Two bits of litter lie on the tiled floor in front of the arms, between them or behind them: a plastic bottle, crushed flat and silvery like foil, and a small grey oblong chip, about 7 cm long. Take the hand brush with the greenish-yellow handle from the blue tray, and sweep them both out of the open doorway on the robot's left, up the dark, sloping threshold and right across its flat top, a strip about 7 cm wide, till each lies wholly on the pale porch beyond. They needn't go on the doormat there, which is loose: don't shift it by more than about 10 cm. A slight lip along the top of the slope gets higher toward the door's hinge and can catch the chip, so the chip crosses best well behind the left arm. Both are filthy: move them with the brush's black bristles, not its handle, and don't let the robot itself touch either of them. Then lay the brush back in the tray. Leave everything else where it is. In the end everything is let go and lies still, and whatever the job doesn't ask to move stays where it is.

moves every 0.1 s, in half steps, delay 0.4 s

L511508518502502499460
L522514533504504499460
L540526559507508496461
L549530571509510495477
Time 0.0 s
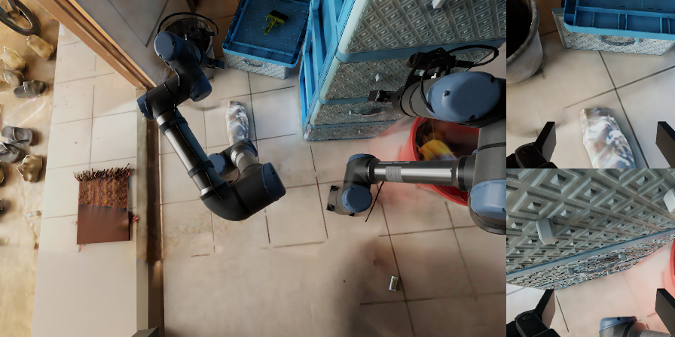C578 R590655328515587546596497474088 L440691398513588546597498475087

L569542595513514494492
L578548611515514494500
L587554623515516494500
L587554623515516494500
L589556622517518493500
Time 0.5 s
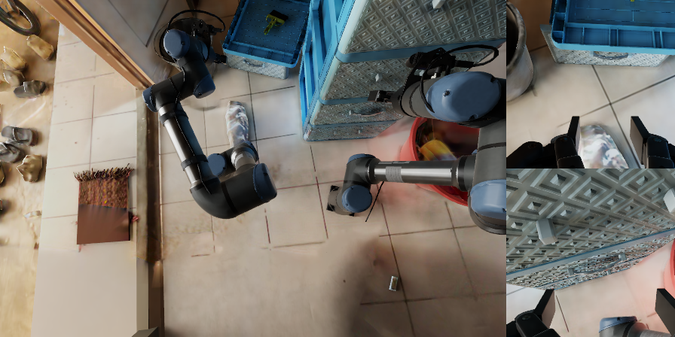C578 R590655328515587546596497474088 L448696409518585550595498470047

L587556623516516491500
L588556625516516491500
L588552625515516494500
L587552623517518493500
L585550621515518494500
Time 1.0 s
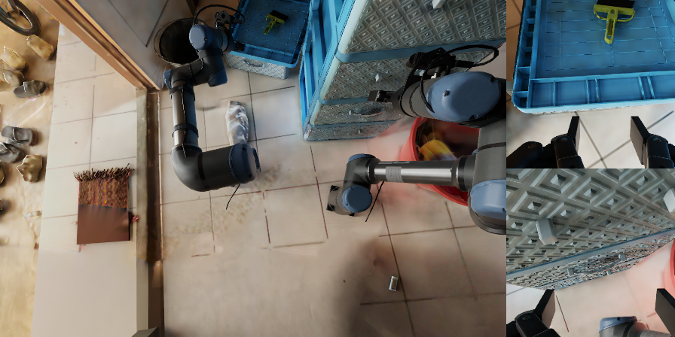C578 R590655328515587546596497474088 L467708437529577557591498458047

L571544604513514494500
L560536587511510495500
L545526562509508495500
L537520550508508498500
L520510526
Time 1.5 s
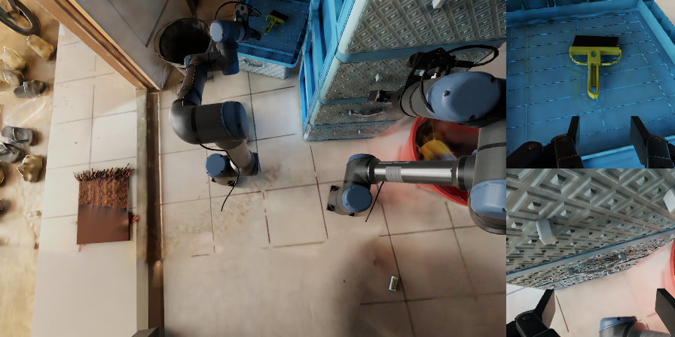C578 R590655328515587546596497474088 L488721467542567562583499445047

L510504512
hold
hold
L503510510
L505520517500498500500
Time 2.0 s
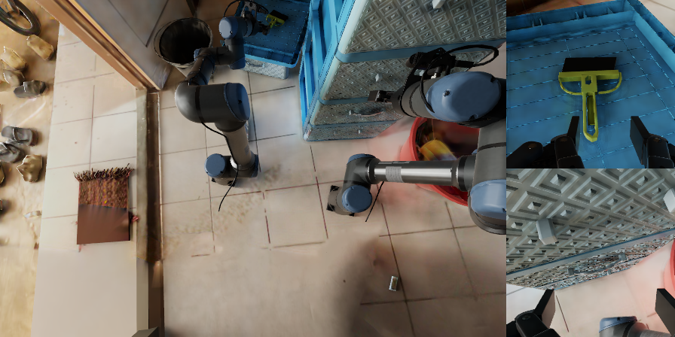C578 R590655328515587546596497474088 L495725477546563563581500441047

L510538535
L513550544500496500500
L513554546500496500500
L511550538
L510542526
L507538519
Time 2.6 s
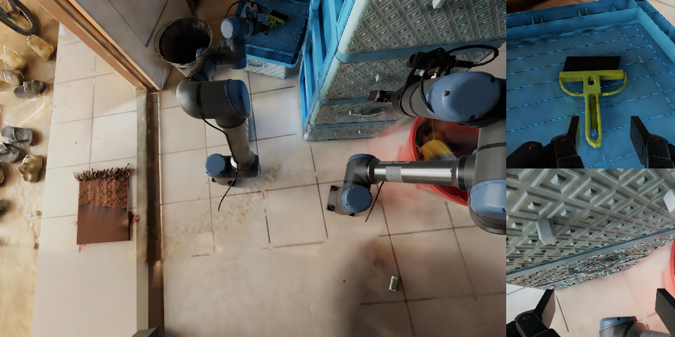C578 R590655328515587546596497474088 L496730481545563563581500442047

L505530511
L505528509
L504516505
L501508502
hold
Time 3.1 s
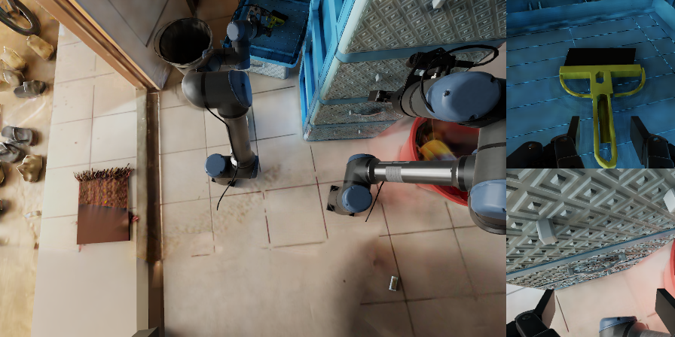C578 R590655328515587546596497474088 L499740488544563564582500443047

hold
L500500500500498500460
L500500500500498500460
L500500500500498500460
L500500500500500500469
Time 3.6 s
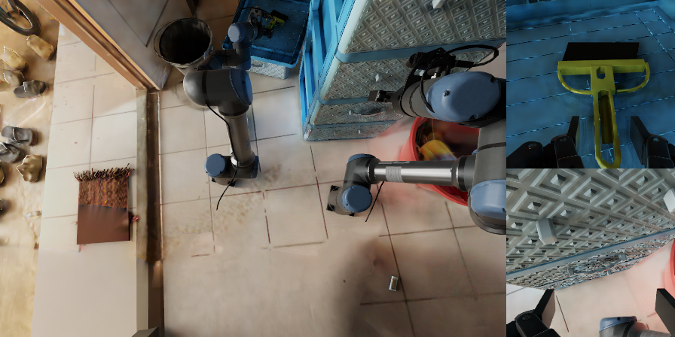C578 R590655328515587546596497474088 L499743488544563564582500443047

L500500500500500500480
L500500500500500500480
L502500499500500500480
hold
hold
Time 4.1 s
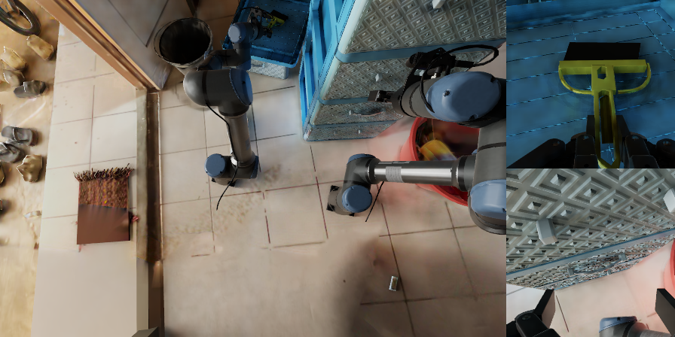C578 R590655328515587546596497474088 L499743489543563564583500444020

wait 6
L498482499
L496464495
L492424488
L489398482500498500490
L482388445489480499490
L474398410481462499490
L472428373473446499490
L472452365470442498490
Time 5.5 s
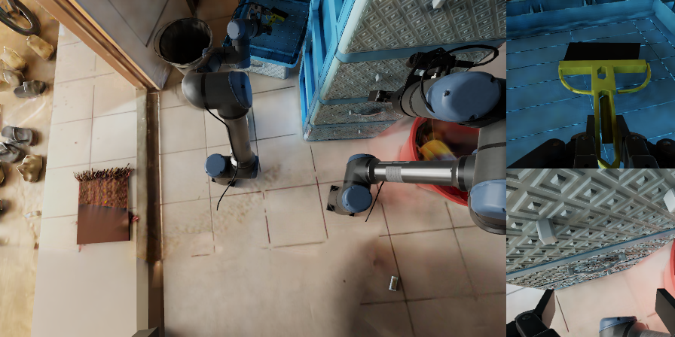C578 R590655328515587546596497474088 L499735487543563564583500444020

L472470360466438499490
L471468361466438499490
L472470360466438499490
L472470358468438499490
L471476363468438497490
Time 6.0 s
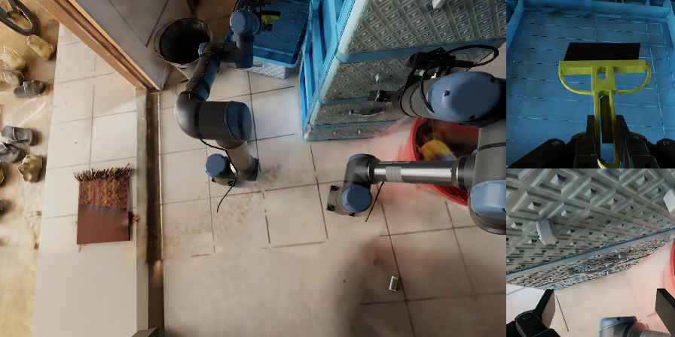C578 R590655328515587546596497474088 L493717463521575563597492477020

L470480365469438494490
L470492373470438490490
L469500376472438489490
L467516385471436485490
L466526389472436483490
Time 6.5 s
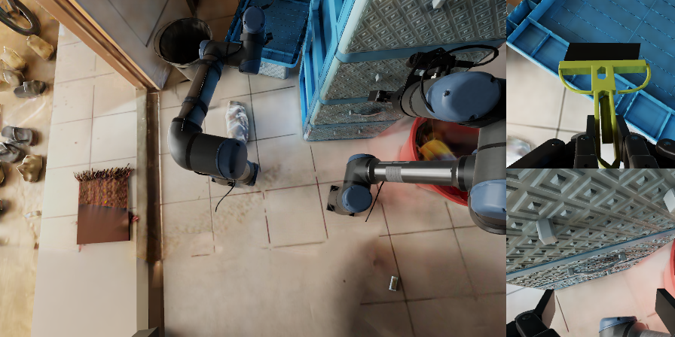C578 R590655328515587546596497474088 L486712431495590544595491529020

L465544400475438478490
L463554407478438475490
L462572417482438472490
L460582424483438470490
L461590428484440467490
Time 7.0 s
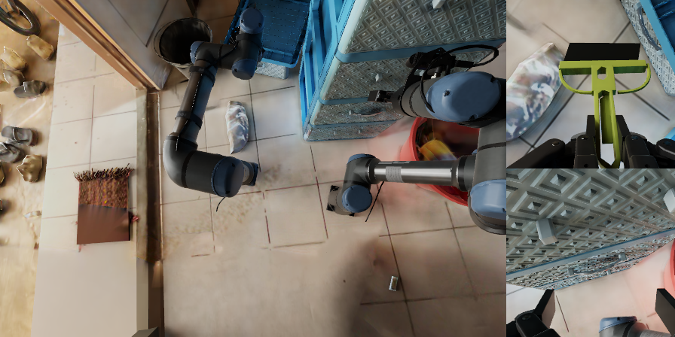C578 R590655328515587546596497474088 L478716401491599515564495577020

L460590432484440467490
L467580443488448472490
L470570452489454476490
L480548466493468483490
L485534475494476487490
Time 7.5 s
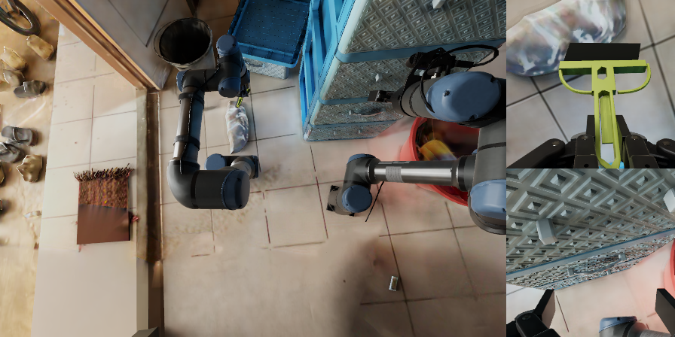C578 R590655328515587546596497474088 L470733385509600501524497597020

L494514487498490494490
L496506495
hold
hold
hold
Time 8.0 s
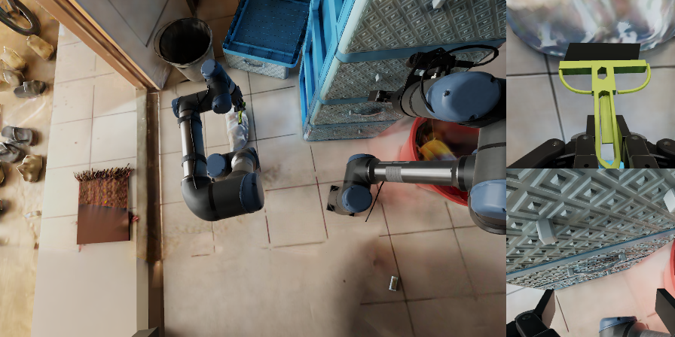C578 R590655328515587546596497474088 L465745376525597499495502600020

L515510502500496494490
L530518504501494487490
L548536507502490479490
L557548509502488472490
L535562505501490475490
L509568502501492481490
L477562500501496489490
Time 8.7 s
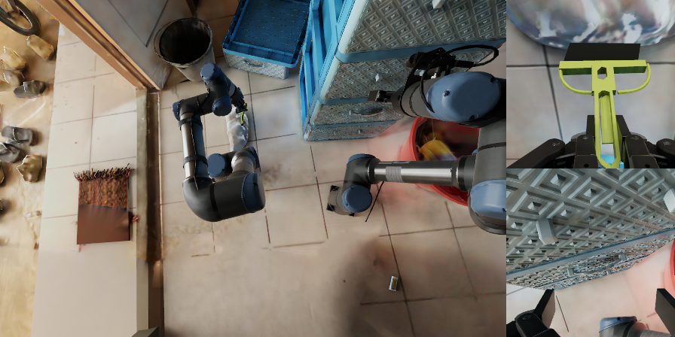C578 R590655328515587546596497474088 L468748376530595501491502600020

L469554501502498491490
L451530504
L445512503
L437500504
L437498506
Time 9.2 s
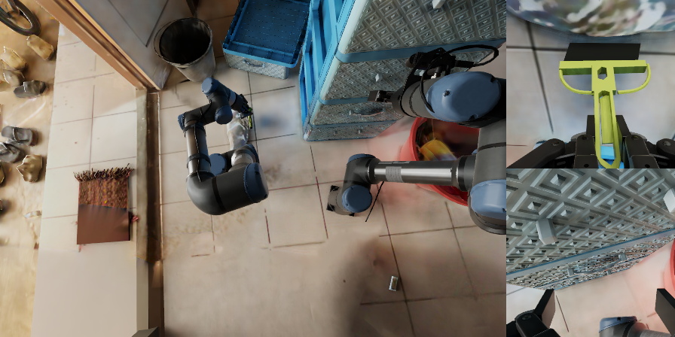C578 R590655328515587546596497474088 L471763377545589504485502599020

L437498506
L437498506
L424500505
L414500506
L400498508
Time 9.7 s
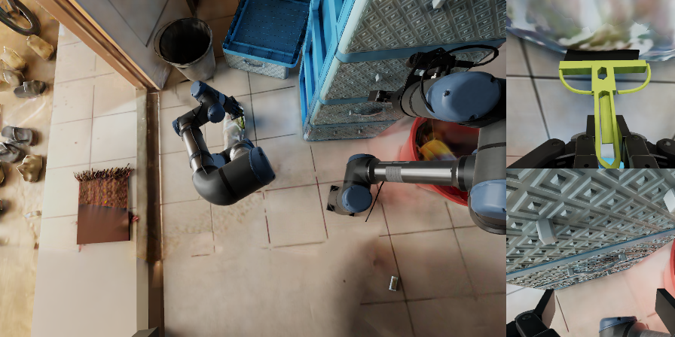C578 R590655328515587546596497474088 L459764378546589504486502599020

L392498508
L385498506
L385500506
L385500504
L385500504
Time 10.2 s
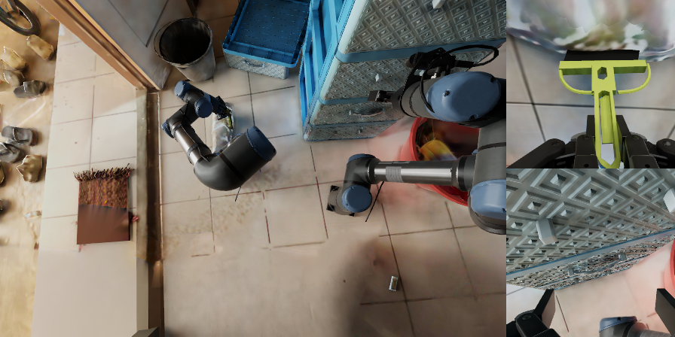C578 R590655328515587546596497474088 L440764379546589505486502599020

L384498502
L386498501
L385500499
L385500499
L385500498
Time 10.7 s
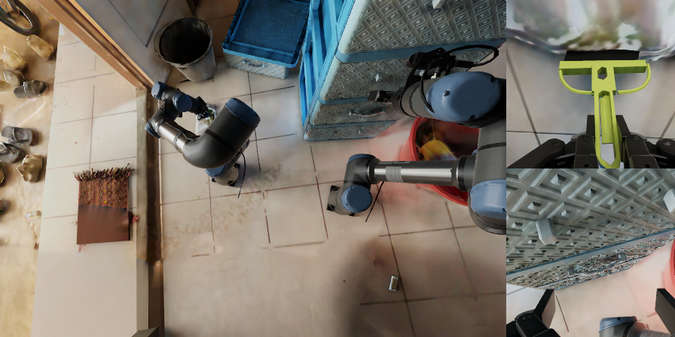C578 R590655328515587546596497474088 L411764380546589505486502599020

L385498498
L384500496
L384500494
L391500492
L395500490
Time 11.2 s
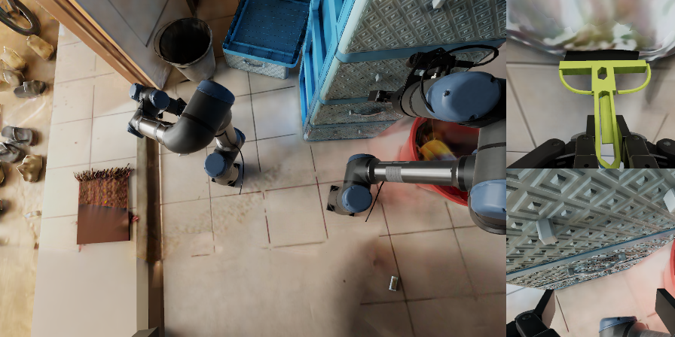C578 R590655328515587546596497474088 L384764380546589505486502599020

L414500491
L427502494499500502490
L442502494500500506490
L440504494500500508490
L440504492500500508490
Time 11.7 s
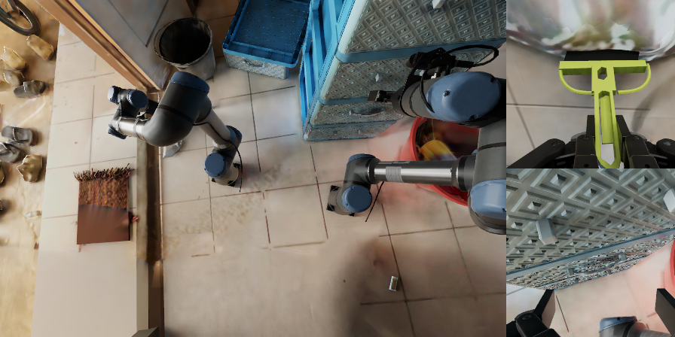C578 R590655328515587546596497474088 L362764379546589505486502599020

L440504494498500507490
L442504494498500507490
L440504494498500507490
L446502495500500506490
L455502496500500506490
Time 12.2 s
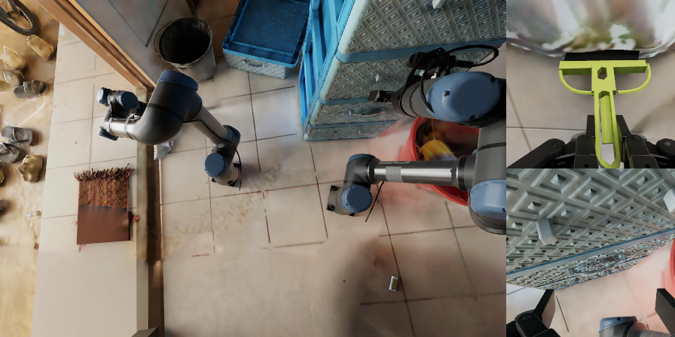C578 R590655328515587546596497474088 L348765377542591504486502599020

L474500497
L487500499
hold
hold
hold
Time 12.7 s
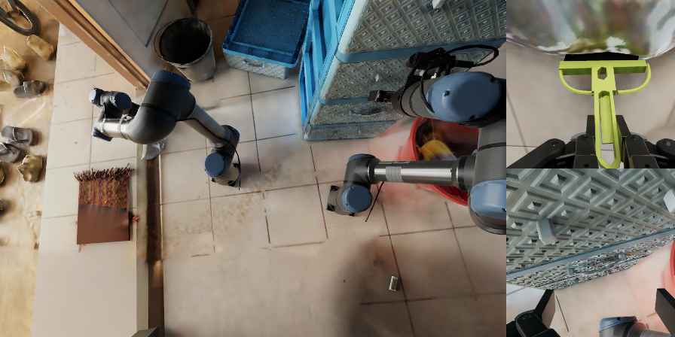C578 R590655328515587546596497474088 L336766376537593503485502599020

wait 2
L486500496499502504490
L471498494498504509490
L453488495498504509490
L446480495498500507490
L444474493
L446474493499500504490
L444474493499500504490
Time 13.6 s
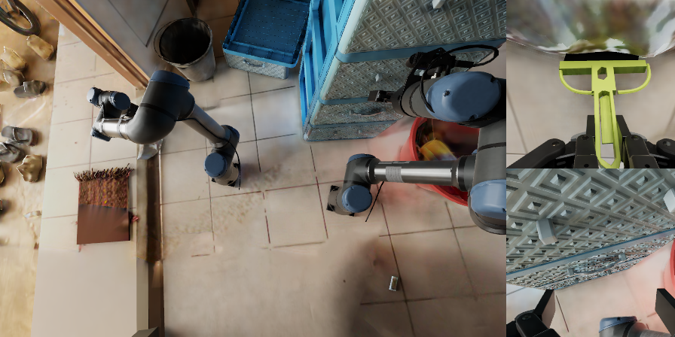C578 R590655328515587546596497474088 L332766375534594502487502599020

L444476493500500506490
L435484492
L427492492
L421500492
L421502492501500502490
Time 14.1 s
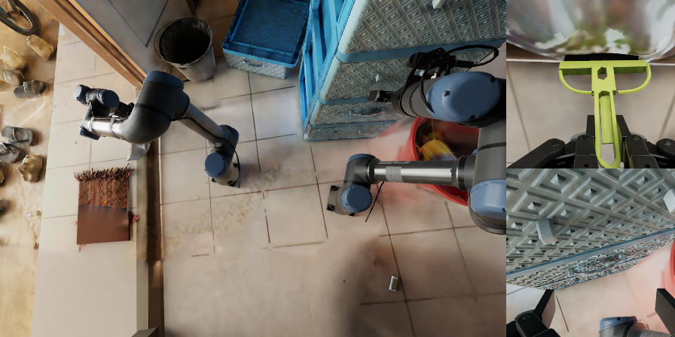C578 R590655328515587546596497474088 L319760374530595501487503599020

L418502490
L418502490
L418502490499500502490
L420502490
L420502490
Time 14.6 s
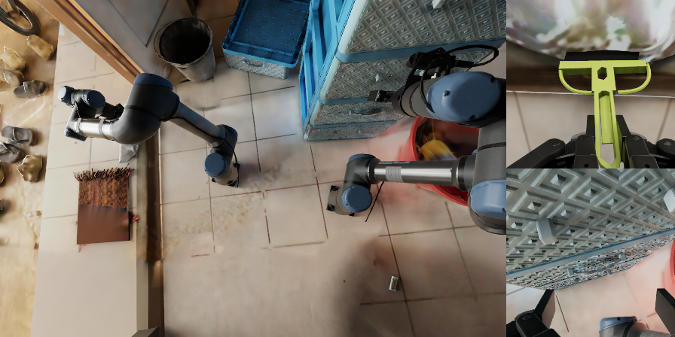C578 R590655328515587546596497474088 L302758373528596502487502599020

L420502490
L436502493501500502490
L450502493
L476502496
L489500497
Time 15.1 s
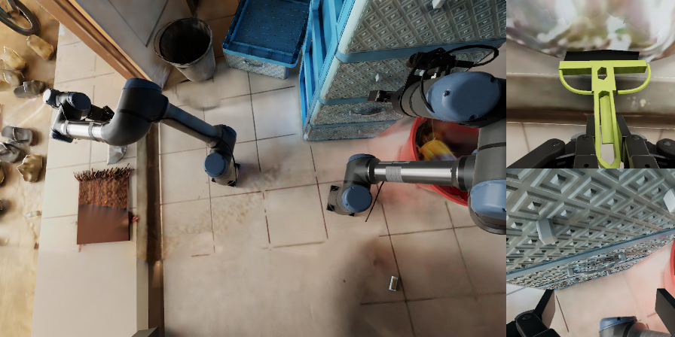C578 R590655328515587546596497474088 L283759370527596501487503599020

hold
hold
hold
hold
L512494499
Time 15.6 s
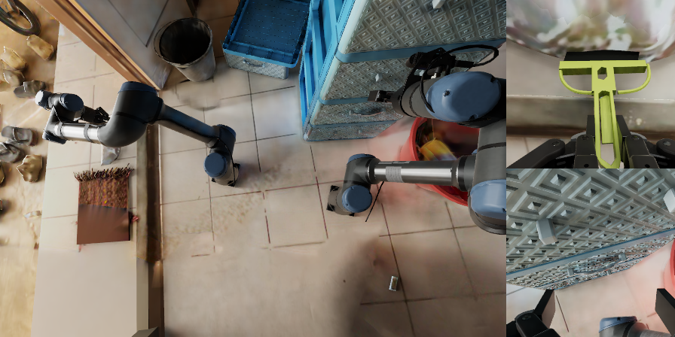C578 R590655328515587546596497474088 L275759370526597501486502599020

L524488495
L548474493
L562464493
L571460492
L569462495
L555470495
L541478497
L519490501
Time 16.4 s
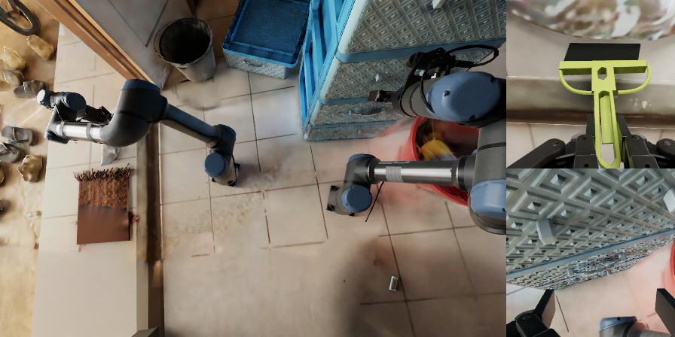C578 R590655328515587546596497474088 L284754368526597501486502599020

L509494502
hold
hold
hold
hold
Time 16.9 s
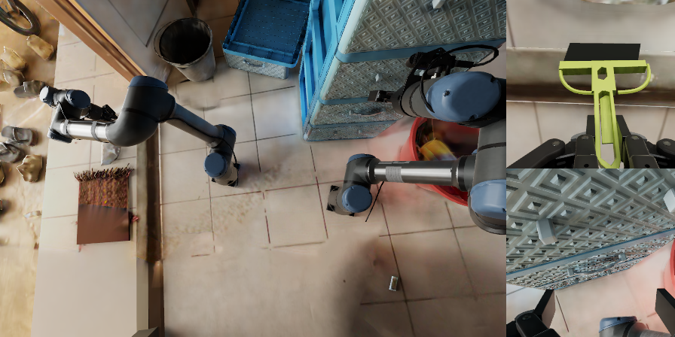C578 R590655328515587546596497474088 L294749367526597501487502599020

L510498483
L519500463
L532498430499502498490
L538498414
L552496385499504496490
L560496368499504496490
L566494354501504496490
L568494354501504496490
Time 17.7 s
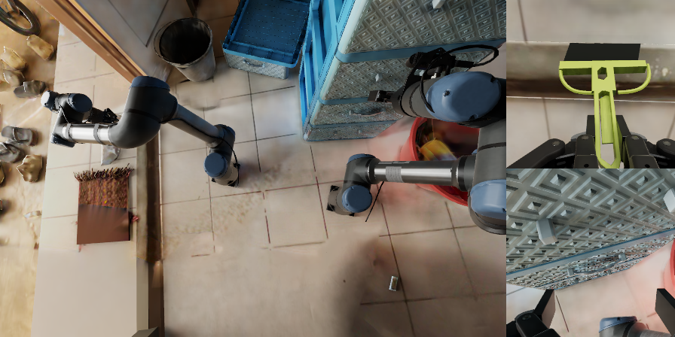C578 R590655328515587546596497474088 L298749359527596501487502599020

L568496354501504496490
L568496354499504496490
L568496354501504496490
L568494354501504496490
L570496353501504496490
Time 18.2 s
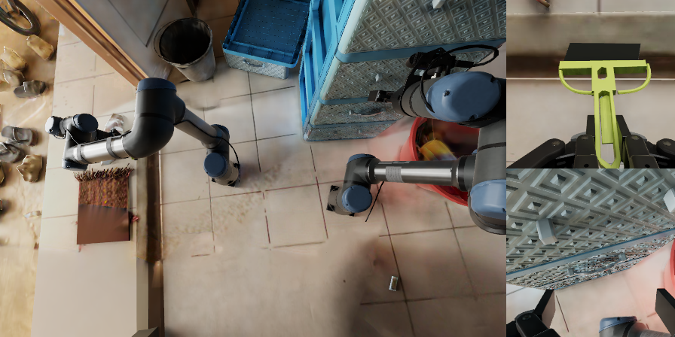C578 R590655328515587546596497474088 L312747328530595500490503599020

L570496353499504496490
L570496353499504496490
L568494354501504496490
L571496355500504494490
L573496354500504494490
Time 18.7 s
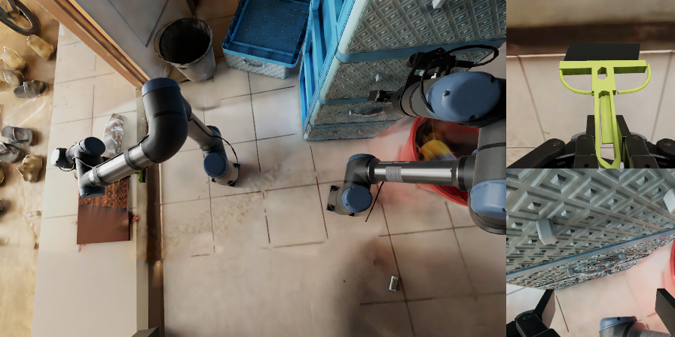C578 R590655328515587546596497474088 L328746295533594500494502600020

L575498356499504496490
L578496357501504496490
L583498362501506496490
L588498363500506494490
L596500369499504496490
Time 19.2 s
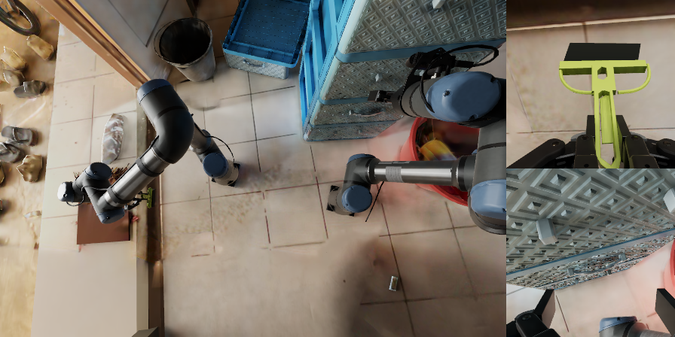C578 R590655328515587546596497474088 L344745261537593499497503600020

L600500371499504496490
L612502383501504496490
L619502391500504494490
L632504408500504494490
L639504419499504496490
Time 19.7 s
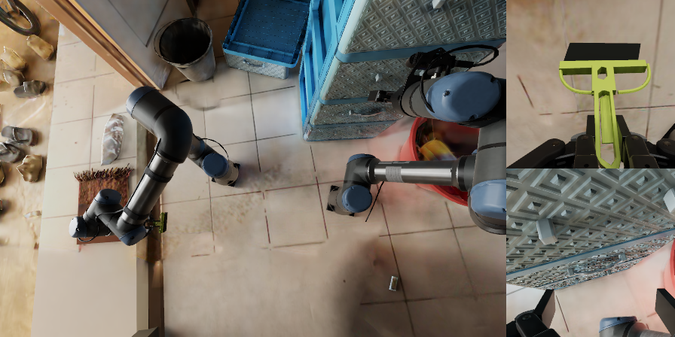C578 R590655328515587546596497474088 L364744229540592497501503600020

L647504431499504496490
L649504439499504496490
L654504448500504494490
L655504454500504494490
L657504459500504494490
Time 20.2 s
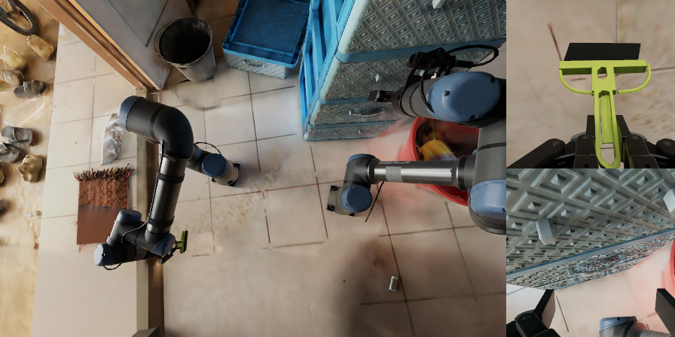C578 R590655328515587546596497474088 L393745206543590496505503600020

L658504463499504496490
L661504466499504496490
L660504471499504496490
L658504471501504496490
L658506471501504496490
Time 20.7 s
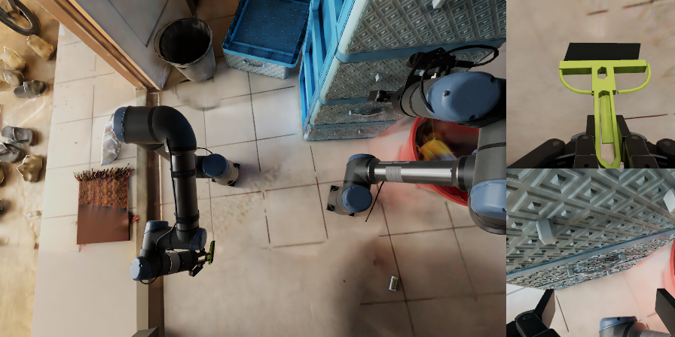C578 R590655328515587546596497474088 L429746195546588494508503600020

L660506471501504496490
L660504471498506494490
L660504471498506494490
L660506471499504496490
L660506471499504496490
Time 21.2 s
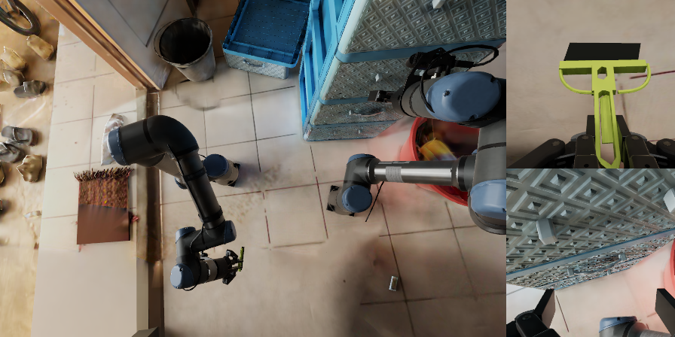C578 R590655328515587546596497474088 L465746188549587492512503599020

L660506471
L660504471501504496490
L660504469501504496490
L660506471500504494490
L660506471498504494490
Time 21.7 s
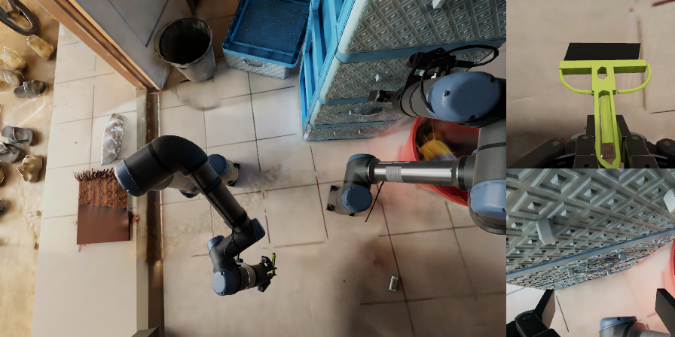C578 R590655328515587546596497474088 L506747180552585488516504599020

L660506471499504496490
L660506471499504496490
L660506471499504496490
L661508473499504496490
L660506471499504496490
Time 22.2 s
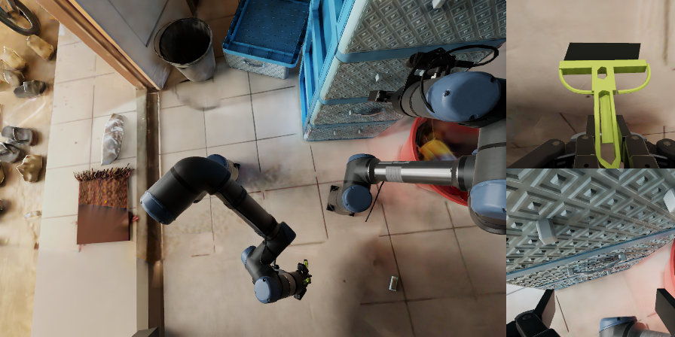C578 R590655328515587546596497474088 L543748173555583486519503598020

L659508473501504496490
L658508471501504496490
L659510473501504496490
L661510473499504496490
L659510473499504496490
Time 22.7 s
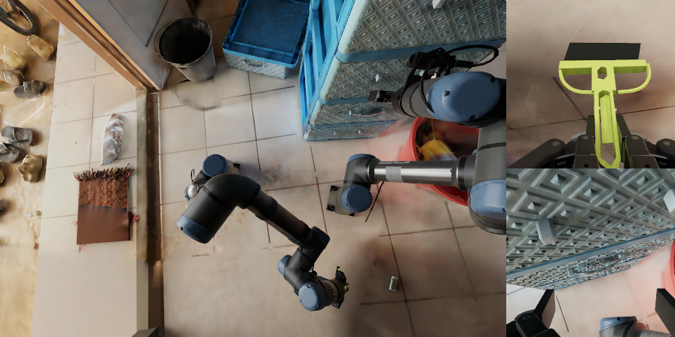C578 R590655328515587546596497474088 L576748167557581484522504597020

L655510474499504496490
L651510474501504496490
L623510479
L596510485499504498490
L574510489
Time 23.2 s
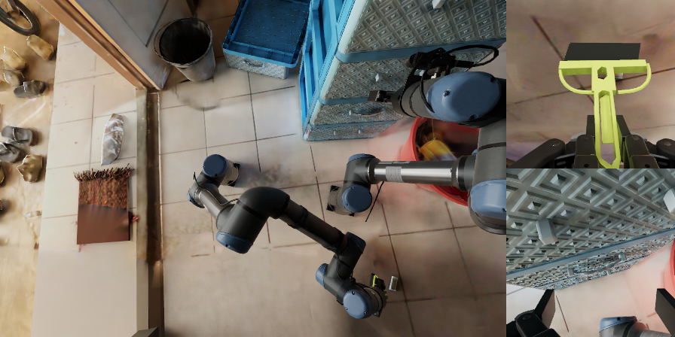C578 R590655328515587546596497474088 L613749160559578481526503597020

L574510489
L546508493
L520508498
L501506502
hold
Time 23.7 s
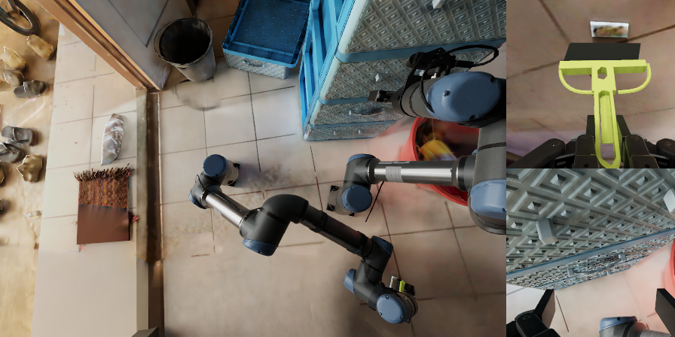C578 R590655328515587546596497474088 L637749155561577479529503596020

L501504502
L501504502
L501504502
hold
hold
L515514500500500492490
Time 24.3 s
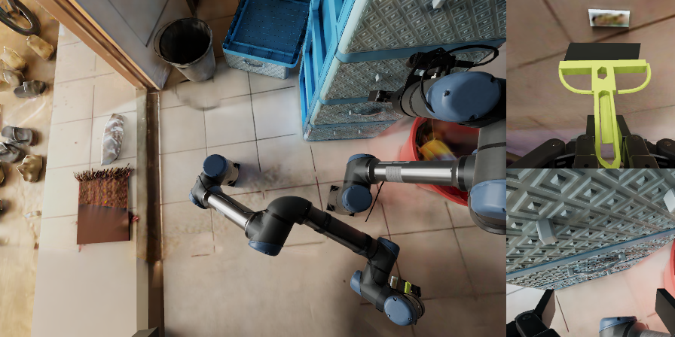C578 R590655328515587546596497474088 L641750155560577479528503596020

L526526497498500486490
L548552493495498476490
L560568491492498473490
L550572494493498475490
L533566499495498483490
L497548505498500494490
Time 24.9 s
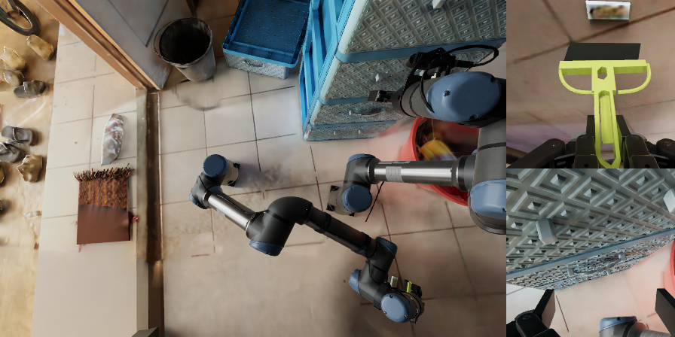C578 R590655328515587546596497474088 L645752154565573479529503596020

L476538509
L458518512
L457508510
L449502510
L448500513
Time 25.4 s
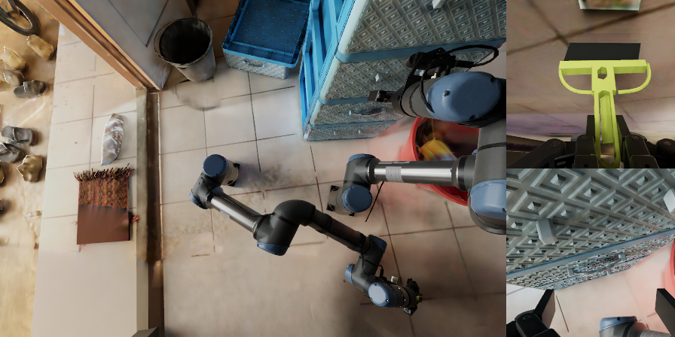C578 R590655328515587546596497474088 L651766154575562477528503596020

L442498515
L439498513500498500490
L418496519500496500490
L403496524500494500490
L389496526500494500490
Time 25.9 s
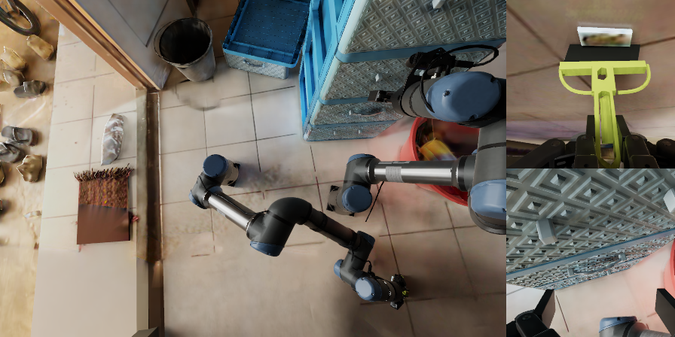C578 R590655328515587546596497474088 L641769157574562476528503596020

L388496524499494498490
L386496524499494498490
L386496522
L386496522500496500490
L386496522
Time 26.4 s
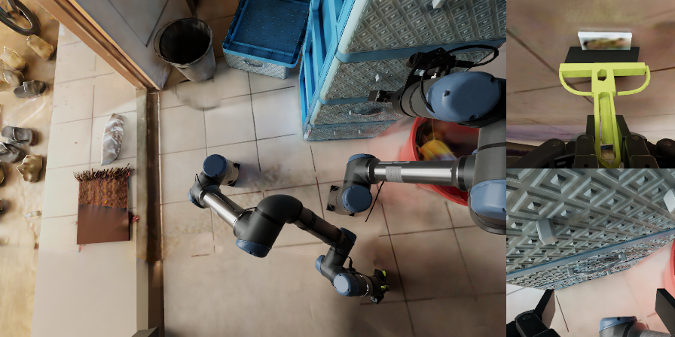C578 R590655328515587546596497474088 L620769162575563479525502597020

L386496522500496500490
L385496520
L385496520500496500490
L385496520
L385496520
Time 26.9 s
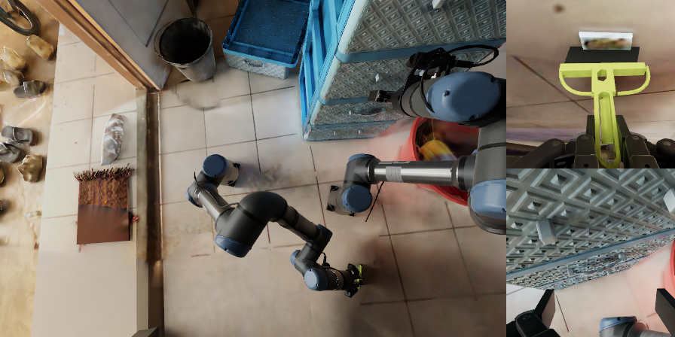C578 R590655328515587546596497474088 L591769169576562482522502598020

L385496520
L385498520499498498490
L385498518
L385498518
L385496520
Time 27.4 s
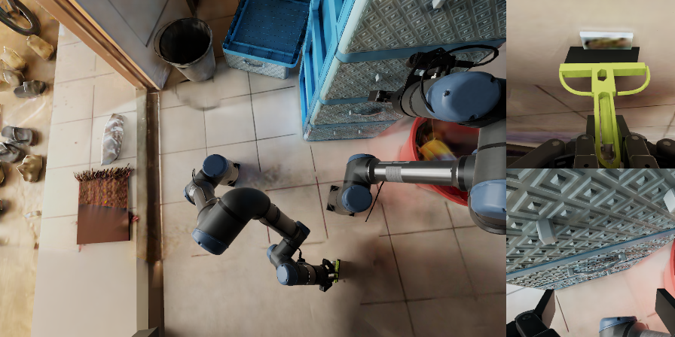C578 R590655328515587546596497474088 L567769173576563483520502598020

L391498519
L395498520
L421498514
L443498510
L474498503
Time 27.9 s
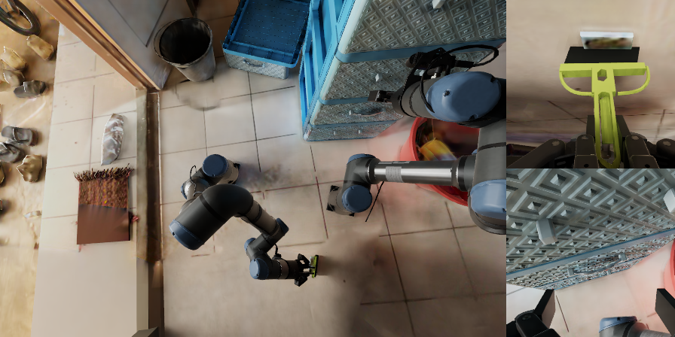C578 R590655328515587546596497474088 L540768178577562484519502598020

L488498501
hold
hold
hold
L484500502501502502490
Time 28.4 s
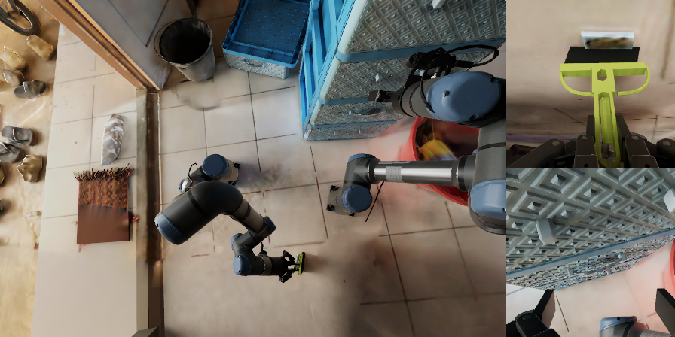C578 R590655328515587546596497474088 L526768181577562484519502598020

L466500506501502504490
L433500513502502508490
L413500517502500508490
L396500521
L391500521
L388500522
L387500520
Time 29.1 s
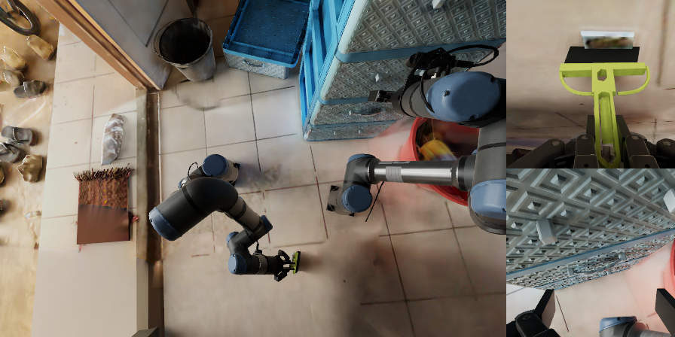C578 R590655328515587546596497474088 L518768182575564484520502598020

L390500521
L390500521
L390500521
L387500520500498500490
L387500520
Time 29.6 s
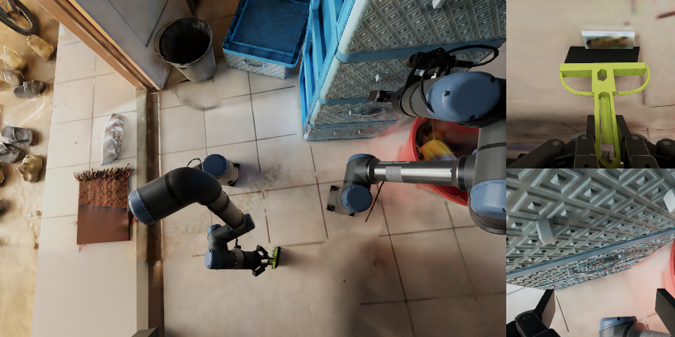C578 R590655328515587546596497474088 L493768187574565484520502598020

L387500520
L389500519500498500490
L389500519
L388498515500496500490
L386498516
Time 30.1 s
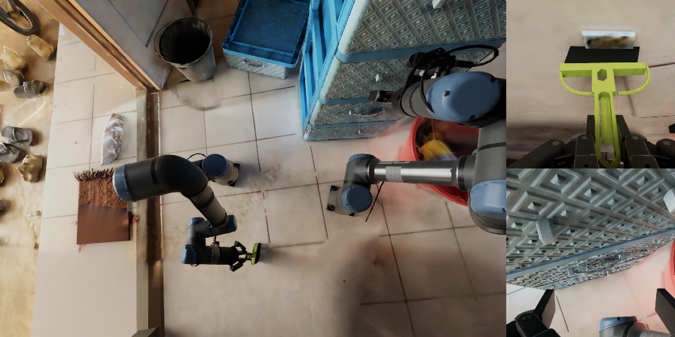C578 R590655328515587546596497474088 L467768192574565485519502598020

L387498514498496501490
L388500515498496501490
L387498514500494500490
L387498514
L387500512500492500490
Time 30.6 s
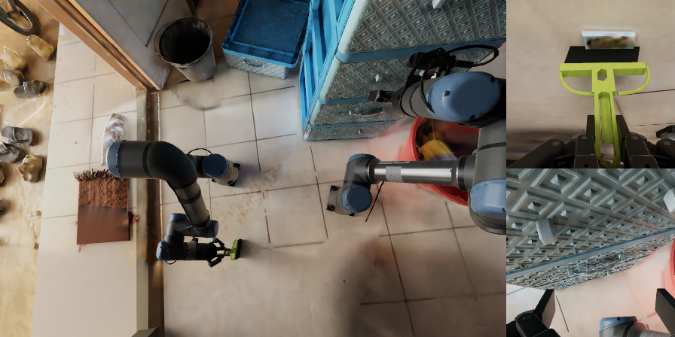C578 R590655328515587546596497474088 L438768197574565487517501599020

L386502510500490500490
L385502506500486500490
L385502506500484500490
L386502501500484500490
L385502499500484500490
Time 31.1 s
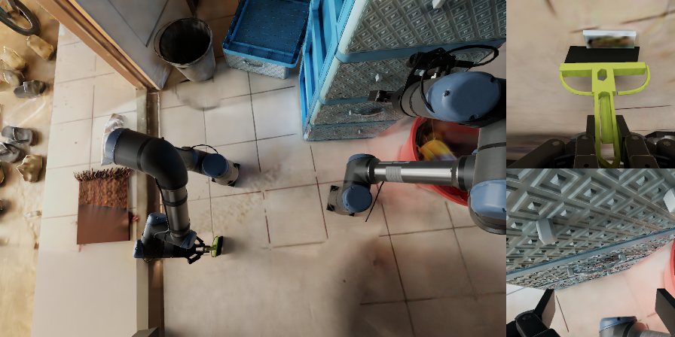C578 R590655328515587546596497474088 L415768200575565490512502599020

L385502498500488500490
L384502496500488500490
L386502493500490500490
L387502491500490500490
L387502491500490500490
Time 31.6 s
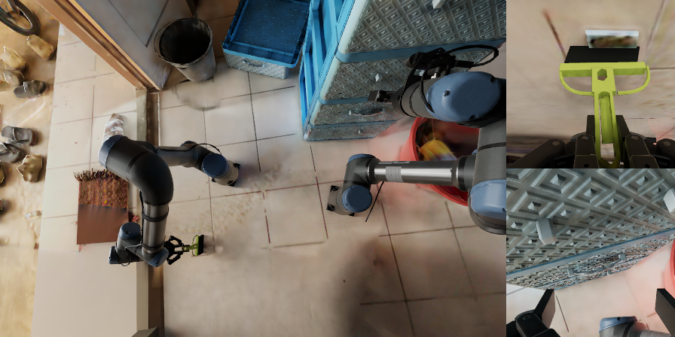C578 R590655328515587546596497474088 L386768200576565500499502600020

L387504489502492499490
L392504487502492499490
L399504487
L423502491
L445502495500498500490
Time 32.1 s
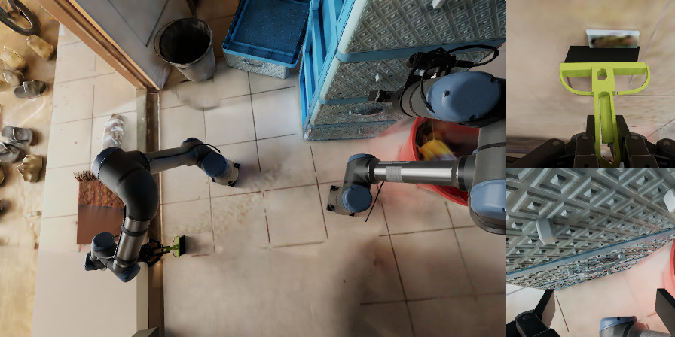C578 R590655328515587546596497474088 L362768199575565505492502600020

L475502499
L489504499
hold
hold
hold
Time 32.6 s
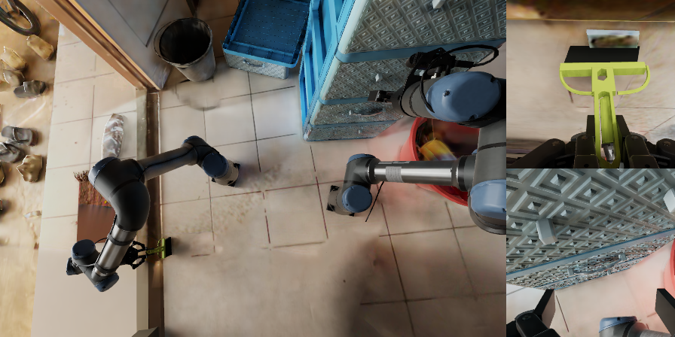C578 R590655328515587546596497474088 L343768196575565508488502599020

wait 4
L487498498500502506490
L472498496498504513490
L461494495498504515490
L459490493498504515490
L459484493498502509490
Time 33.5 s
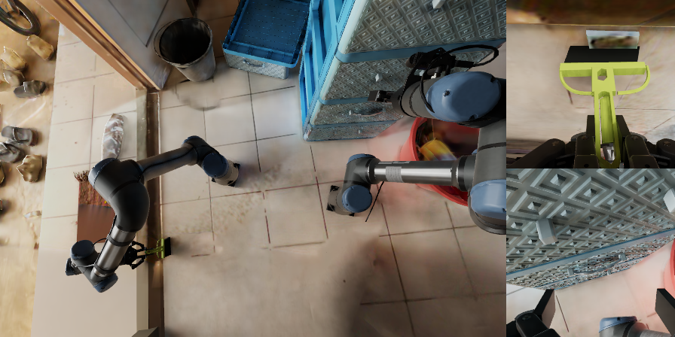C578 R590655328515587546596497474088 L343768196575566508488502599020

L461482495500500506490
L462476496
L463478496
L463478496499500502490
L463480496
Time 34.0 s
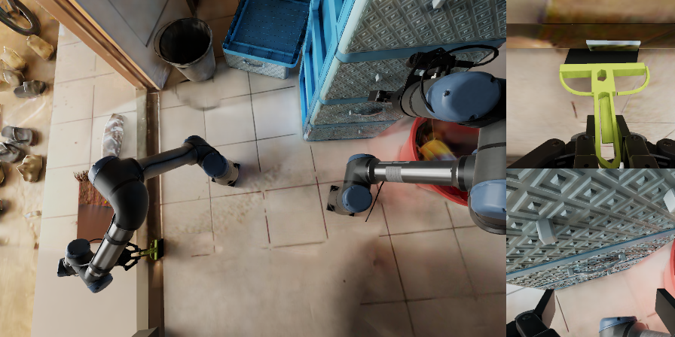C578 R590655328515587546596497474088 L334767195568573505490502600020

L463480496
L461480495501500502490
L461486495
L459494495
L450500493
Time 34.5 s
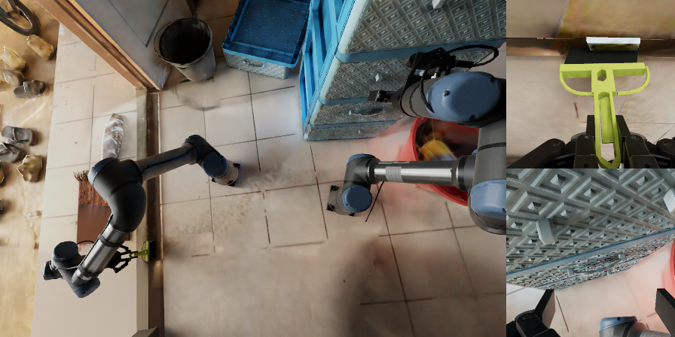C578 R590655328515587546596497474088 L326761193567574505490502599020

L440502492
L431502491
L427502492501500502490
L426500490
L426500490
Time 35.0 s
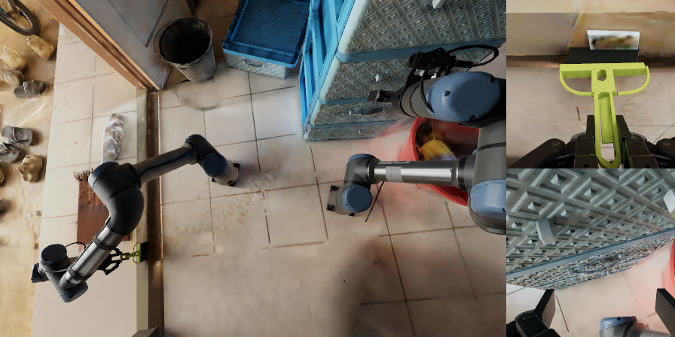C578 R590655328515587546596497474088 L314759192566575505490502599020

L437502491
L448504494498500501490
L474502497
L492502500
hold
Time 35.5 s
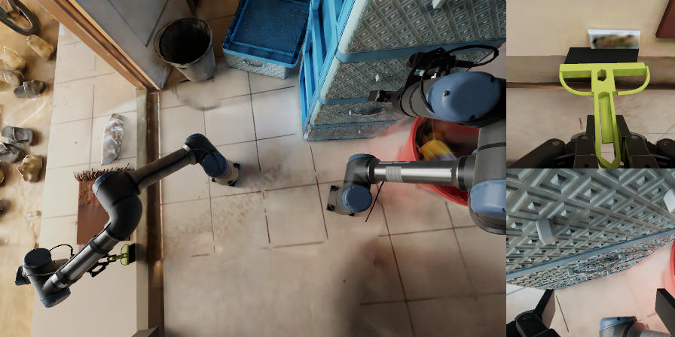C578 R590655328515587546596497474088 L299759189565575505490502599020

hold
hold
hold
hold
hold
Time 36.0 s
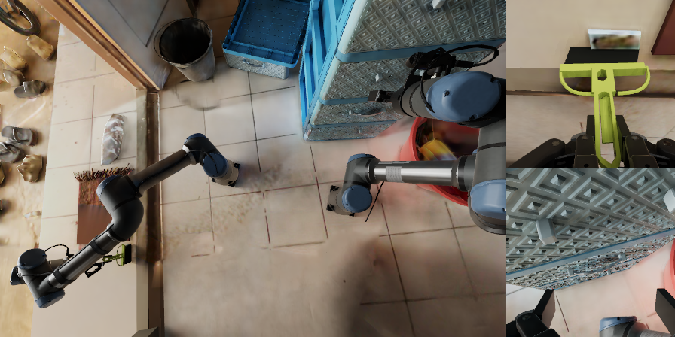C578 R590655328515587546596497474088 L294760189565576505490503599020

L513486501
L528476502
L557454509
L576440512
L579430550501504504490
L568432585502508506490
L548438626502512508490
L536446641500514508490
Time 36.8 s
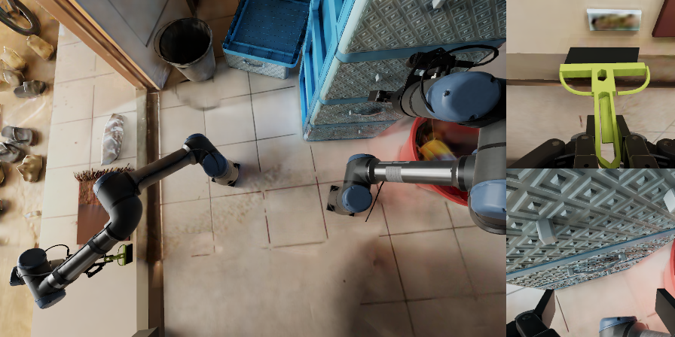C578 R590655328515587546596497474088 L300754190565576505490503599020

L531450651501516510490
L531450651501516510490
L530450649501514510490
L528452650500514508490
L530452649500514508490
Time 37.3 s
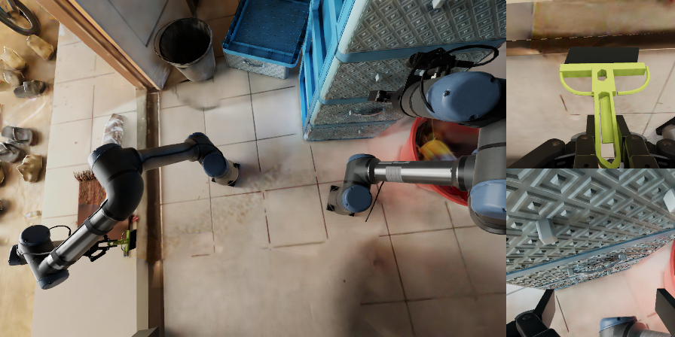C578 R590655328515587546596497474088 L314740214562579501497501600020

L530452649502514508490
L530452649503514510490
L530452649503514510490
L531452651501514510490
L531452651500514508490
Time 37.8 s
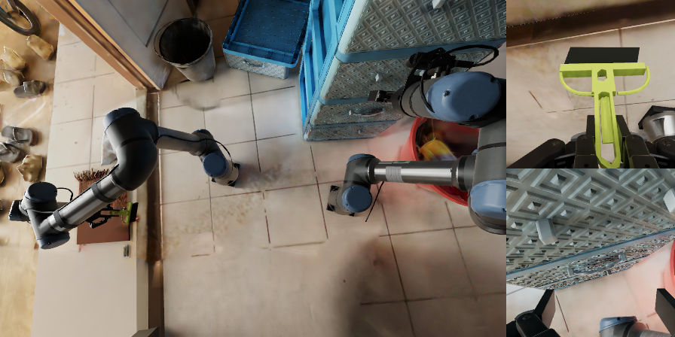C578 R590655328515587546596497474088 L321729248555583494509501600020

L533452651500514508490
L535452650502516508490
L544456648503516510490
L550458646505518511490
L562462643506520513490
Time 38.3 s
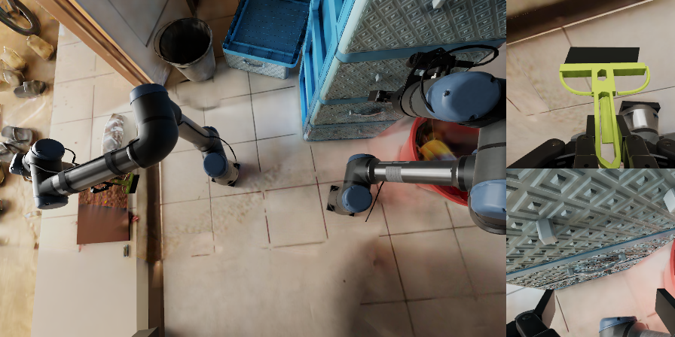C578 R590655328515587546596497474088 L328717287547588489521501598020

L567462641508522514490
L579468638508524514490
L584470632511524516490
L595476627511526518490
L601478621514528519490
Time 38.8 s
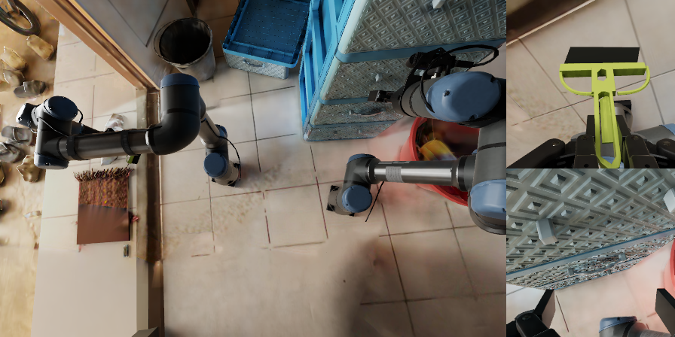C578 R590655328515587546596497474088 L341707320537592486535500594020

L612482614516530518490
L616484608518532518490
L625490602518532518490
L628492597518534520490
L631496594518534520490
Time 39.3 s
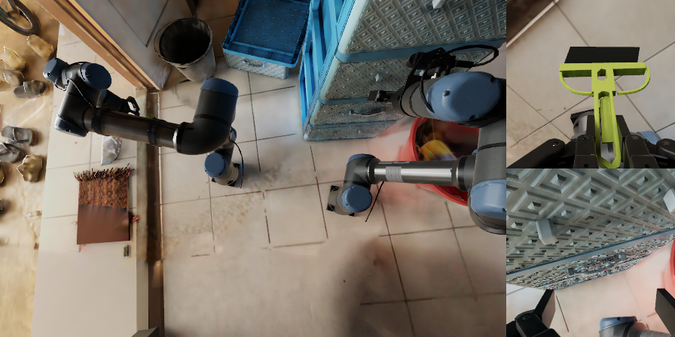C578 R590655328515587546596497474088 L360702347522597489553498585020

L631496594520534519490
L629500596521534517490
L628500599521534515490
L625506604523534514490
L624508606522534512490
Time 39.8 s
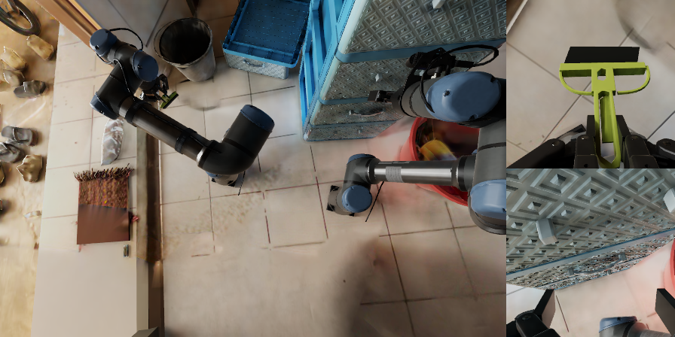C578 R590655328515587546596497474088 L389699370505600500574496568020

L620512607524536510490
L619512610523538508490
L616518615525538507490
L615520617526536505490
L611524618526536503490
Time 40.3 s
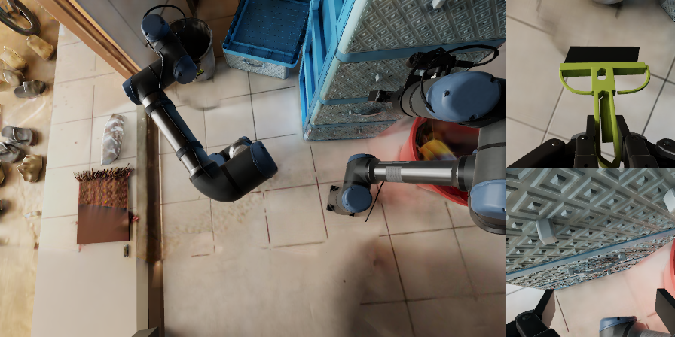C578 R590655328515587546596497474088 L418700393496598518590496544020

L609526619525538501490
L606530624525540499490
L604532624526540497490
L600532625526538497490
L600534625526538497490
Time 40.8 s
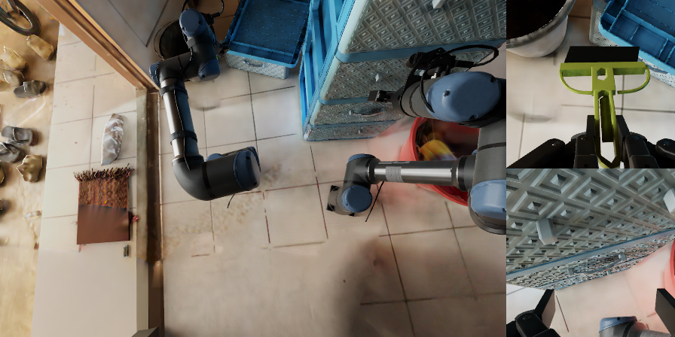C578 R590655328515587546596497474088 L445704420500592540599494515020

L601532627526540497490
L603532627528540496490
L602530625528540496490
L602532625526538497490
L594536619524536497490
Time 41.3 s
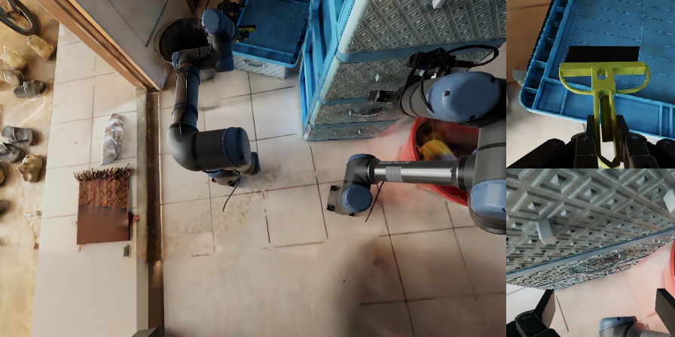C578 R590655328515587546596497474088 L468711449517581556598492482020

L590544611522534498490
L565564583516524499490
L546582560510516499490
L521588531504506501490
L514582521
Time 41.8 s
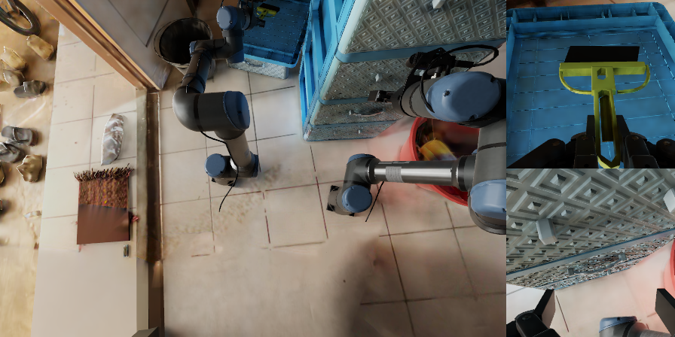C578 R590655328515587546596497474088 L491718477537567564588497452020

L507564509
L503554503
L502542499
L500540500
L500526500
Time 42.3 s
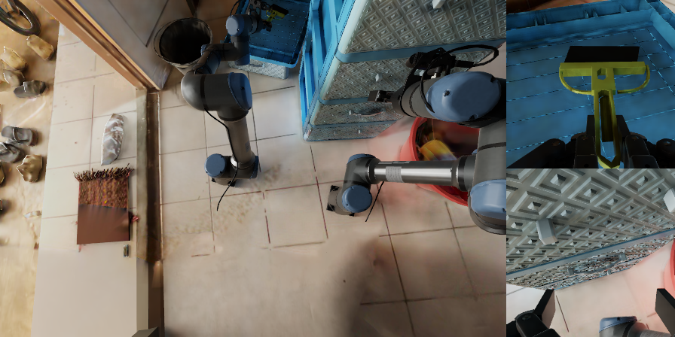C578 R590655328515587546596497474088 L499734488543563564583500444020

L500514500
L500506500
L500506500
L500504500
hold
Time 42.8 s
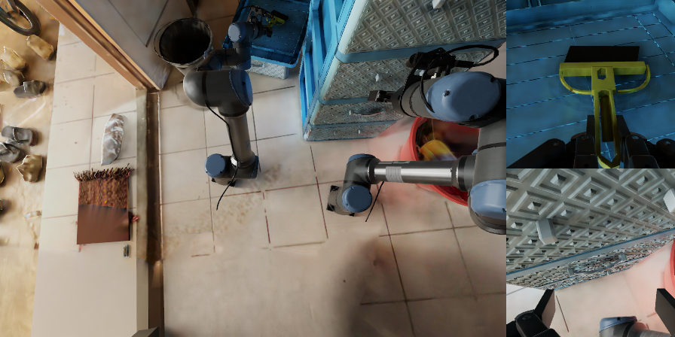C578 R590655328515587546596497474088 L499742488543563564583500444020

hold
hold
L500502500500500500528
L500502500500500500528
L500502500500500500528
L500498500500500500519
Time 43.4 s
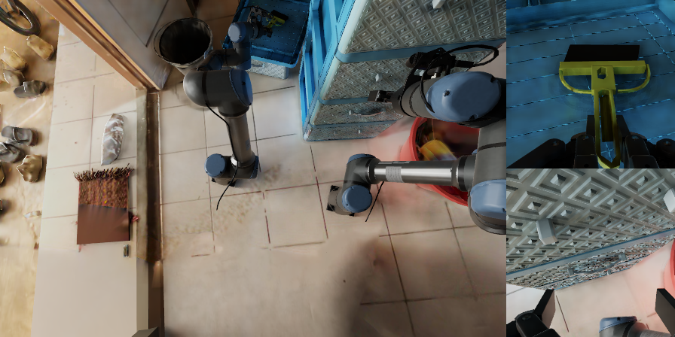C578 R590655328515587546596497474088 L499742488543563564583500444020

L500498500500500500507
hold
hold
hold
hold
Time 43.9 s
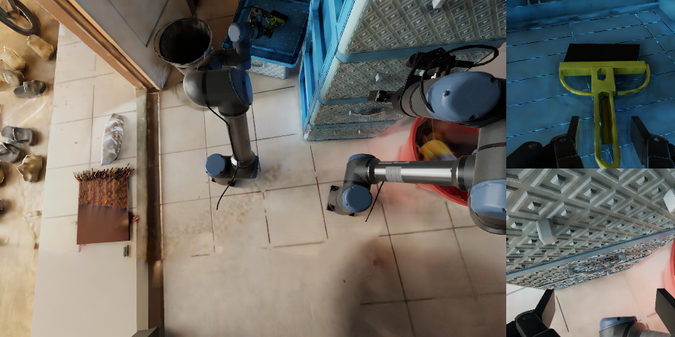C578 R590655328515587546596497474088 L499742488543563564583500444047

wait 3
L499484498
L496470495
L490444488
L486428481
L476410467
L469406457
L466414454
L469426457
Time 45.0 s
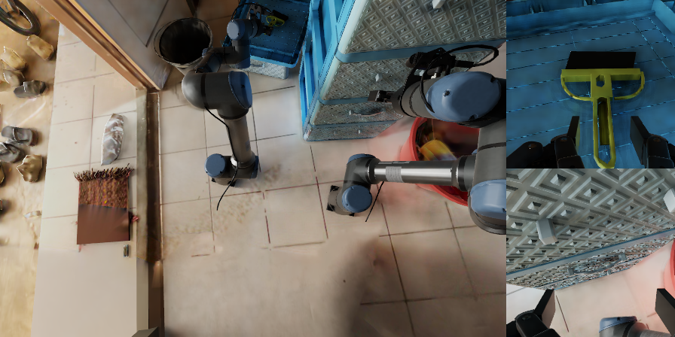C578 R590655328515587546596497474088 L498736487543563564583500444047

L479448469
L483462476
L493484490
L496496495
hold
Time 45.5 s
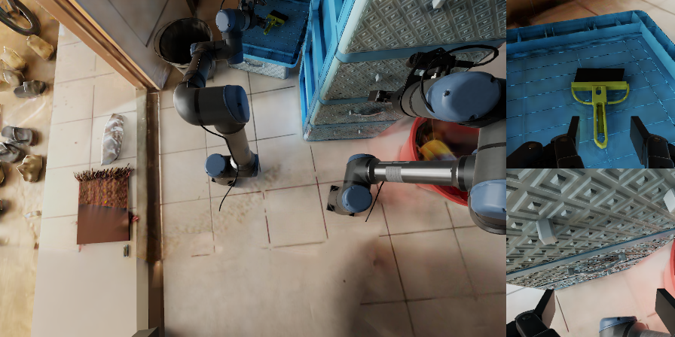C578 R590655328515587546596497474088 L492716478543563564583500444047

hold
hold
hold
hold
hold
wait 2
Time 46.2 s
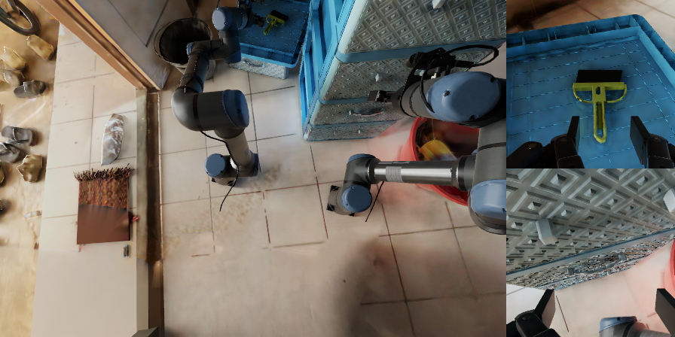C578 R590655328515587546596497474088 L491713476543563564583500444047

hold
hold
hold
hold
hold
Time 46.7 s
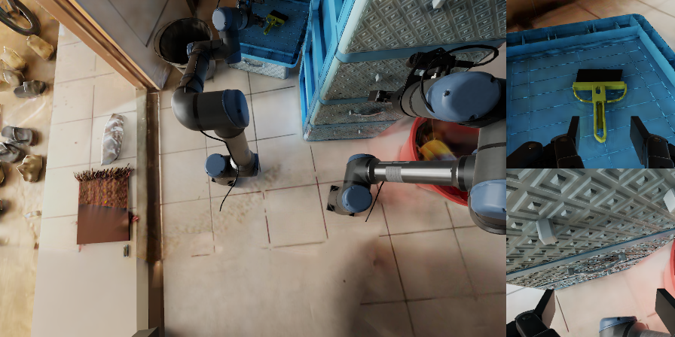C578 R590655328515587546596497474088 L491713476543563564583500444047

hold
hold
hold
hold
hold
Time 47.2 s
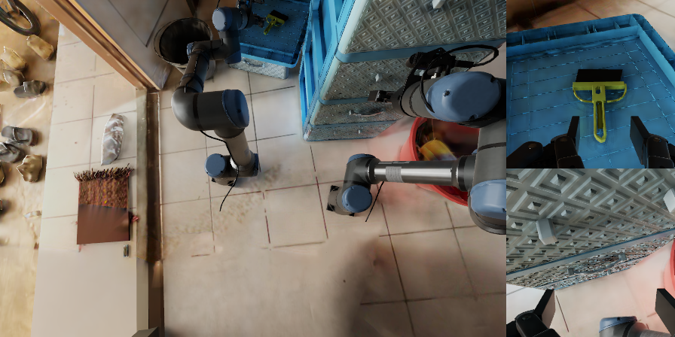C578 R590655328515587546596497474088 L491713476543563564583500444047

hold
hold
hold
hold
hold
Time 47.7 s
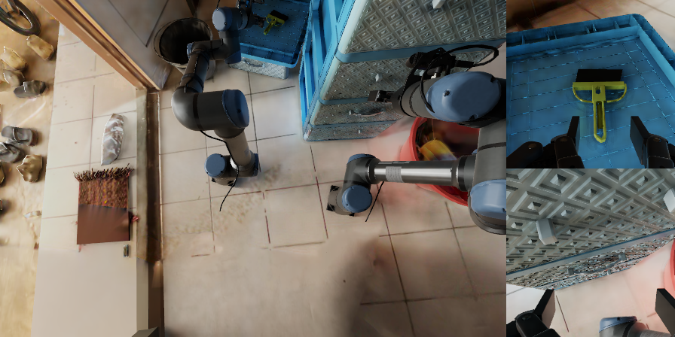C578 R590655328515587546596497474088 L491713476543563564583500444047

done
